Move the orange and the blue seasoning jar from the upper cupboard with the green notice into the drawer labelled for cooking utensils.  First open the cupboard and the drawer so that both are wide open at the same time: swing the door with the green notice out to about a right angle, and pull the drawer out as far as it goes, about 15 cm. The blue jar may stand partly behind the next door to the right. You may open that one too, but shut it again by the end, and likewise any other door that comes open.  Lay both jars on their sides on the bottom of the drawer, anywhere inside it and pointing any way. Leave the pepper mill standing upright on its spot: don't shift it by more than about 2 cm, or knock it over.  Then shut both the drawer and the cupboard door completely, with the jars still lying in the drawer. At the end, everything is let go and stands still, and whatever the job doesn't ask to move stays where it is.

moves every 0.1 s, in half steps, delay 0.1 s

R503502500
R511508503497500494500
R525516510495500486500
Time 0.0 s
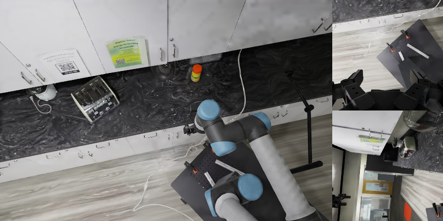C568 R540776330501600500600499506085

R542526516493500477500
R558536523490500466500
R578544529487500455500
R593550534483498445500
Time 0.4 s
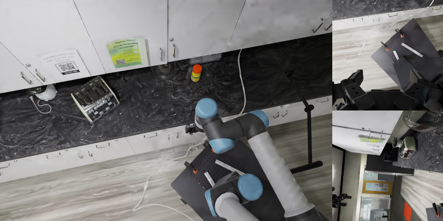C568 R545779332511599497599489506085

R608550542481496437500
R621548547477492429500
R629544556476488422500
R636536564473484416500
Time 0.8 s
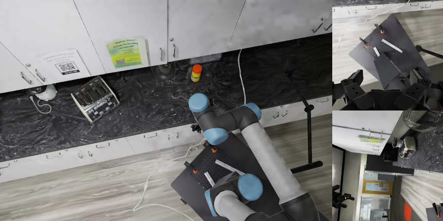C568 R558785338537592490593464510085

R636528574471478411500
R632520586469472409500
R625514600467464406500
R613510616465456408500
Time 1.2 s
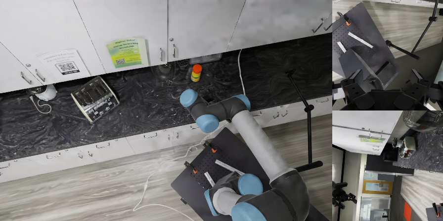C568 R575788347569570485572435524085

R598510630464450409500
R580514646461444412500
R560522659459438416500
R538534670457432420500
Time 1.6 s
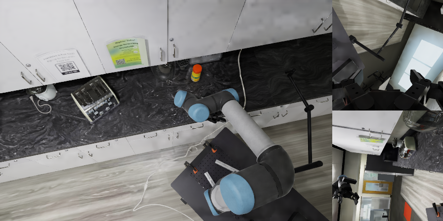C568 R586789362593537494536419547085

R516550679457428426500
R495570682455424433500
R475590681454422440500
R458610675452422447500
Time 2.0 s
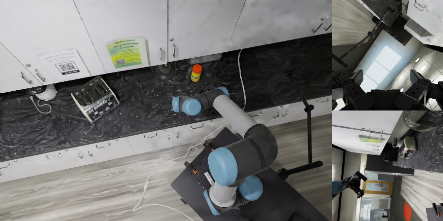C568 R588795384598508519493424565085

R446628664451424455500
R437644648451426461500
R431656632453430469500
R429664612455434474500
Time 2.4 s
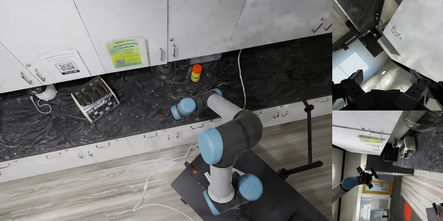C568 R582809403587497549459443571085

R429664594457438479500
R432658574460444485500
R439646558464452490500
R447628543469460493500
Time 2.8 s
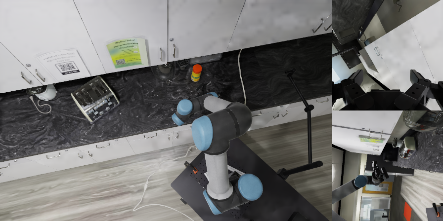C568 R573828415572500569437459566085

R458606528475468496500
R471578518482478498500
R482552510487486498500
R491532505493492498500
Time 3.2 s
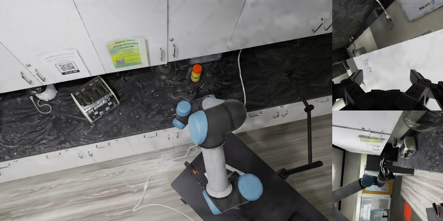C568 R568840418563506578428466561085

R497518500
R500510500
R501508499
R503506497
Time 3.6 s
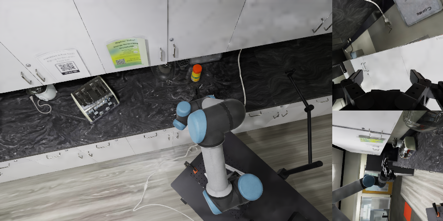C568 R567841419561507579427467560085

R504506496
R504506496
R504506496
R504506496
R504506496
R504506496
R503506497
R501504499
hold
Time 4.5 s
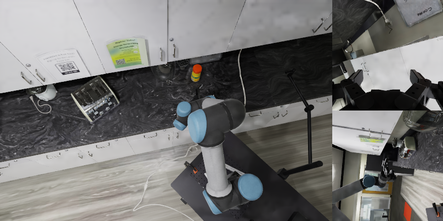C568 R567842418561507579427467560085

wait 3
R497506500
R493528504500498506500
R487560509498494513500
R478600514498490521500
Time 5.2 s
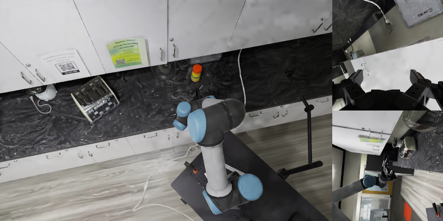C568 R567844418561508579427467560085

R469644517497488530500
R464688514494486538500
R460728506492486548500
R458764492487488555500
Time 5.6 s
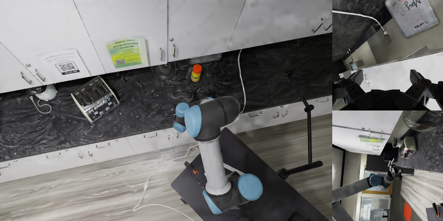C568 R564862420555517582428459557085

R469712490489492545500
R470732473486494550500
R473750455483498556500
R478700461486500545500
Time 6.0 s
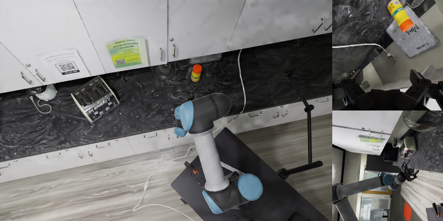C568 R560891418547532582436448557085

R478726439483504550500
R480744418479508554500
R485696430484508544500
R488714412479512548500
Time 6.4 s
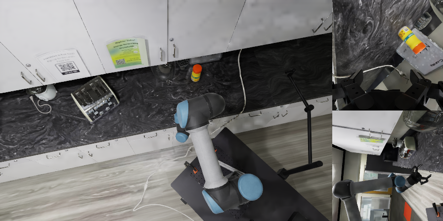C568 R557919410539548578449441562085

R491718395478516550500
R494728376475520553500
R495678399480516540500
R497666395480518540500
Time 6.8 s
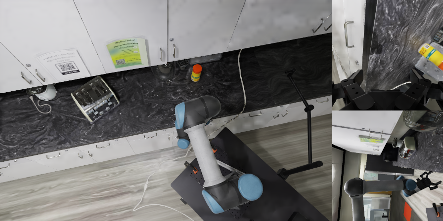C568 R556945398533562571465438570085

R498646399480518534500
R499630406483518532500
R501602424486516523500
R500568449491512517500
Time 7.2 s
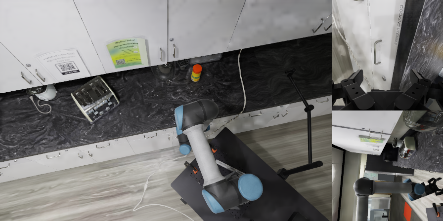C568 R556961386528572563479440577085

R500540470495508510500
R499520487497504506500
R499510496
R499504499
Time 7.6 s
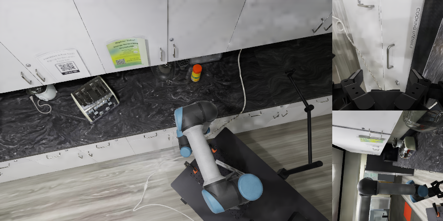C568 R556966382527575561483441579085

hold
hold
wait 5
R501508510501500499460
R505518517501500499460
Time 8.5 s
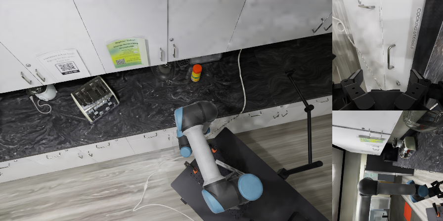C568 R556966382527575561484441579085

R506526524500500500460
R509532527
R509536527500500500460
R510538529500500500461
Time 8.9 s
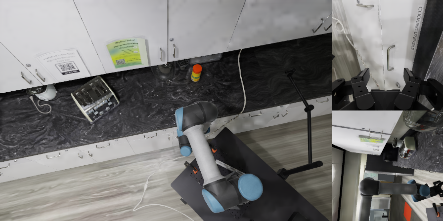C568 R557970385527575561484441579048

R508538530500500500476
R508540530500500500479
R507530523500498500483
R507532523500498500493
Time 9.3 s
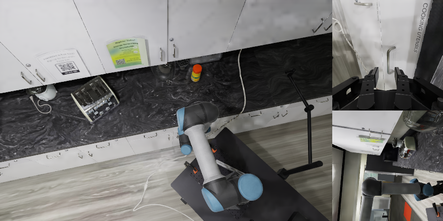C568 R558974388527575561484441579024

R507532523
R507534526
R509536527
R510536529
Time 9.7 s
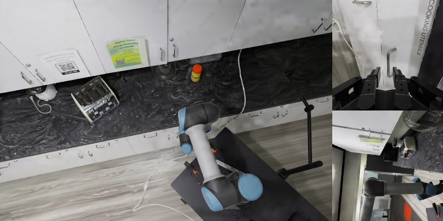C568 R559978391527574561484441579023

R508538530
R508538530
R508538530
R507530523
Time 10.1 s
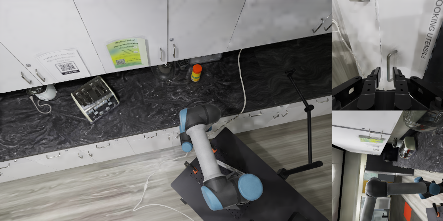C568 R560983395527574561484441579023

R509530525
R510530523
R511534525
R511536527
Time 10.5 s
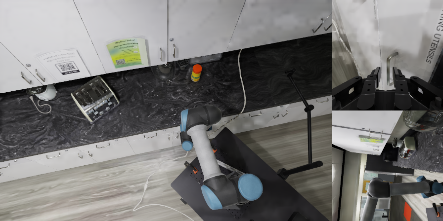C568 R561986398527574561484441579023

R513536529
R510528523
R509524519
R509520516
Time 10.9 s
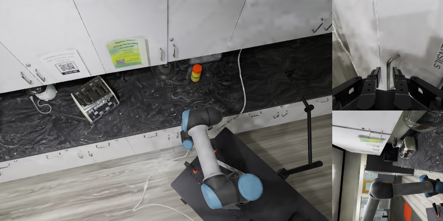C568 R562990401527574561484441579023

R506518513
R507518510
R505518506
R506518503
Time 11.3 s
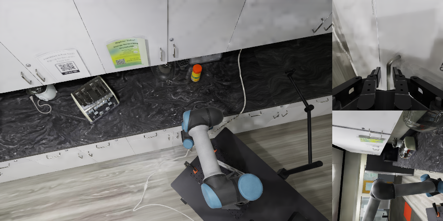C568 R563992403527574561484441579023

R508514488
R508510476
R509506465
R511504455
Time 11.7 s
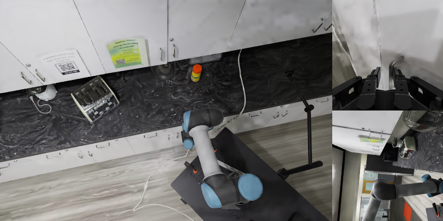C568 R564994402527574561484441579024

R513504448
R513502445
R511502450
R511500450
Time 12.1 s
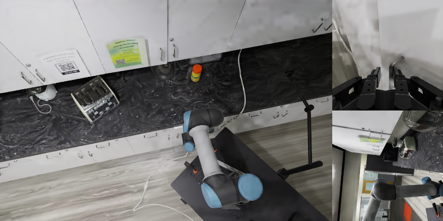C568 R565994396527574561484441579024

R511500450
R511498450
R510498448
R511498447
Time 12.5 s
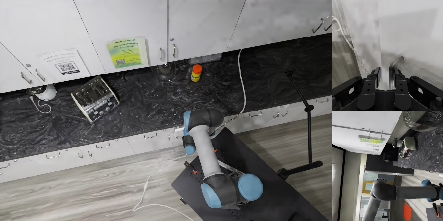C568 R566994391527574561484441579024

R511500447
R509500454
R509498459
R506498465
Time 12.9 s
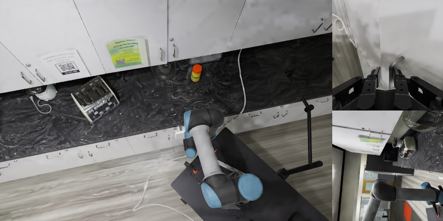C568 R567994385527574561484441579024

R502490469
R497480470
R491470473
R487462474
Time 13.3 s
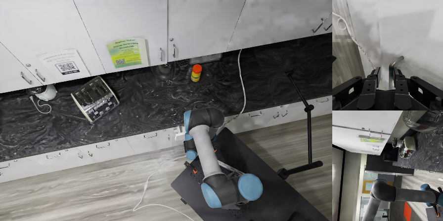C568 R568993382527575561484441579024

R487462477497500500500
R484460482494498500500
R482456486491496502500
R481454491490496504500
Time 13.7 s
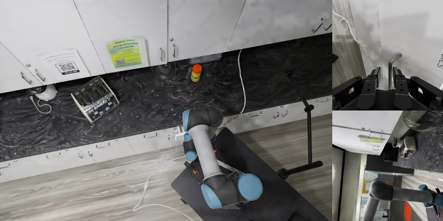C568 R566989379527575560484442580024

R479452495488494505500
R480454496488496505500
R479454498488494505500
R480452499487494506500
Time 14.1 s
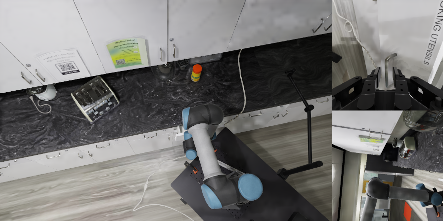C568 R564984378524579557484446582024

R480452499487494506500
R480450499486494505500
R480450499484494506500
R480450499484494506500
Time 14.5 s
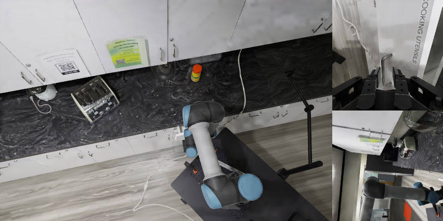C568 R562979378521583553483450585024

R483456499487494506500
R483456502486494505500
R483456505486494505500
R483454508483494505500
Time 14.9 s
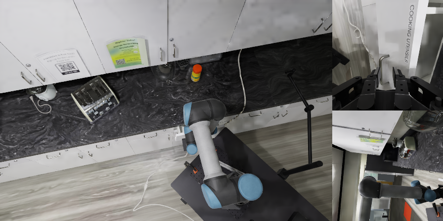C568 R560974378517586548482455588024

R485462508487496504500
R484464512484496503500
R484464518483496505500
R482464522480496505500
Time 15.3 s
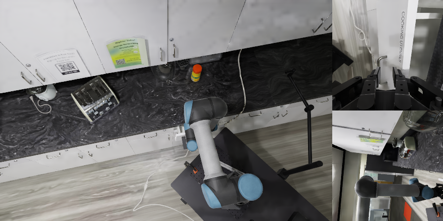C568 R558970378515589542482461590024

R485468522484498503500
R485468525483498502500
R484468528481498503500
R483466532479496503500
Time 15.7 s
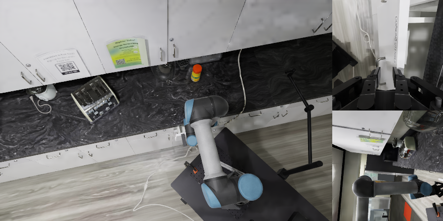C568 R556966380513593535481468593024

R486470526484498503500
R489478521489498502500
R492484515494498500500
R497490511
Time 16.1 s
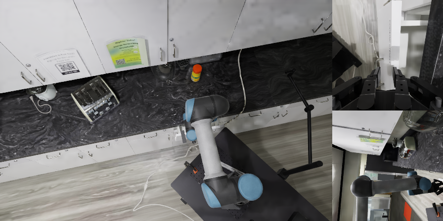C568 R554964383512595529481474595024

R498492510
R497494508
R498494507
R498494507
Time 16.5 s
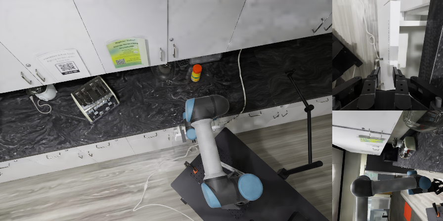C568 R554963383512595528481475595024

R497494506
R497494506
R497494506
R497494506
R497494506
R497494506
R498496504
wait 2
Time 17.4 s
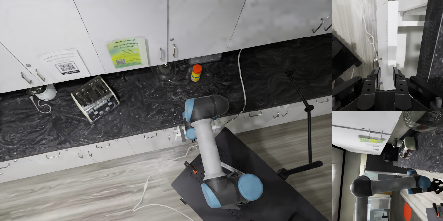C568 R554963384512595529480474595024

hold
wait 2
R497508503499500501527
R495514507499500501527
R492520512499500501527
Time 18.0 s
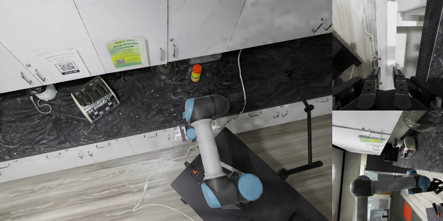C568 R554963385512595529480474595024

R491526514500500500527
R491528514500500500520
R491530511500500500505
R492532510
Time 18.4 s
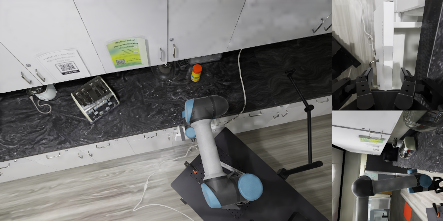C568 R553965387512595529480474594050

R494534505
R496534504
R499536501
R499538499
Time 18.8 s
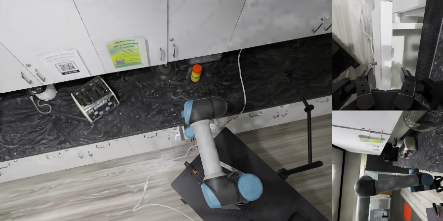C568 R552968388512595529480474594051

R500540497
R500538492
R502532487
R504524475
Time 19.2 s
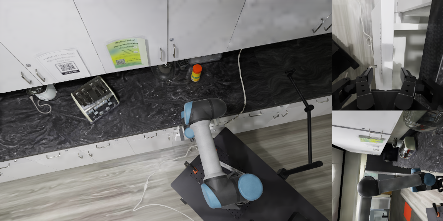C568 R552972388512595529480474594051

R508518464
R509512457
R511510450
R511508447
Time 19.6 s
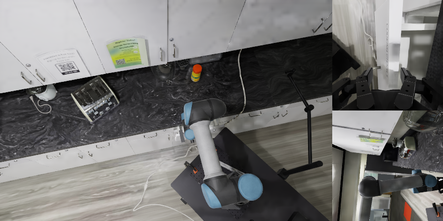C568 R553974385512595529480474594051

R511506447
R511504450
R509502459
R508502464
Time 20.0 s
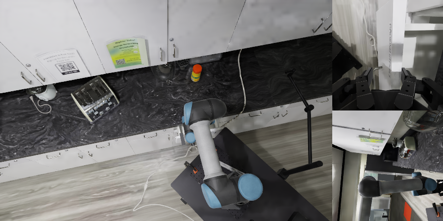C568 R554974380512595529480474594051

R507502466
R507502466
R507502466
R507502466
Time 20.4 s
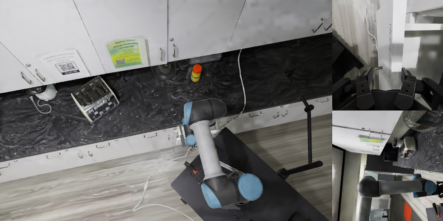C568 R554974376512595529480474594051

R507502469
R506502471
R506502473
R505502476
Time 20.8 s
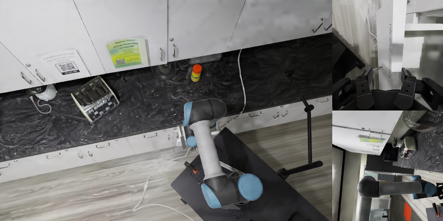C568 R555975374512595529480474594051

R504502478
R505500479
R504500480
R505500482
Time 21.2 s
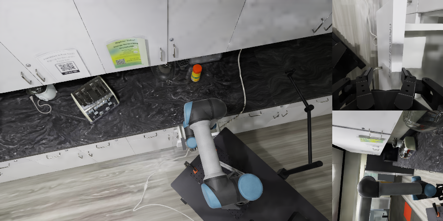C568 R555975372512595529480474594051

R504500483
R504502486
R504502486
R504502486
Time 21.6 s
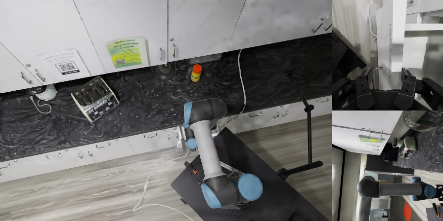C568 R556975371512595529480474594051

R504502486
R505500485
R504500483
R504500483
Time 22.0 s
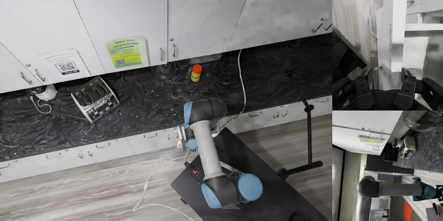C568 R556975370512595529480474594051

R504500486
R504502486
R503502489
R502502490
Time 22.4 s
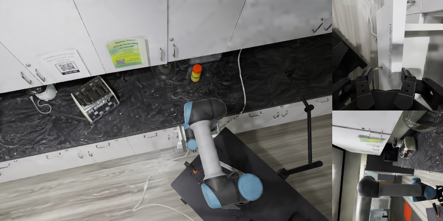C568 R556975369512595529480474594051

R503500492
R503500492
R503500492
R502502493
R502502493
R502502496
R502502496
R502502496
R502502496
R502502496
R502502496
R502502496
R502502496
R502502496
R499490499499498501500
R494460508499488501500
R486418521498474504500
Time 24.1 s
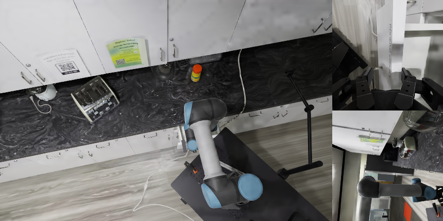C568 R556974368512595529479474594051

R479368530500458506500
R473322538501444507500
R470292535504434507500
R470276527508428506500
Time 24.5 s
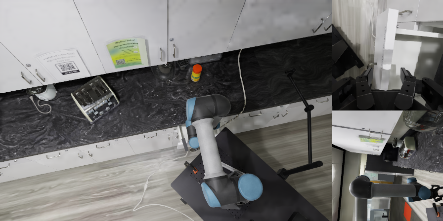C568 R554958370504596529464475590051

R472282517510430505500
R477306507511438503500
R481350503510452502500
R489398502507468502500
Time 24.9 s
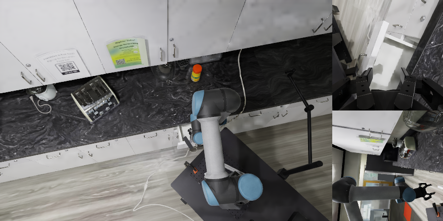C568 R551934371494595531441471575051

R493438504506480503500
R494466505504490502500
R495480507503494500500
R497488508
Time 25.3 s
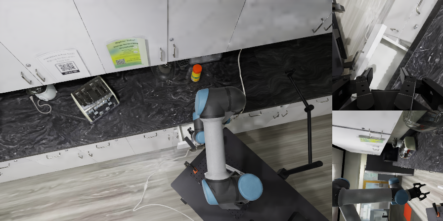C568 R550927371491594532436470570051

R498492510
R498494507
R498494507
R498494507
R498496507
R498496507
R497496506
R498498504
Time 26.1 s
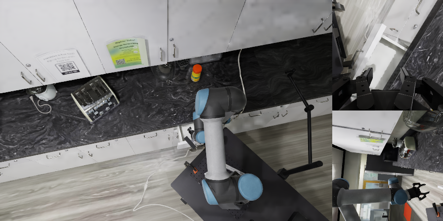C568 R550926372491594533435469569051

R498498504
R498498504
R498498504
R498498504
R498498504
hold
R492494515504496502500
R476478551514488506500
R452448605529472511500
R425408668549456515500
R402356726570438518500
R418374693562448514500
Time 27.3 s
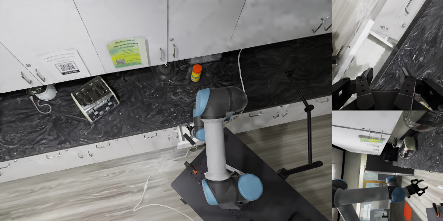C568 R543919385481588543428458555051

R407326719577436511500
R432364661559452506500
R417310688578440503500
R437348643561454502500
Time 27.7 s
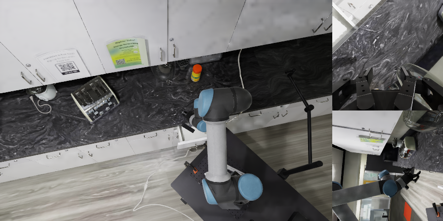C568 R533901409465572560421443523051

R422286670584442497500
R441330629567456496500
R429268648588444490500
R448318609568456492500
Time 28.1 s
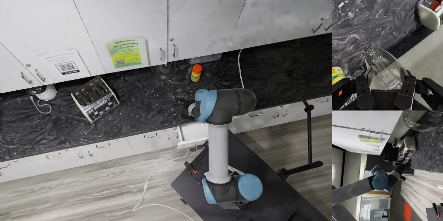C568 R524879427451552570420442487051

R437262619589448485500
R456316586567460488500
R447270588586454482500
R448244579596452478500
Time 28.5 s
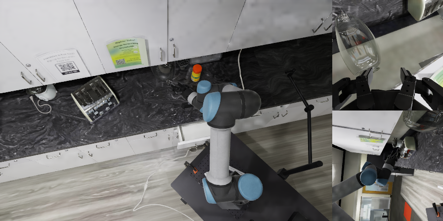C568 R516854440439532572423456454051

R460290560580462481500
R461284549582464480500
R469308534575470481500
R476342524562476485500
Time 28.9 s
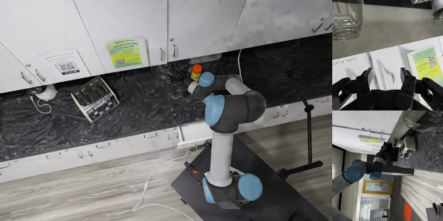C568 R511827447428512569430482430051

R485390516543482488500
R494432511526490493500
R498464507514494495500
R503482506507498499500
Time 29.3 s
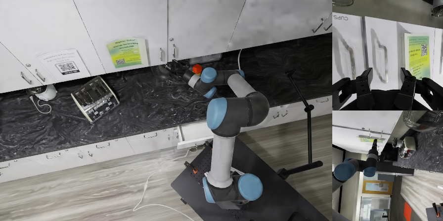C568 R508814448424504565435498424051

R504492504
R504496504
R506498503
R506498503
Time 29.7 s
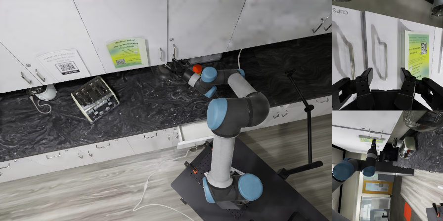C568 R508813448424503564436500424051

R506500503
R506500503
R506500503
R506500503
R506500503
R504500502
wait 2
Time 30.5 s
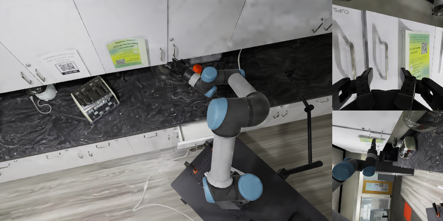C568 R509813449424503565435500424051

hold
hold
R491502508500500500473
R481502515500500500473
R472504523500500500473
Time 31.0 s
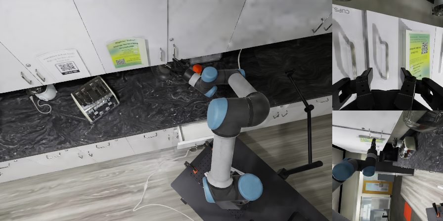C568 R509812449424503565435500424051

R465506527
R460508528499500499481
R459508529499500499495
R457508530
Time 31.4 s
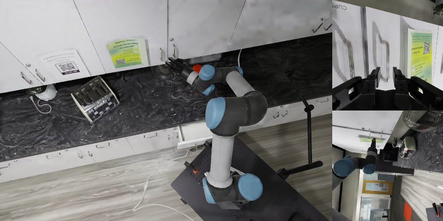C568 R505812453424503565435500424024

R456508529
R465508521
R465508521
R463510522
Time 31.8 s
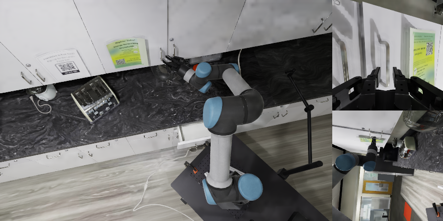C568 R501812456424503565435500424024

R466510522
R469510520
R472510517
R475508514
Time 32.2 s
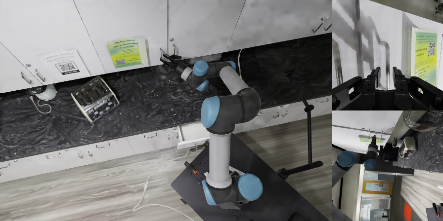C568 R498813459424503565435500424024

R475508511
R479508503
R482508495
R484508488
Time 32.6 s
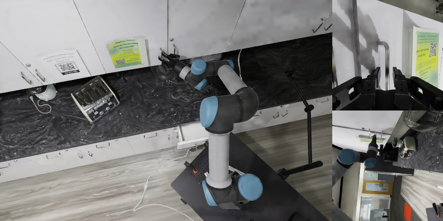C568 R495813460424503565435500424024

R487508482
R489508473500504500500
R491506463500506500500
R492506456500508500500
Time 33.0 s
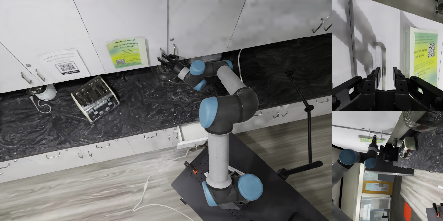C568 R494813458425503566434500425024

R493504450500510500500
R493504447499510501500
R494504446499510501500
R494504446499510501500
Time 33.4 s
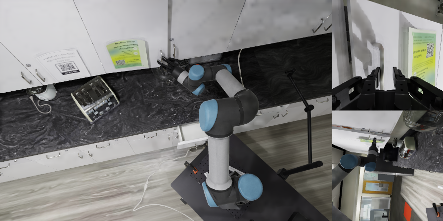C568 R494813453427503569431500427024

R496504445500510500500
R495504456500506500500
R494502457500506500500
R492502456500506500500
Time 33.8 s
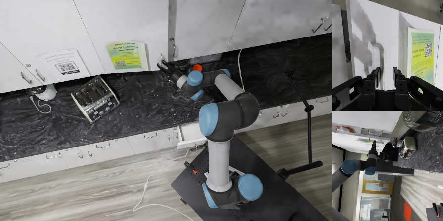C568 R494813447430503571429500430024

R490502453500508500500
R490504450500510500500
R490504447500510500500
R490504447500510500500
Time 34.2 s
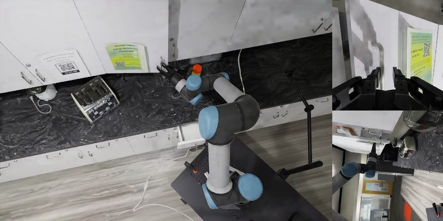C568 R494813442433502574426500433024

R489504446500510500500
R489502446500510500500
R491502457500508500500
R489502458500508500500
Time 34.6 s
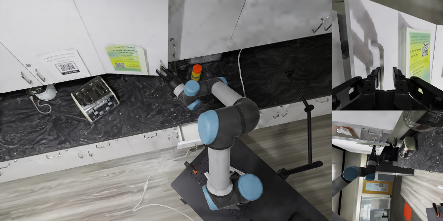C568 R493813437436502577423500436024

R488504457500508500500
R485504454500508500500
R484504450500508500500
R483504448500508500500
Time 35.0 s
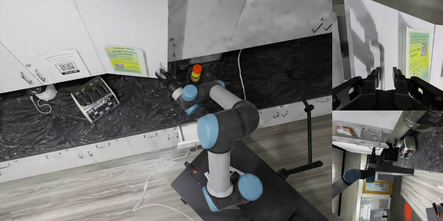C568 R492813432439502579421500439024

R483504448500508500500
R484504447500510503500
R484504447500510503500
R487502458499508501500
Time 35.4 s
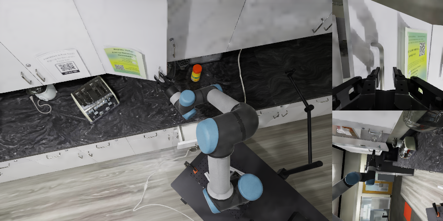C568 R490813427442501581419500442024

R485502460500508500500
R484502458500508500500
R481504455500508500500
R478504452500508500500
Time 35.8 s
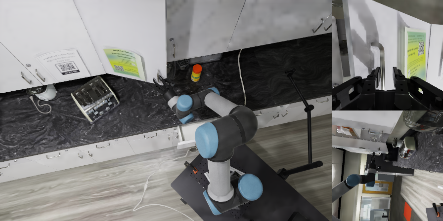C568 R489813422445501583417500445024

R477504451500510500500
R477504451500510500500
R479504449500510500500
R479504449500510500500
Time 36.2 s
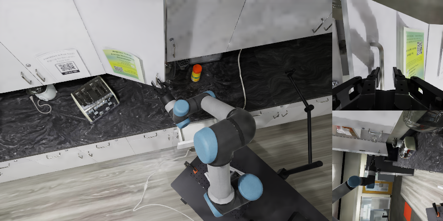C568 R486813417448501586414500448024

R482504459500506500500
R481504461500506500500
R478504461500508500500
R475502458500508500500
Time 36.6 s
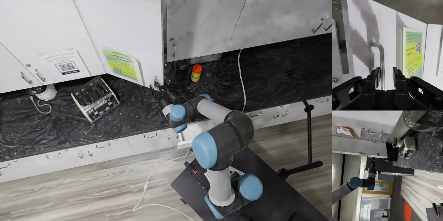C568 R484813413451500587413500451024

R474502456500510500500
R474502453500510500500
R473504452500510500500
R473504452500510500500
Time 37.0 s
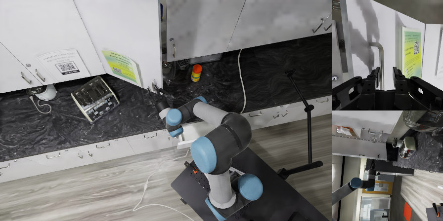C568 R481813408455500589411500455024

R473504452500510500500
R479504462500506500500
R478506463500506500500
R475506463500508500500
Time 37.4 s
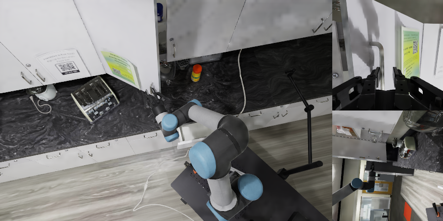C568 R479813403458499591409500458024

R471506462501508499500
R468506462501510499500
R467506460503510500500
R465506459503510500500
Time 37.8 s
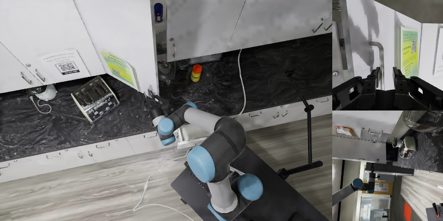C568 R476813399462499592408500462024

R465506459503510500500
R465506459503510500500
R472506469500506500500
R470506470500506500500
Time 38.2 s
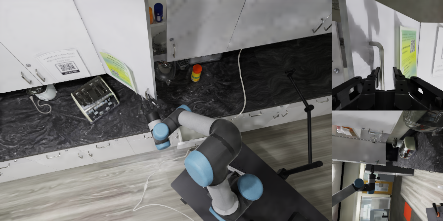C568 R472813395466497594406500466024

R468504470500506500500
R466506469501508499500
R464506466503510500500
R462506464503510500500
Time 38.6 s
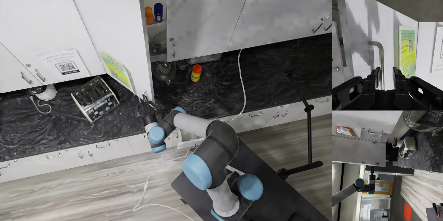C568 R469813391469497595405500469024

R461506463503510500500
R459506464501510499500
R459506464501510499500
R469506472501508499500
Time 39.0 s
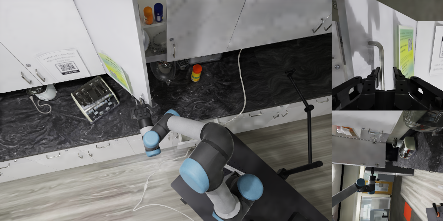C568 R464813387473495596404500473024

R467506473501508499500
R467506473501508499500
R463506471501508499500
R459506470501508499500
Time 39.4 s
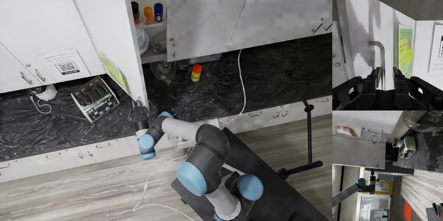C568 R461813385477495597403500477024

R456508469501508499500
R456508469501510499500
R455508468501510499500
R455508468501510499500
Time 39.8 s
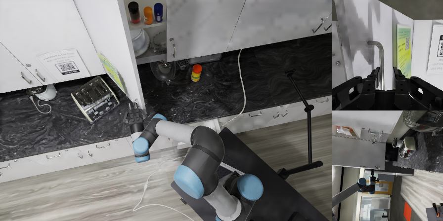C568 R456813381480494598402500480024

R466506474501508499500
R464506476501508499500
R464506476501508499500
R460508477501508499500
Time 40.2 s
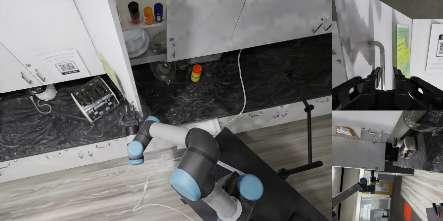C568 R452812379484493598401500484024

R456508475501508499500
R455508474501508499500
R455508474501510499500
R455508474501510499500
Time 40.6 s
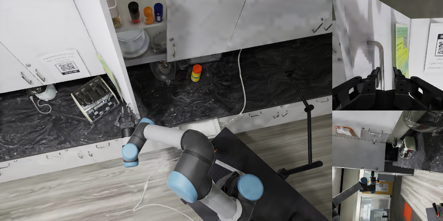C568 R447812376488492599401500488024

R453508475501510499500
R463508480501508499500
R463508480501508499500
R461506481501508499500
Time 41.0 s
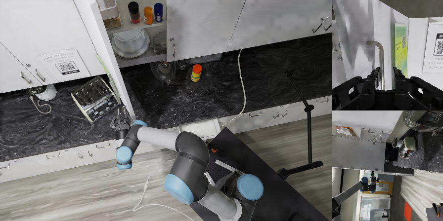C568 R442813374492491599400499492024

R458506481501508499500
R453506481501508499500
R452506479501508499500
R450508480501510499500
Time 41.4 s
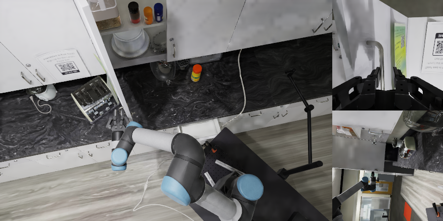C568 R437812372496490599400499495024

R452508479501510499500
R452508479501510499500
R461508484501508499500
R461508484501508499500
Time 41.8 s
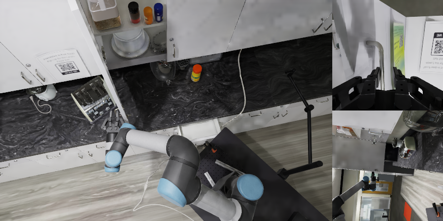C568 R432812371500489599400500500024

R460508485501508499500
R455508486501508499500
R453506486501508499500
R450506486501508499500
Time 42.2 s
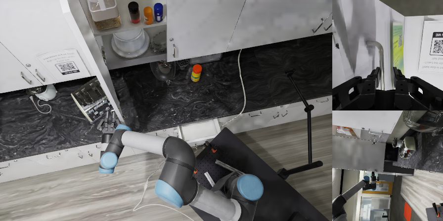C568 R427812370503488599400499503024

R450508486501510499500
R450508486503510497500
R455508486501508499500
R461508487501508499500
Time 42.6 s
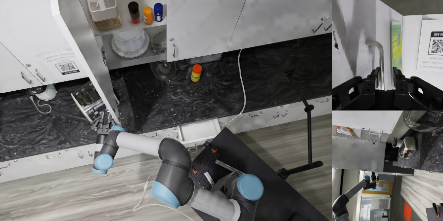C568 R422812369507487599400500507024

R467508490
R472508490
R474508492501504499500
R479508492
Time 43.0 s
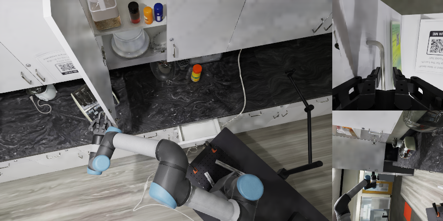C568 R418812368510487599400499510024

R483508491
R488508487
R491508481
R496508477
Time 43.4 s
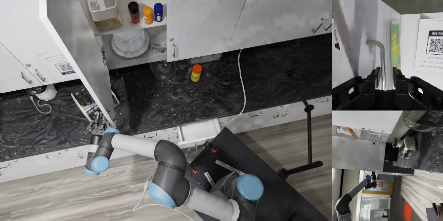C568 R417812367511486598401499511024

R497508473
R499510466
R501508459
R500506452
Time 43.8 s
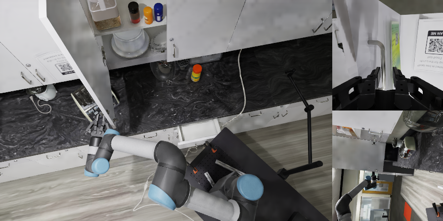C568 R416813365511486598401499511024

R501506453
R501504450
R503502449
R503502446
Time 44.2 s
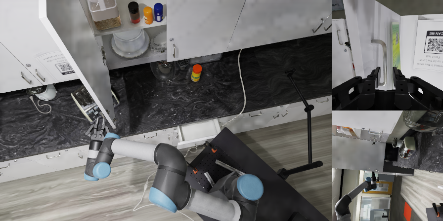C568 R416813360511486598401499511024

R504502445
R502502452
R509498454
R514496455499498499500
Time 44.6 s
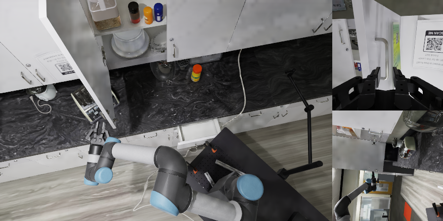C568 R417813354511486598401499511024

R513496464
R517492468499496499500
R524488473499494499500
R521488478499494499500
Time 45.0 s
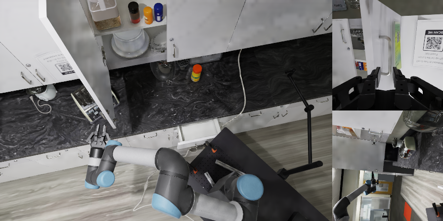C568 R419812351510486599400500510024

R526484484497492500500
R530482489497492500500
R534480493497492500500
R537478496496490498500
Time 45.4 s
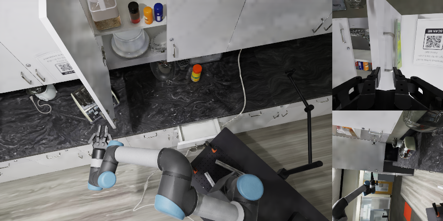C568 R422810349507487599400499507024

R540478499497490497500
R542476502497490497500
R542476502497490497500
R534482502499492499500
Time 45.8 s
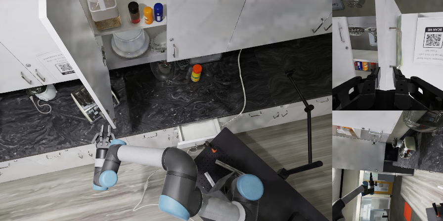C568 R426806349503488599400500503024

R535482503497492500500
R535482503497492500500
R538480503497492500500
R541478504496492498500
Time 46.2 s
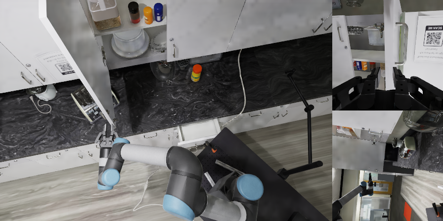C568 R430804350500489599400500499024

R542478505496492498500
R542476505496492498500
R542476505497490497500
R535482503499492499500
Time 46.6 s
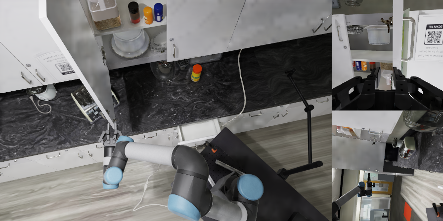C568 R435801350496490599400500496024

R535482503499492499500
R535482503499492499500
R538480503497492500500
R539480505496492498500
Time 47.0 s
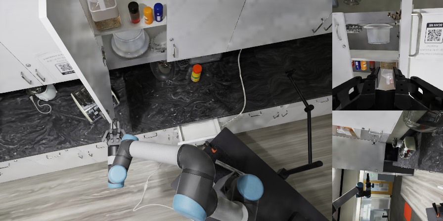C568 R439798351493491599400500493024

R542478505496492498500
R542478505496490498500
R542478505497490497500
R535482503499492499500
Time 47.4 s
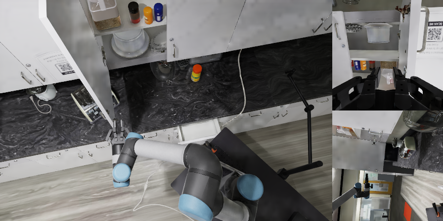C568 R444795352489492599401500489024

R535482503499492499500
R535482503499492499500
R538480503497492500500
R541480504496492498500
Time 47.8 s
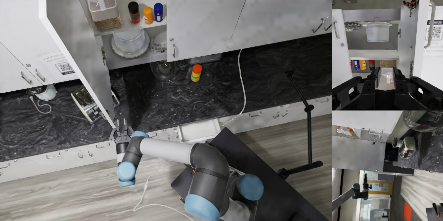C568 R448792352486492599401500486024

R542478505496492498500
R542478505496490498500
R542478505496490498500
R535484503499492499500
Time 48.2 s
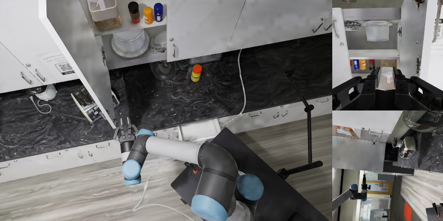C568 R453789353482494598402499482024

R525490501
R516496499
R510500499
R504502499
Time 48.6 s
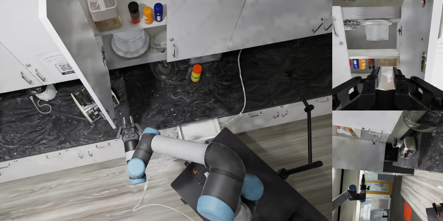C568 R455787353480494598402500480024

R503502500
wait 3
R498500510
R488488540499504499500
R476470587499508499500
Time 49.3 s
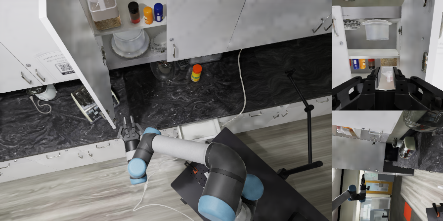C568 R456787354480494598402500480024

R466450644500512500500
R466428704500518500500
R474408758500522500500
R483424714500518500500
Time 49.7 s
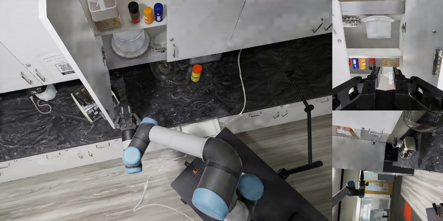C568 R452780372485494599401500485024

R502412744500520500500
R524402769500522500500
R526422717500518500500
R551410745501520501500
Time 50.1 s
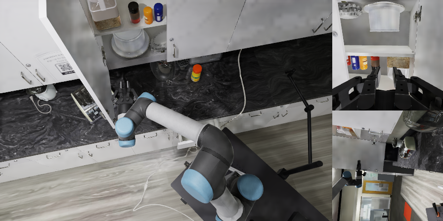C568 R452769402494494600400500494024

R577404759503520500500
R567424706501516499500
R591418717501518499500
R607420711500518500500
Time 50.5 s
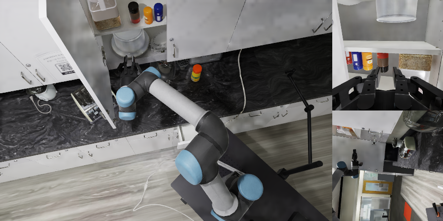C568 R460758429501493600400500501024

R618420706500518500500
R617428683500516500500
R595446641500514500500
R565466593500510500500
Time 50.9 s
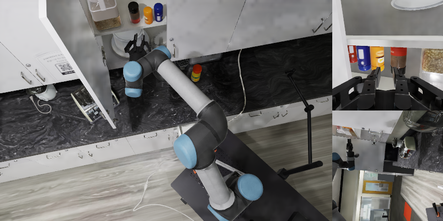C568 R474749453508493599400500508024

R538482554
R518494529
R508500515
R501502507
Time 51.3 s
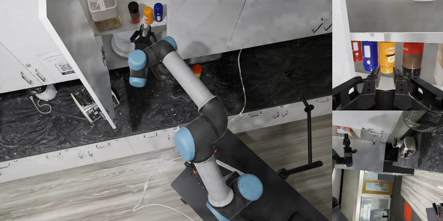C568 R479746459511493599401500511024

R498504504
R497504503
R499506501
R499506501
R499506501
R499504501
R499504501
R499504501
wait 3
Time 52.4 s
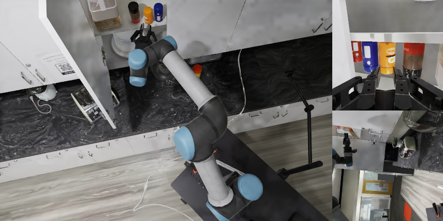C568 R479746459511493599401500511024

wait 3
R502502511500500500523
R502502523500500500523
R504504534500500500523
R505506541500498500523
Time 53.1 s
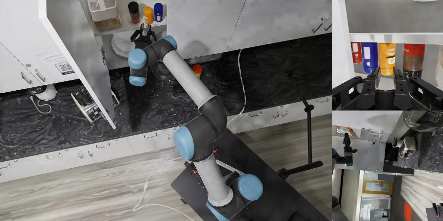C568 R479747461511493599401500511031

R505506544500498500516
R505506544
R505506541
R505504538
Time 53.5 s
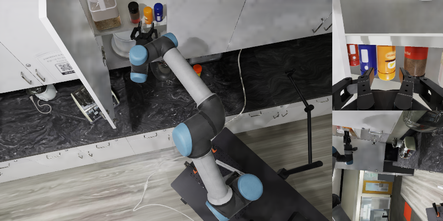C568 R479747466511493599401500511047

R505502536
R505502533
R504500529
R504500526
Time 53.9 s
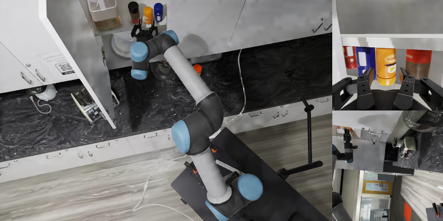C568 R480748470511493599401500511047

R504500523
R503500521
R505500520
R503500519
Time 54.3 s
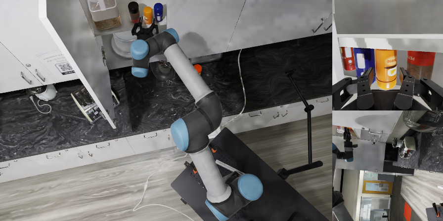C568 R480748473511493599401500511047

R503500516
R502500514
R504500513
R502500511
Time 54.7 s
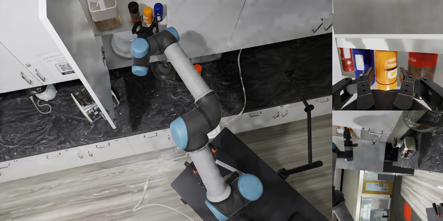C568 R480748474511493599401500511047

R502500511
R502500511
R502500511
R501500510
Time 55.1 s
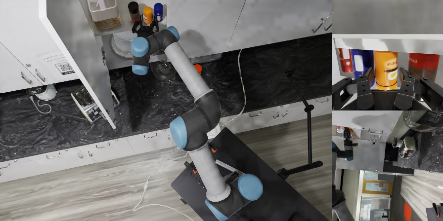C568 R480748476511493599401500511047

R502500509
R502500509
R502500509
R502500509
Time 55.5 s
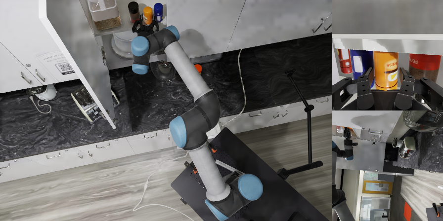C568 R480748477511493599401500511047

R501500510
R502500509
R501500507
R503500506
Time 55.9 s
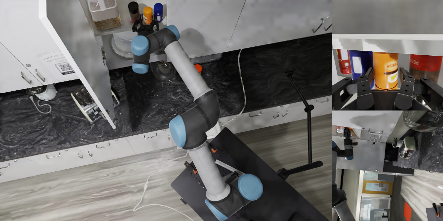C568 R480748477511493599401500511047

R501500504
hold
hold
hold
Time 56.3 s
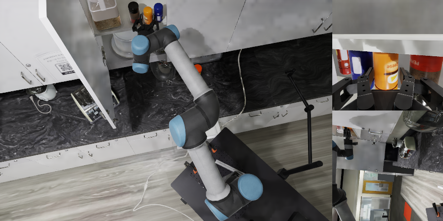C568 R480748478511493599401500511047

R501500501500500500460
R501500501500500500460
R501500501500500500460
hold
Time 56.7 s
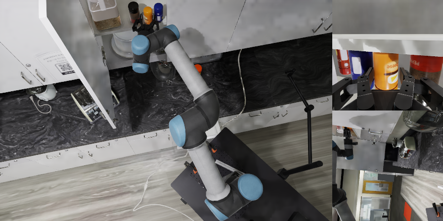C568 R481748478511493599401500511041

R500500500500500500460
R500500500500500500460
R500500500500500500460
hold
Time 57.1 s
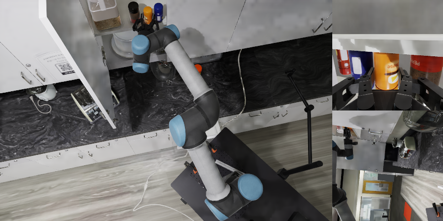C568 R481748478511493599401500511041

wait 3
R499492493
R498484489
R497482479
R496480469
R495482462
R492484459
R492484459
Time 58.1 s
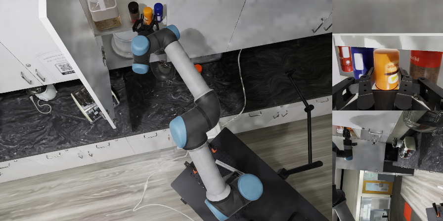C568 R481746475511494599401500511041

R492486461
R492486464
R490484468
R490484471
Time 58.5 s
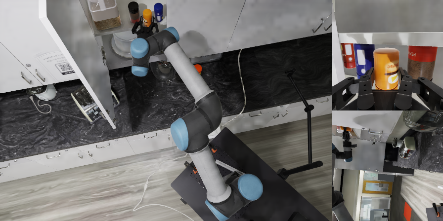C568 R480746471511494599401500511041

R489484475
R493478471
R497472467
R501468462
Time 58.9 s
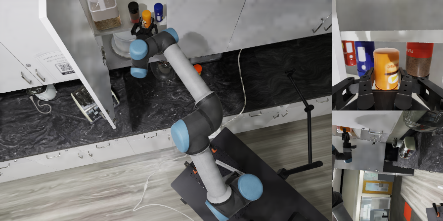C568 R479744469511494599401500511041

R502468463
R500474470
R500480479
R498486486
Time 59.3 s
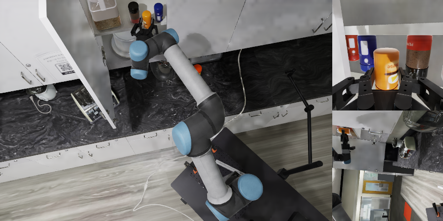C568 R480742466511494599401500511041

R496490490
R498492491
R496492493
R496492493
R496492493
R496492493
R496492493
R497492494
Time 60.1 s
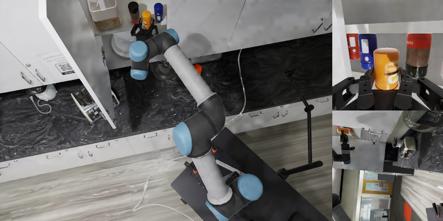C568 R480741465511493599401500511041

R497494494
R500496497
hold
hold
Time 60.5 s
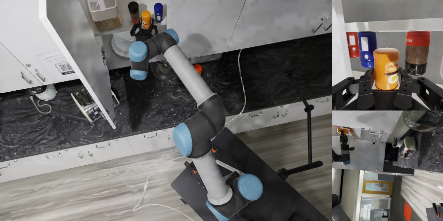C568 R480740464511493599401500511041

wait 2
R504504499
R512510492497498500490
R527518479494496500490
R543528461489494499490
R561542442486492499490
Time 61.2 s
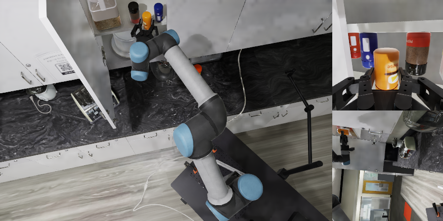C568 R481741462509495599400500509041

R579556420480490499490
R594570401477488499490
R604582382474488502490
R609590370474488502490
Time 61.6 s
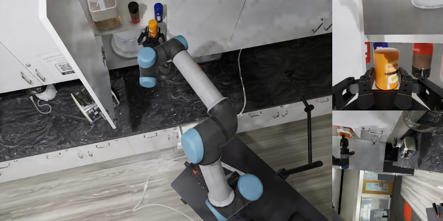C568 R490748452505503600400502505041

R608594362476488503490
R602592365476490503490
R588584380479492503490
R567566407484494503490
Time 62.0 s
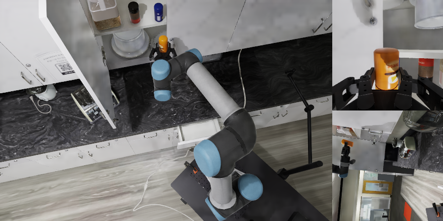C568 R502759436500513599400501500041

R544546439489496502490
R527528465494498503490
R515514484
R510508493
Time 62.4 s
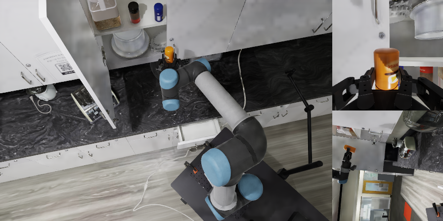C568 R507764429498517598400500498041

R507504499
R504502502
R504502502
R503502503
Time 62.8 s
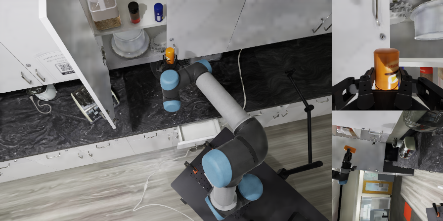C568 R508764428498517598400500498041

R503502503
R503502503
R503502503
R503502503
R503502503
R503502503
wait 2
R504516507497500497490
R513556526490500492490
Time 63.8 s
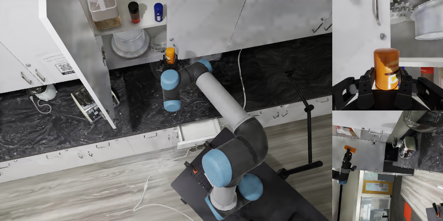C568 R508764429498517598400500498041

R530622551480500483490
R555700579466502474490
R586784598451502466490
R575742580458502471490
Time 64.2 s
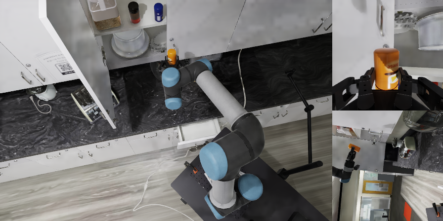C568 R512781435500527596400507498041

R604800579446500470490
R581726554459500478490
R615794547446500476490
R590728532458500484490
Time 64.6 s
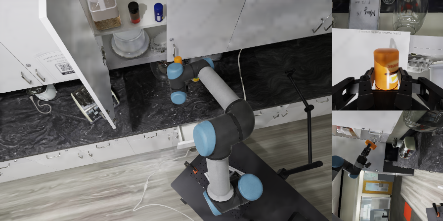C568 R524814444505545589402518496041

R628806516443498482490
R600738507455498486490
R637812484441498486490
R606742480452498489490
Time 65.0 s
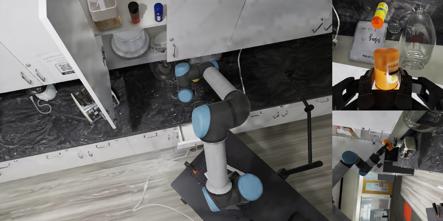C568 R537846447508563578403523492041

R639810448438498491490
R607738452452500495490
R633798412438500497490
R600726426453500499490
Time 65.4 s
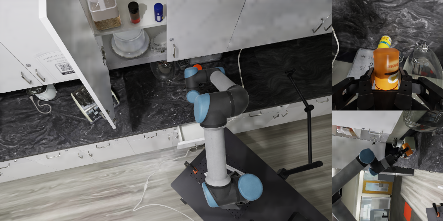C568 R552879441511578561404524486041

R619776384440500503490
R588708404455500503490
R600744364444500510490
R574682390459500508490
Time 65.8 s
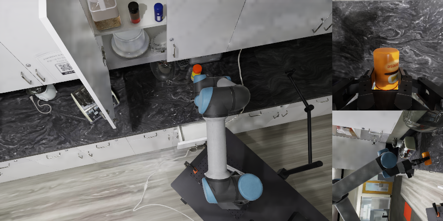C568 R565909429510590543404520481041

R578710357450502513490
R572714332448502517490
R555672361458502513490
R547664352458502516490
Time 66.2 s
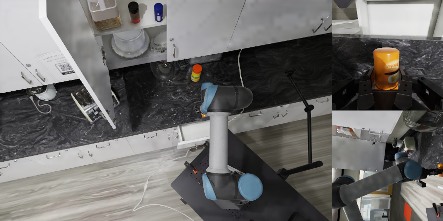C568 R575934412505597523403510479041

R537638365464502517490
R526610388471502513490
R517574420480502510490
R510544451487502506490
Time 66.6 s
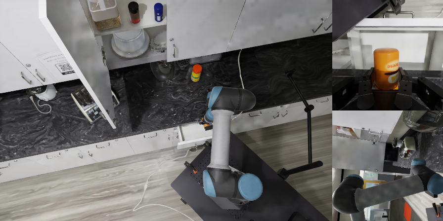C568 R579950397500600510402502480041

R504524475493500504490
R502512487
R500506494
hold
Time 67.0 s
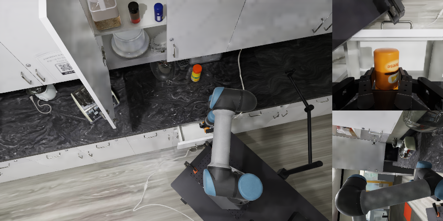C568 R580952394498600507402499480041

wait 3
R498512504
R501542513
R499586523
R499634528
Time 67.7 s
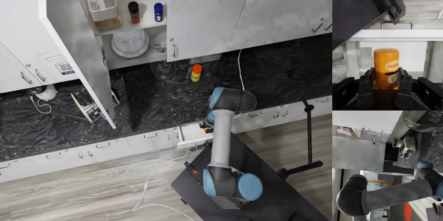C568 R580955395498600507402499480041

R499674528
R495698521
R492700510
R492682500
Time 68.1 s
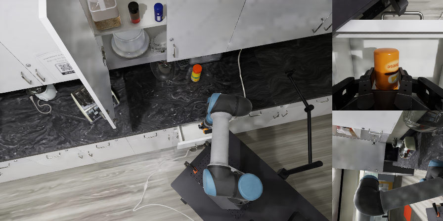C568 R580976398498600507402499480041

R492642494
R493596493
R495556494
R496530496
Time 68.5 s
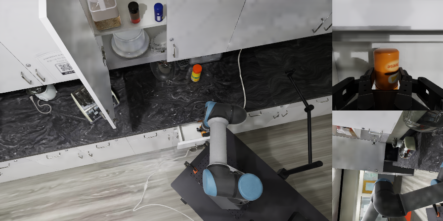C568 R579992398498600507402499480041

R497514497
R496506498
R496502498
hold
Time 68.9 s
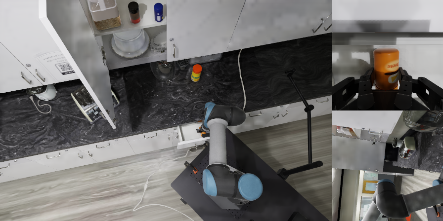C568 R579994397498600507402499480041

hold
R497500500501500499517
R497500500501500499517
R497500500501500499517
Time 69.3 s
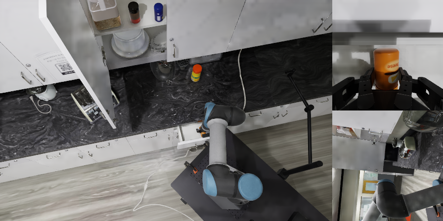C568 R579994397498600507402499480041

R497500500500500500517
R499498501500500500517
R499498501500500500505
hold
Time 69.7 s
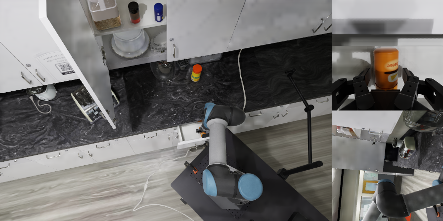C568 R579994397498600507402500480058

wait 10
R501492501
R498472504
R497442506503502500500
R493404507
R489368502506504500500
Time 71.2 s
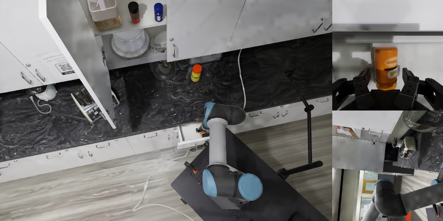C568 R579990398498600507402500480058

R485338495506506500500
R480316483508506500500
R478306469508506500500
R477308456508506500500
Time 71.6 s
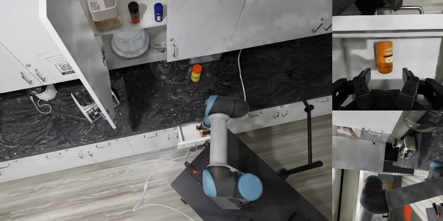C568 R577970397498600510402500482058

R477320448507506502500
R480346448507504502500
R484384455506504503500
R489424470
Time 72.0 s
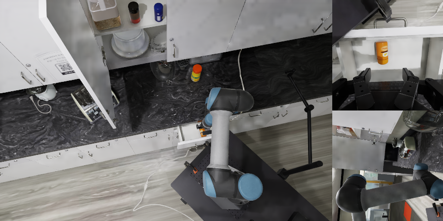C568 R574949392498599513401500484058

R494458481
R496480490
R499492496
hold
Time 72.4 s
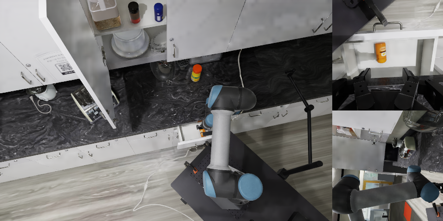C568 R574944389498599514401500485058

hold
R498486518504500496500
R491446570518498487500
R473376646535498473500
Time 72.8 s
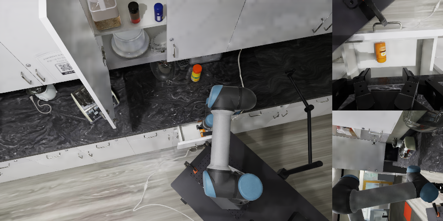C568 R573943390498599515401500485058

R439280725559498463500
R443300700553498469500
R450340650541500477500
R413266675556502476500
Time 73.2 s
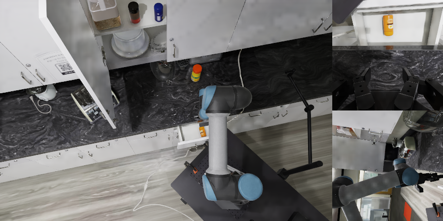C568 R568922413511594534402516486058

R428314632546502483500
R369188675572506481500
R390242635560504486500
R411296599546504491500
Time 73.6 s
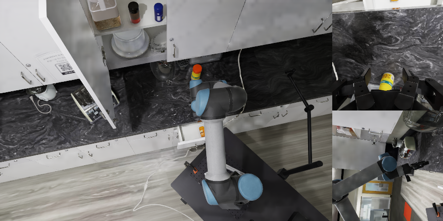C568 R558895431519582554404527492058

R363192602565506495500
R389252574551506497500
R409298555541504498500
R362186544563508505500
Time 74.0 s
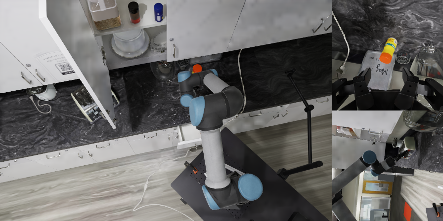C568 R545865441522568570405530500058

R388246528551508505500
R410294519541506506500
R371192495559510514500
R399254489546508512500
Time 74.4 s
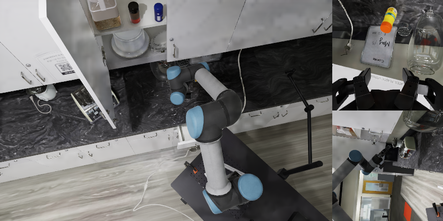C568 R532837445523553581404528509058

R420300489536506510500
R396220456551508518500
R420278462542506516500
R402204427553508525500
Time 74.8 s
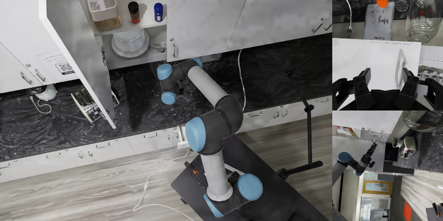C568 R520807442523538590403520516058

R425268438541506522500
R426252418543508526500
R443292425537506523500
R459346443527506518500
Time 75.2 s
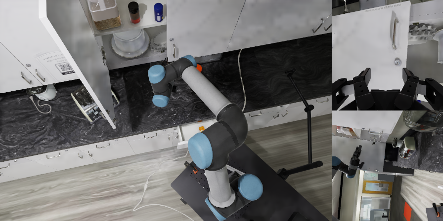C568 R511777434523524595403507522058

R474398462518504511500
R486442478510502508500
R491470490506500503500
R496484496
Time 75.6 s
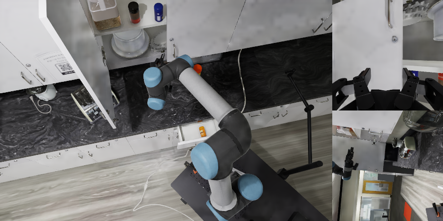C568 R508766429523518596403501523058

R496490498
R497494500
hold
hold
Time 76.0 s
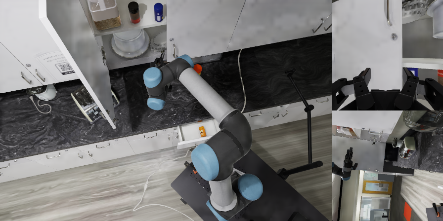C568 R508764429523517596403500523058

hold
R493496507501500499500
R480484529507502496500
R461466562519504491500
R443448598529508487500
R427432625539512484500
R416422643546518480500
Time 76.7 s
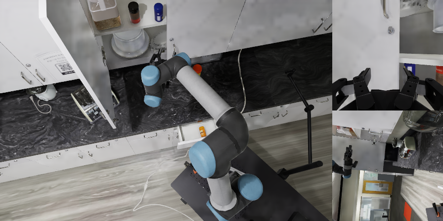C568 R503760437525508597403502525058

R412418647549524480500
R415420642549528480500
R423428626546532483500
R434440608540534488500
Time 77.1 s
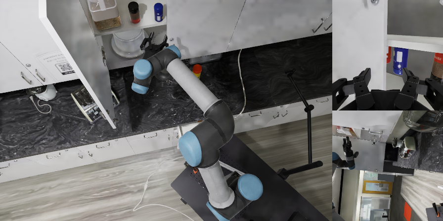C568 R492749454534485593406504534058

R446456586534534490500
R460470566526530496500
R471484545519524497500
R482494527511516501500
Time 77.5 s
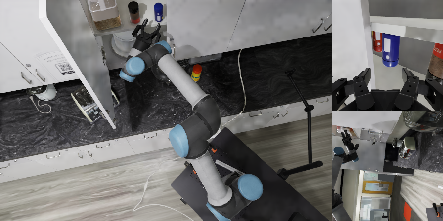C568 R486743464545471585412501547058

R489500515506508500500
R494504508
R497506506
R498506504
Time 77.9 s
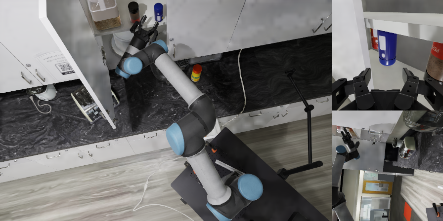C568 R485742466548469582413500550058

R500506503
R500506503
R500506503
R501504501
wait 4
R507504510500502500493
R513506520500502500493
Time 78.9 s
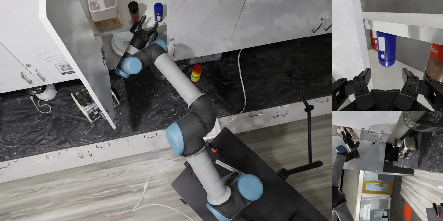C568 R485743466548469582413500550058

R518508532500502500493
R524508538
R523506541
R523506541
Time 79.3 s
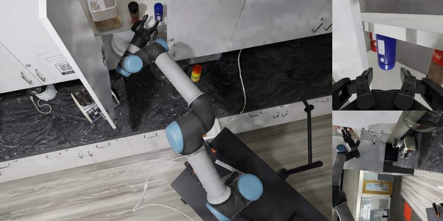C568 R487744470548469582414500551051

R524504538
R518504529
R517502528
R516502523
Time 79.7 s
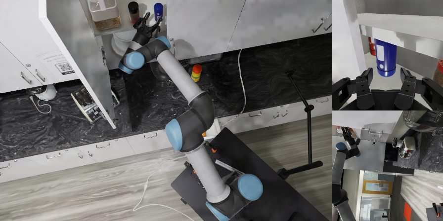C568 R489744474548469582414500551051

R516500523
R516500523
R516500523
R514500522
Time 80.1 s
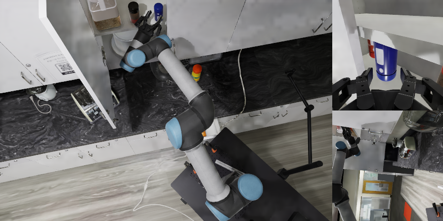C568 R490744476548469582414500551051

R513500520
R512500519
R510498518
R512498516
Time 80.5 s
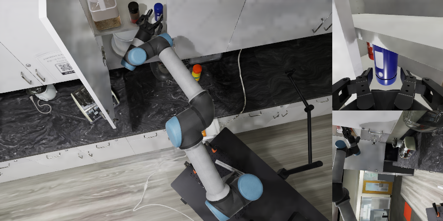C568 R492744478548469582414500551051

R511498515
R509500513
R508500512
R508500512
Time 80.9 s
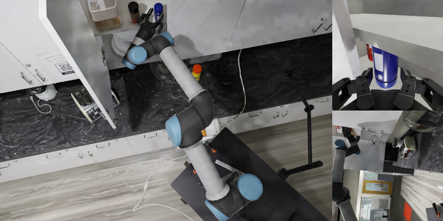C568 R492744480548469582414500551051

R508500512
R508500509
R508500509
R508500509
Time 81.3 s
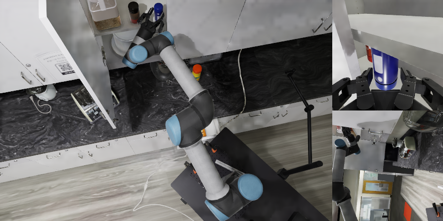C568 R493744481548469582414500551051

R508500509
R507500510
R507500510
R507500510
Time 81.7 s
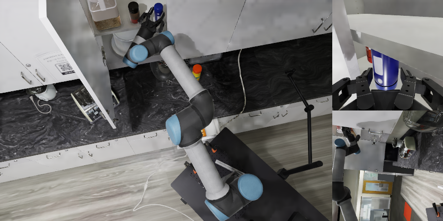C568 R494744482548469582414500551051

R507500510
R507500507
R505498506
R504498504
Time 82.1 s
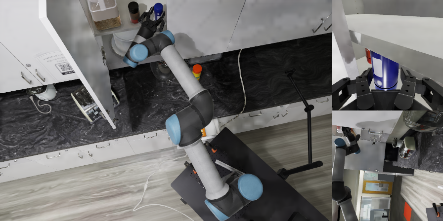C568 R494744482548469582414500551051

R504498504
R503500503
R504500502
R504500502
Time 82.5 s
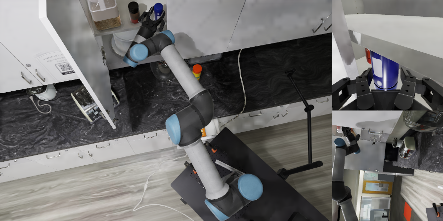C568 R494744483548469582414500551051

R504500502
R504500502
R504498502
R504498502
R504498502
R504498502
R504498502500500500460
R504498502500500500460
R503498500500500500460
hold
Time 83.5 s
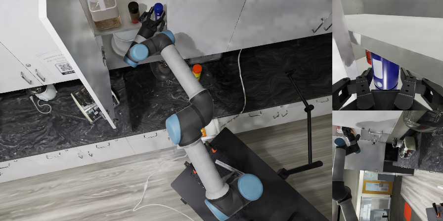C568 R494744483548469582414500551043

R500498500500500500460
R500498500500500500460
R500498500500500500460
hold
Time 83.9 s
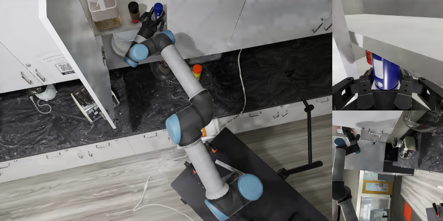C568 R494744483548469582414500551043

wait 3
R499490496
R495484491
R490482482
R484480471
R479480465
R476484462
R476486462
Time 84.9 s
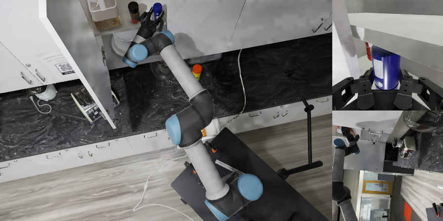C568 R493742480548469582414500551043

R476488462
R479488465
R480488466
R482490471
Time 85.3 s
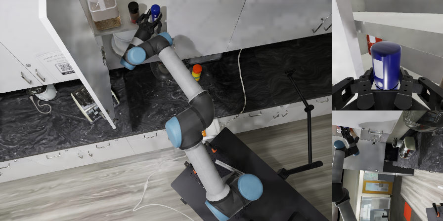C568 R491741476548469582414500551043

R486490475
R486492478
R487492480
R491486475
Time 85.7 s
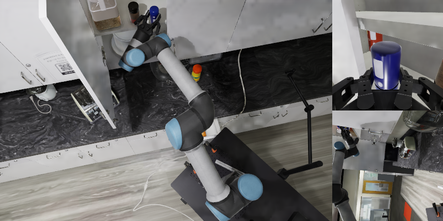C568 R489741474548469582414500551043

R496478469
R499472463
R500472465
R501478472
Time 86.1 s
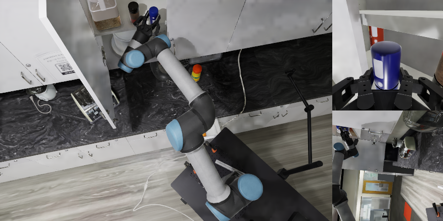C568 R489739471548469582414500551043

R500484479
R498490486
R498492491
R496494493
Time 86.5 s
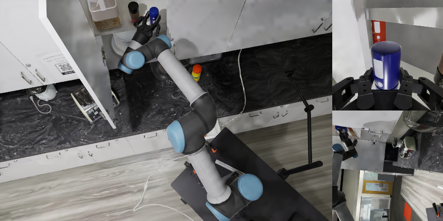C568 R489737469548469582414500551043

R497496494
R497496494
R497496494
R497496494
R497496494
R497496494
R497496494
R497498497
hold
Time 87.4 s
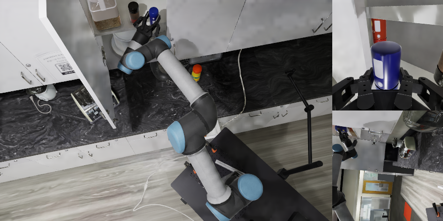C568 R489737468548469582414500551043

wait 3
R501502499500498500490
R505510490494492500490
R513522475490486501490
R521538454480478502490
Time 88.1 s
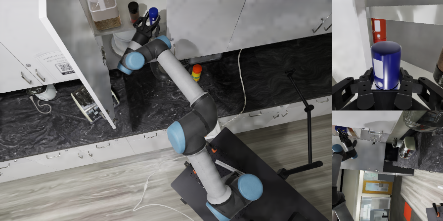C568 R489737467547470583413501549043

R533556429471470507490
R549576402463466509490
R564596374454464515490
R580610350448468520490
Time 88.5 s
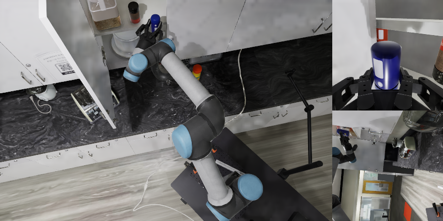C568 R492744458536482591407504537043

R591620335445472523490
R594618329445478523490
R587606343452484522490
R573582375461490516490
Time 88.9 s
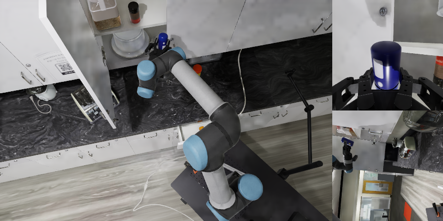C568 R502757439525505597403502525043

R551556416475496511490
R532534449484498506490
R520520474491500502490
R512510489
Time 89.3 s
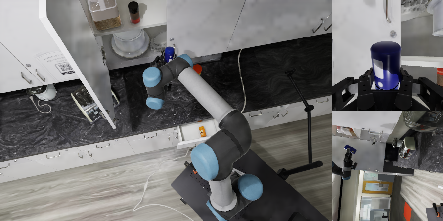C568 R508764429523516596403500523043

R507506496
R506504500
R506504500
R506502500
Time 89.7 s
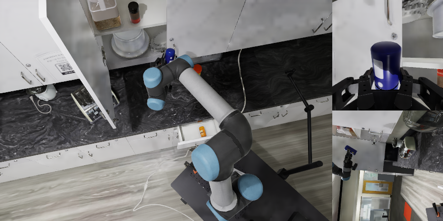C568 R508764428523517596403501523043

R504502502
R504502502
R504502502
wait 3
R504522510497500500490
R508580533489496494490
R518672562474492486490
R538786590459486478490
R534756577463488480490
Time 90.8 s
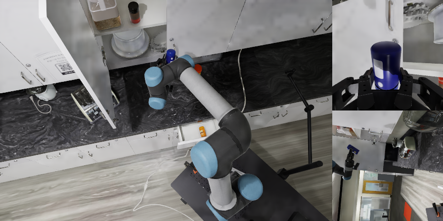C568 R510776433522522595402505521043

R528700555471490486490
R550768555460488482490
R540712539468490488490
R572828538450484483490
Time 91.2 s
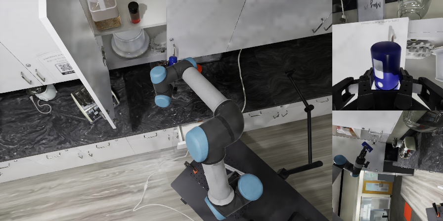C568 R514805441519535592402515515043

R561768526460488488490
R549708515468490491490
R578796494454488491490
R563736489462490494490
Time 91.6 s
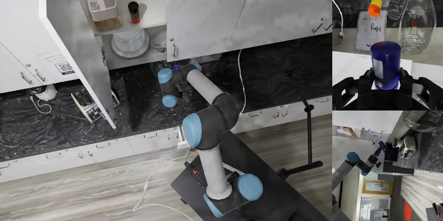C568 R521836444517549586403521507043

R600852456444484494490
R583784458453488496490
R564718461463490498490
R588784418452488503490
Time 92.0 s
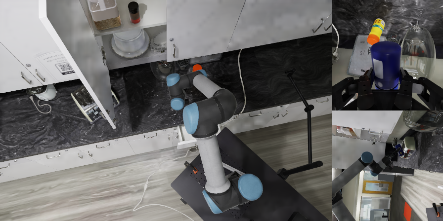C568 R532871441514564575403524497043

R569722430462492502490
R596808373446488509490
R575744392456490508490
R554684414467492505490
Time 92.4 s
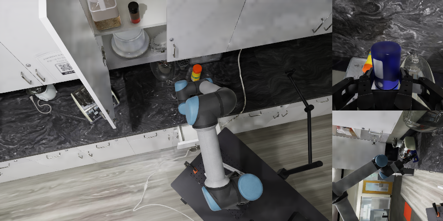C568 R541901431509577563403521489043

R565720369457492512490
R548668395468494510490
R558716343455494516490
R543666372465496512490
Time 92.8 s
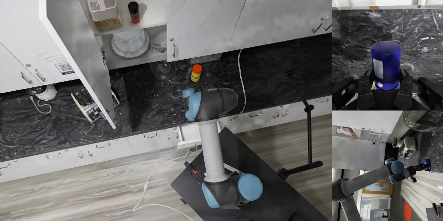C568 R548924418504586550402514484043

R543682342461496516490
R537670338462496518490
R529642356468496518490
R520602391477498513490
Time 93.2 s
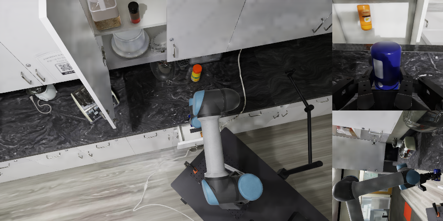C568 R553945400497593536402505481043

R512564430485498508490
R505536461493500504490
R502520479
R501512489
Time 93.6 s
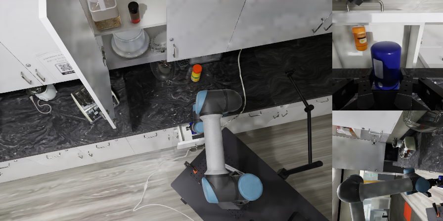C568 R555951393494595531402500480043

R500508492
R499506493
R500506494
R500504494
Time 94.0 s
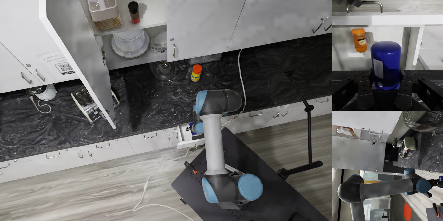C568 R555952392494595531402500480043

R499504496
R500504497
R500504497
R500504497
R500504497
hold
R500520503
R498568515
R496632528
R495694534
R494734527
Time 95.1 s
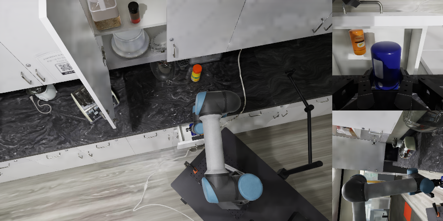C568 R555962394494595530402500480043

R495738515
R496700501
R496638496
R496584496
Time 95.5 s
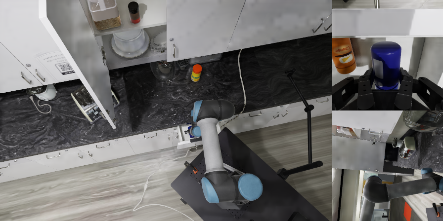C568 R554989395494595530402500480043

R497542497
R497520500
R496508501
R497502503
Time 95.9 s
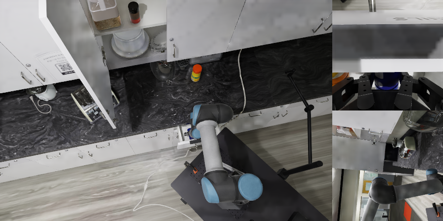C568 R554994395494595530402500480043

hold
hold
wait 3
R499500501500498500515
R499500501500498500515
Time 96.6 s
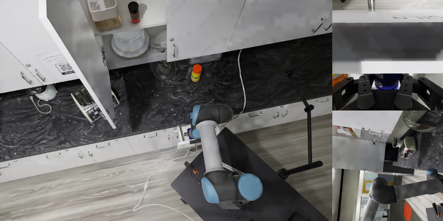C568 R554994395494595530402500480043

R499500501500500500515
R500500500500500500515
R499500499500500500515
hold
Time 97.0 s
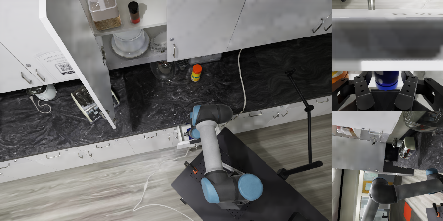C568 R554994395494595530402500480058

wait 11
R502490496
R500462482494500500500
R501420459492500500500
R501374432487500498500
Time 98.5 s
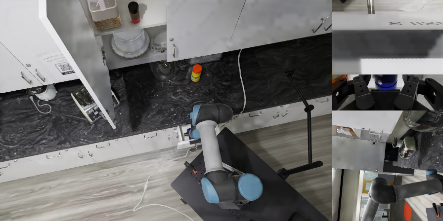C568 R554992393494595529402500480058

R501332402485500498500
R502306377483500496500
R503298363482500495500
R504312367483500496500
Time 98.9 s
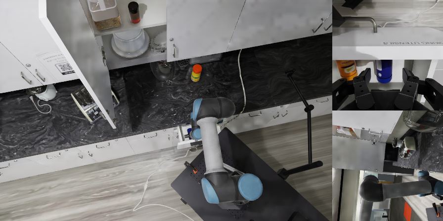C568 R554973381495597523402500480058

R503348390486500496500
R502396425490500498500
R501436456
R500466479
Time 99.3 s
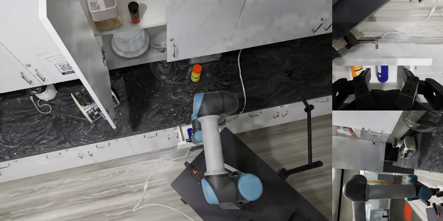C568 R555956368496598517402500480058

R500482492
R500490497
R500496500
hold
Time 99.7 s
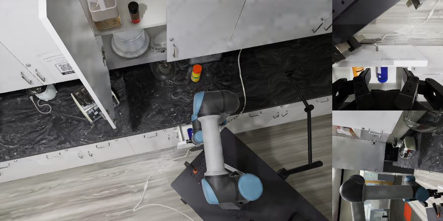C568 R555954367496599516402500480058

hold
R500500506
R500500506
R500500506
R500500506
R500500506
R500500506
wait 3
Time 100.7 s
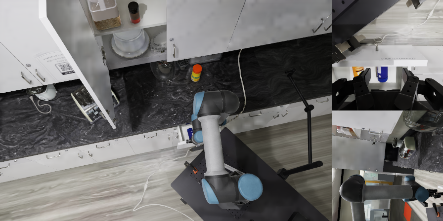C568 R555954367496599516402500480058

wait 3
R498510491506500500500
R498520486508500500500
R497528479513500502500
R496536471513500502500
R496540466514500504500
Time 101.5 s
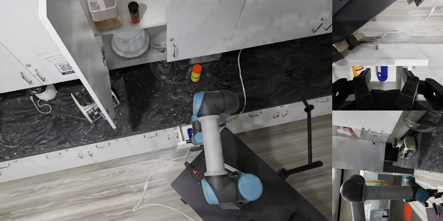C568 R554956367496598521402500480058

R495542464514500504500
R496534469510500502500
R496536471508500503500
R496540474507500502500
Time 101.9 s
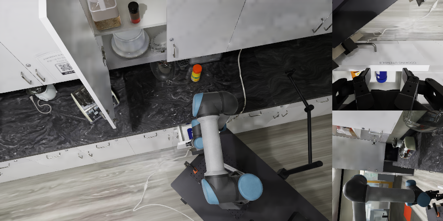C568 R554960364495596526402500480058

R496544477507500502500
R497540479506500503500
R497542484
R498544489504500502500
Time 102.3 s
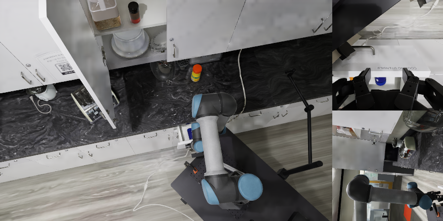C568 R553964362494595529402500480058

R499548493
R499550496504500502500
R499552496
R499554496504500502500
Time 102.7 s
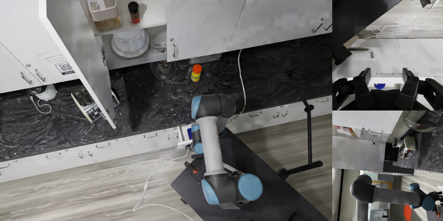C568 R553970362494595531402500480058

R500554497504500502500
R500544497
R499536501504500502500
R498530507507500502500
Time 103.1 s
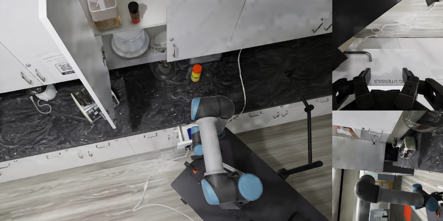C568 R553975363493594533402500479058

R496522517508502503500
R494518527510502502500
R493512534513502502500
R492510539513500502500
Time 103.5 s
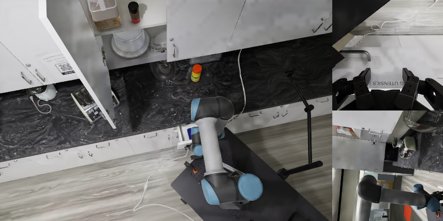C568 R553977365493593536402500480058

R491508543514500504500
R489506545514500504500
R491506543514500504500
R491506543514500504500
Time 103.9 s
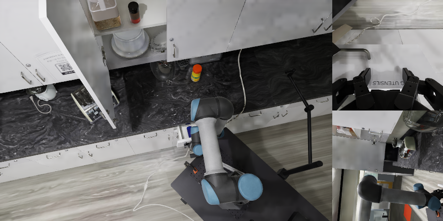C568 R551978371492591541402500480058

R489506545514500504500
R489504545514500504500
R488504546514500504500
R488504546514500504500
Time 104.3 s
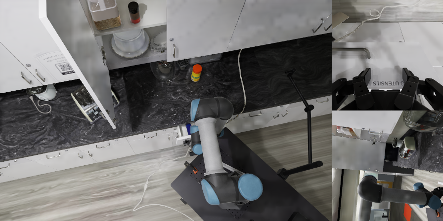C568 R550978377490588547402500480058

R489504548514500504500
R489504545514500504500
R489504545511500503500
R489504545510500502500
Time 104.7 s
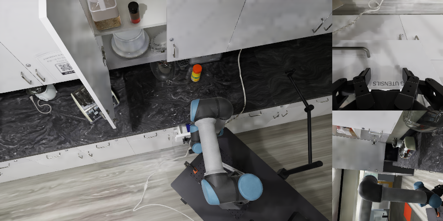C568 R549978382489585551402500480058

R489504545508500503500
R488504546507500502500
R488504546507500502500
R489504545507500502500
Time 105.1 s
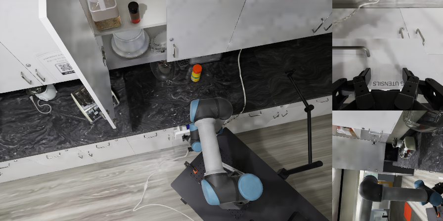C568 R548978388489583554402500480058

R489504542
R491504532
R493504528
R493502525
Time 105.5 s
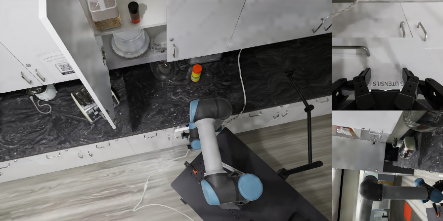C568 R547978393488582556402500480058

R495504524
R495504524
R493504522
R495504521
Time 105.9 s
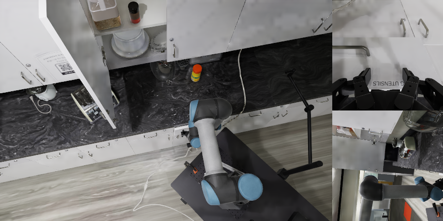C568 R546978396488582556402500479058

R495504518501500501500
R495504515
R496504514
R495504512
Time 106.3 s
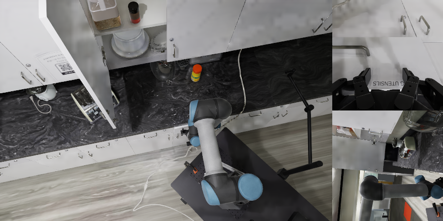C568 R546978399488581557402500479058

R497504511
R497504508
R497504508
R497504506
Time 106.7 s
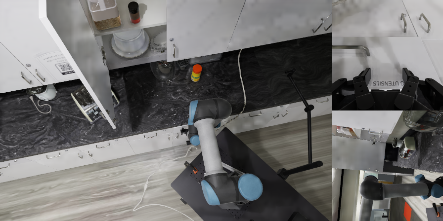C568 R545978401488581557402500479058

R497504506
R497504506
R497504506
R497504506
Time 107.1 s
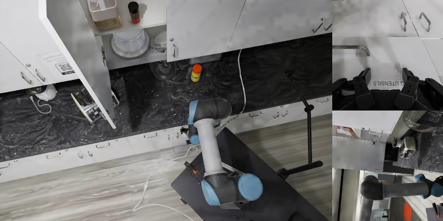C568 R545978402488581557402500479058

R497504506
R497504506
R497504506501502499500
R497504506
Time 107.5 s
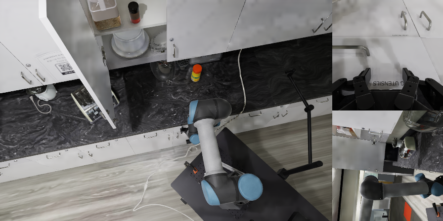C568 R545978403488581557402500479058

R498504504
R497504503
hold
hold
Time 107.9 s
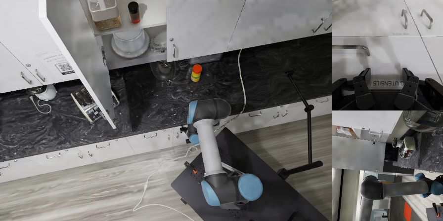C568 R545978404489581557402501480058

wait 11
R493502495
R472500484503498500500
R444494467503498497500
R409488444506496495500
R375478419510496491500
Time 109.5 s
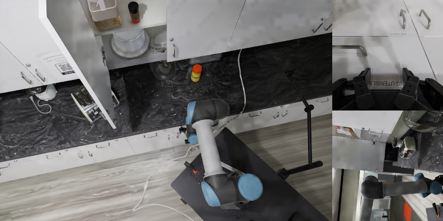C568 R541978402489581558402501479058

R347468390516496491500
R327458362522496491500
R316446335526494493500
R357456362521496497500
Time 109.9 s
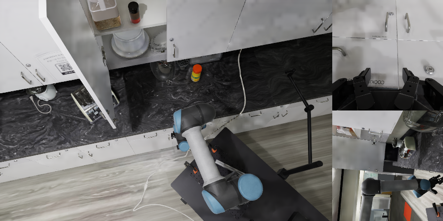C568 R522974389491577563403507478058

R358446345524496500500
R362438326527494503500
R359426299532494509500
R391438334526494508500
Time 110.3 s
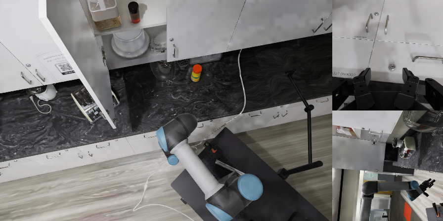C568 R504967370490570571403510477058

R399432322528494513500
R410428314528492516500
R418422302530492519500
R430420300530492521500
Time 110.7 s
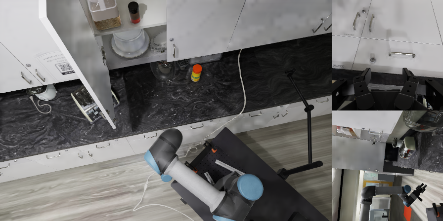C568 R491958348484560578403508475058

R446424312526492523500
R463436340522492521500
R478452380515494516500
R488468422511496512500
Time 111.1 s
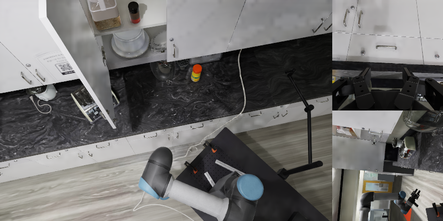C568 R484950327477550584404502472058

R495482453505498506500
R500490476
R502496487
R503498494
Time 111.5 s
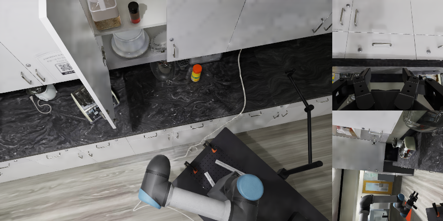C568 R483948322475547585404500471058

R504500496
R503500497
R503500497
R503500497
R503500497
R503500497
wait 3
R484490509503500500500
R433460531511500503500
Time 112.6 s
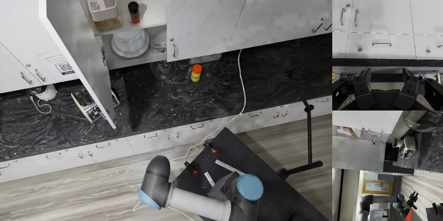C568 R483947321475547585404500472058

R364412564521500505500
R285346599535502509500
R310360588531502507500
R265298610539508508500
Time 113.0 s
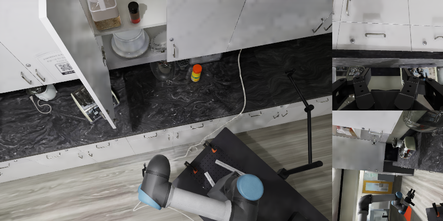C568 R467936328474538589404501471058

R326340585529508506500
R288270602536512508500
R340316580527510506500
R310242596534516507500
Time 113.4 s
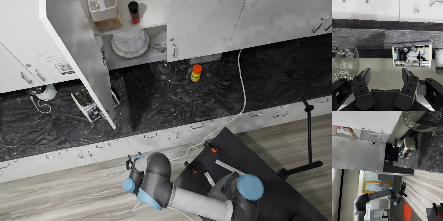C568 R443914339476525594403502475058

R356294573524512505500
R338224587531518507500
R381284565521514505500
R373228571525520507500
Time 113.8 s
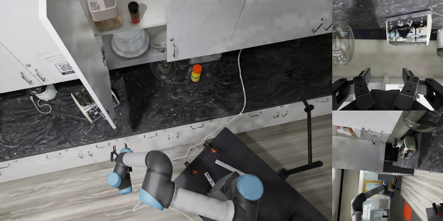C568 R424886348481513597402502481058

R409290555518516505500
R411254556519520507500
R438314542514514504500
R444304540512516505500
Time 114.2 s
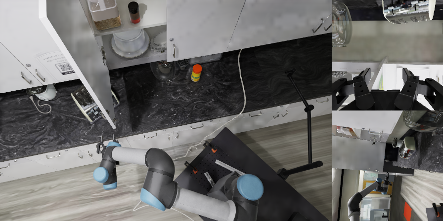C568 R412859354488505599401501488058

R457334533511514503500
R472376525508510503500
R482418519506506503500
R491452514
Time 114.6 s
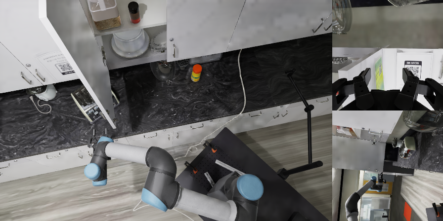C568 R407842357492501600400501492058

R495474512
R498484510
R498490510
R500492508
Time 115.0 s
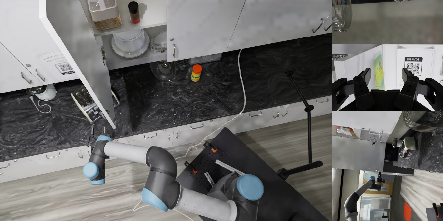C568 R407839358493500600400500493058

R498496507
R498496504
R498498504
R498498504
R498498504
R498498504
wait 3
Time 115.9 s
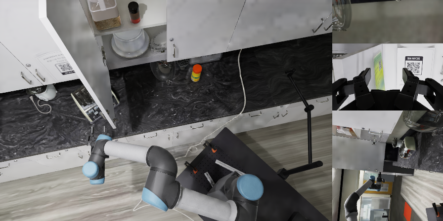C568 R407838358493500600400500493058

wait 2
R501504499
R512504505
R522504512
R532504517
R539502522
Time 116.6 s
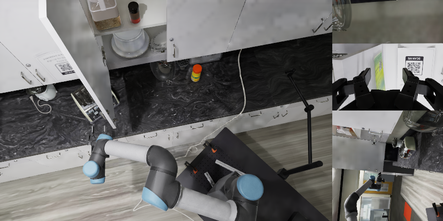C568 R408839360493500600400500493058

R541500525
R543500526
R544498525
R539498522
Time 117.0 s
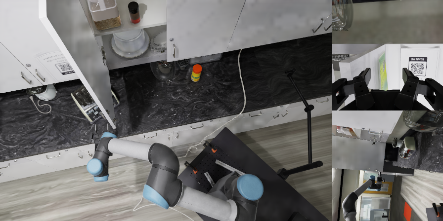C568 R413839363493500600400500493058

R540498518
R543498515500498500500
R546498512
R549498512500496500500
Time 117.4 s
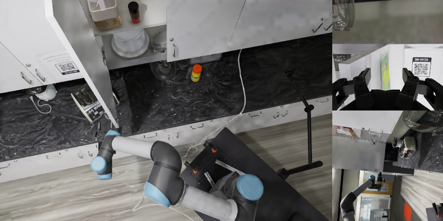C568 R417839365493500600400500493058

R550498511
R550498511499496499500
R552498510499496499500
R545498508
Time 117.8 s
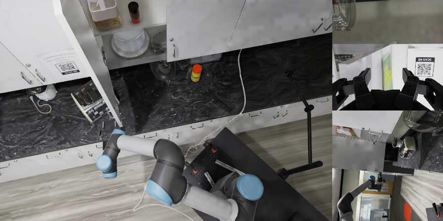C568 R423839367491500600400500491058

R546498509500496500500
R545500511
R546500512500496500500
R547500514
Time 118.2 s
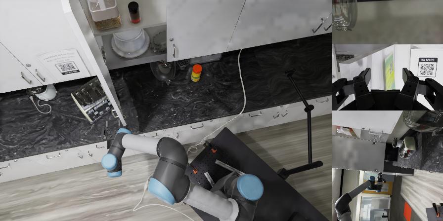C568 R428839368490500599401500490058

R549498515500494500500
R549498515
R549498515
R545498514
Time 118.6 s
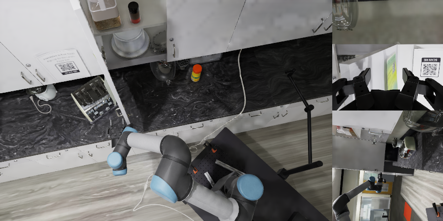C568 R434839370488500599401500488058

R545498514500496500500
R544498516
R546498518500496500500
R547500519
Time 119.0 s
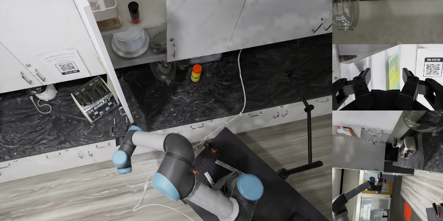C568 R439839372486500599401500486058

R546500521500496500500
R546500521500494500500
R546500521
R543498518
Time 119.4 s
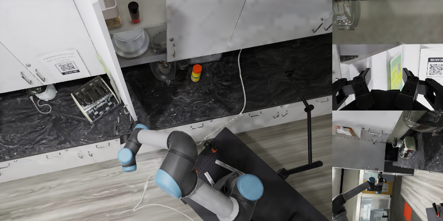C568 R444839375484500599401500484058

R542498519
R541498522500496500500
R543498523
R543500523500496500500
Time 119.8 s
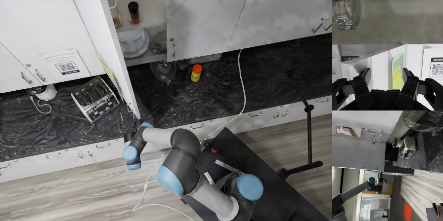C568 R448839377483500599401500483058

R544500525499496499500
R544500525499494499500
R543500526
R540498523
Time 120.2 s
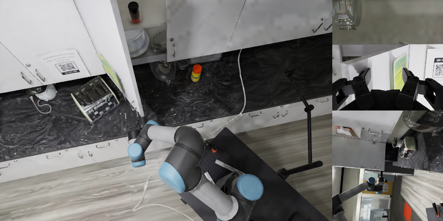C568 R453839381481500598402500481058

R538498525
R537498526500496500500
R538500527
R540500529500494500500
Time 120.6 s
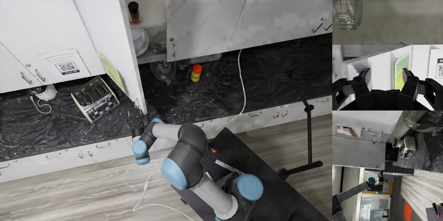C568 R457839384480500598402500480058

R540500529
R540500529
R538500530500496500500
R535500527
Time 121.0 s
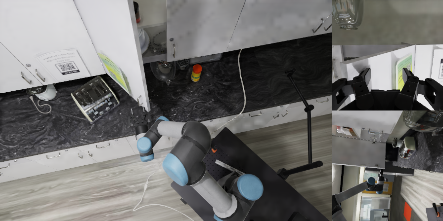C568 R462839388478500597403500478058

R534500529500496500500
R534498529
R534498531500496500500
R535498533
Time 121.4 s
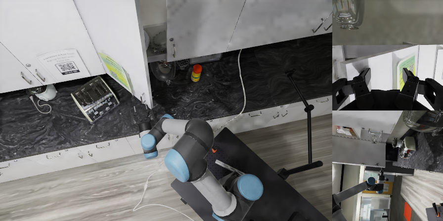C568 R466839392476500597403500476058

R534500534500494500500
R534500534
R534500534
R531500531
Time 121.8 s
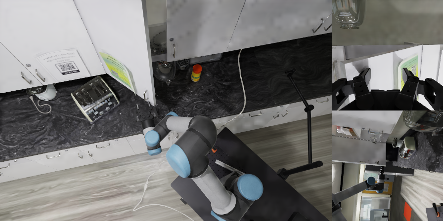C568 R469839396474500597403500474058

R531500531500496500500
R529500533
R529500535500494500500
R528500537
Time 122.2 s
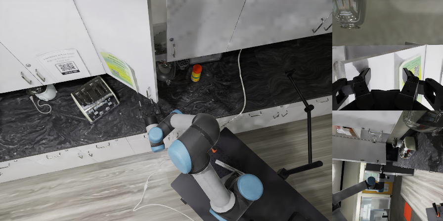C568 R473839401473500596404500473058

R529500538
R529498538499496499500
R529498538499496499500
R527498533
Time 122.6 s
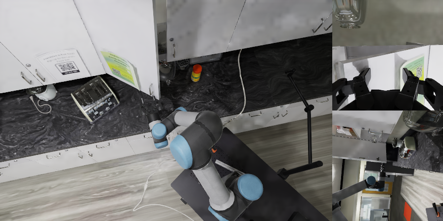C568 R476839406471500596404500471058

R525500534500496500500
R524500535
R524502538500496500500
R522502539500494500500
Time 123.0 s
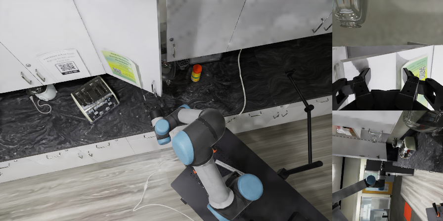C568 R479838410470499595405500470058

R523502541
R522502542
R522502542499496499500
R519504539
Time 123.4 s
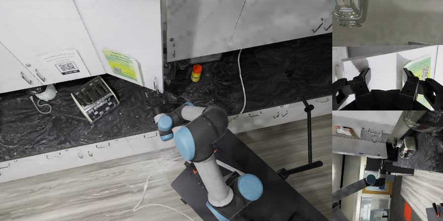C568 R481838415468499595405500468058

R518504538497496500500
R516504539
R516506542499496501500
R515506543500494500500
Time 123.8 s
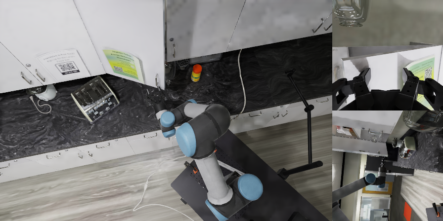C568 R483838420466500594406500466058

R515506546
R515506546
R515504546499496499500
R515504540
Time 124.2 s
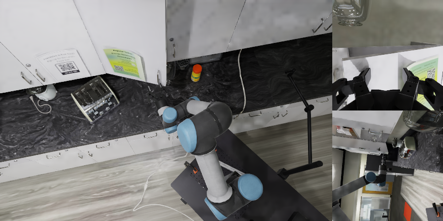C568 R485838426464499593407500464058

R512504540497496500500
R511506542
R509506543499496501500
R509506546500494500500
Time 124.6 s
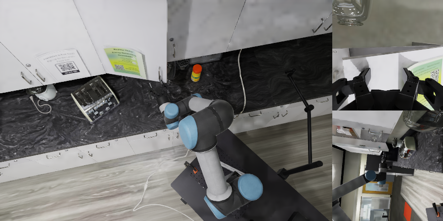C568 R486838431463500593407500463058

R509506546
R509506546
R509506546499496499500
R508506541
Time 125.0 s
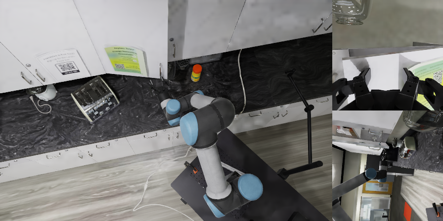C568 R487838437461499592408500461058

R506504543497496500500
R503504543
R503504545499494501500
R502506547
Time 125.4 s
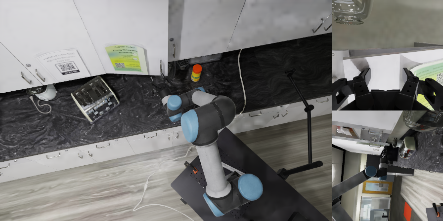C568 R488838442460500592408500460058

R502506547
R502506547500496500500
R502506547499496499500
R501506543
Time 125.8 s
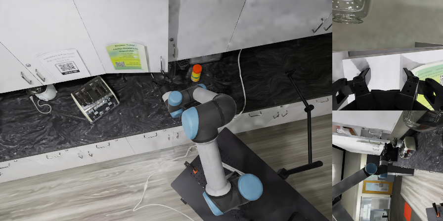C568 R488838448458499591409500458058

R501506540499496499500
R500506535
R498506534
R498506531499496501500
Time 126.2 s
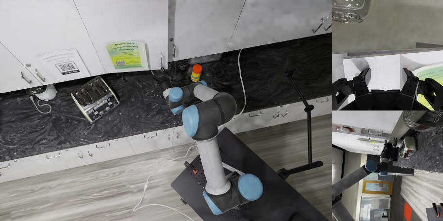C568 R488838453457500590410500457058

R497506527
R497506524
R498506521
R498506521
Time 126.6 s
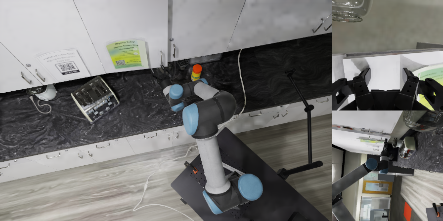C568 R488838457456499590410500456058

R498506518499498499500
R499506517
R499506514
R498506513
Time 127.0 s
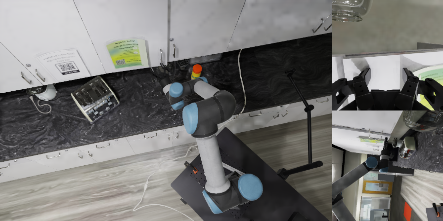C568 R488838459455499589411500455058

R499506511
R498506510
R500506508
R500506508499498501500
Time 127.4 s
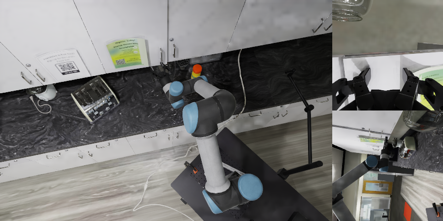C568 R487838461455500589411500455058

R498506507
R498506507
R498506507
R500506506
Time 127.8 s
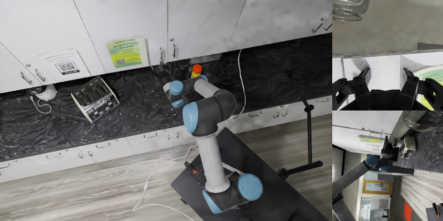C568 R487838462454499589411500454058

R500506506
R500506506
R500506506
R498506507
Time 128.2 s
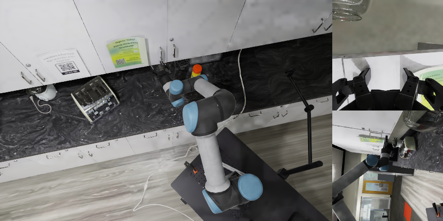C568 R487838463454499589411500454058

R500506506
R498506504
R500506503
R500506500
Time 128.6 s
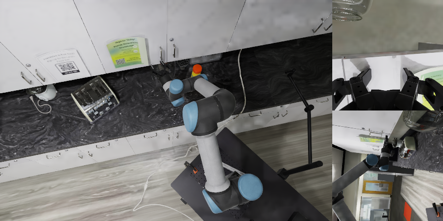C568 R487838463454499589411500454058

R499506499
R499506499
R499506499
R499506499
R500506497
R500504497
R500504497
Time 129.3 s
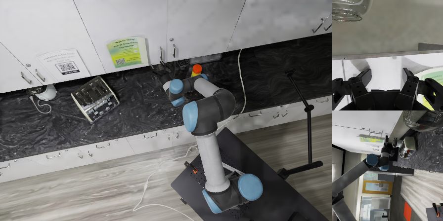C568 R487838464454500589411500454058

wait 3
R505504490
R520508466
R539512430
R562514390501502499500
R581512354
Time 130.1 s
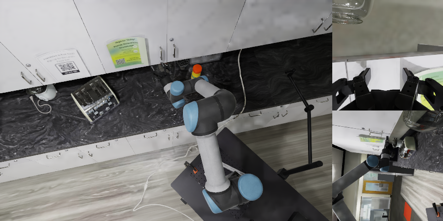C568 R490841458454500589411499454058

R592508328501504499500
R597502318
R590498328500506500500
R571494361
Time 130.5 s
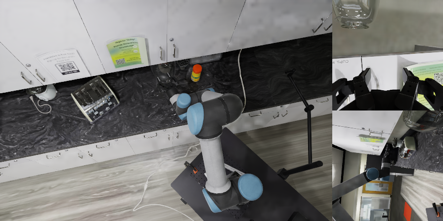C568 R501843438455501589411500455058

R549492405
R530492443
R517492471
R508492488
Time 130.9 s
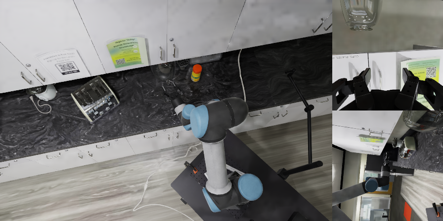C568 R506843427456501590410499456058

R504492496
R501494501
R500494506
R498496507
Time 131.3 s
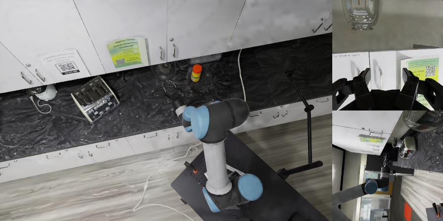C568 R507842425457501590410500457058

R497496508
R497498508
R497498508
R497498508
R497498508
R497498508
R497498508
R495498507
R497500506
hold
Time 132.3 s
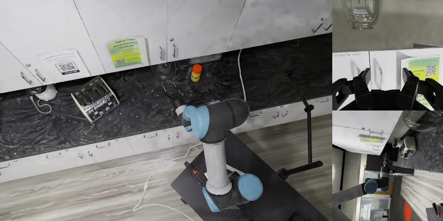C568 R507841426457500590410500457058

hold
R499504499
R499504499
hold
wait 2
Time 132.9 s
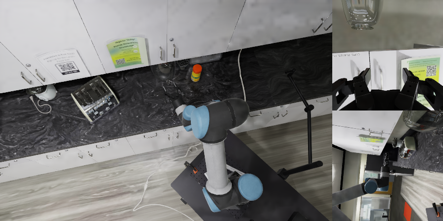C568 R507842426457500590410500457058

done
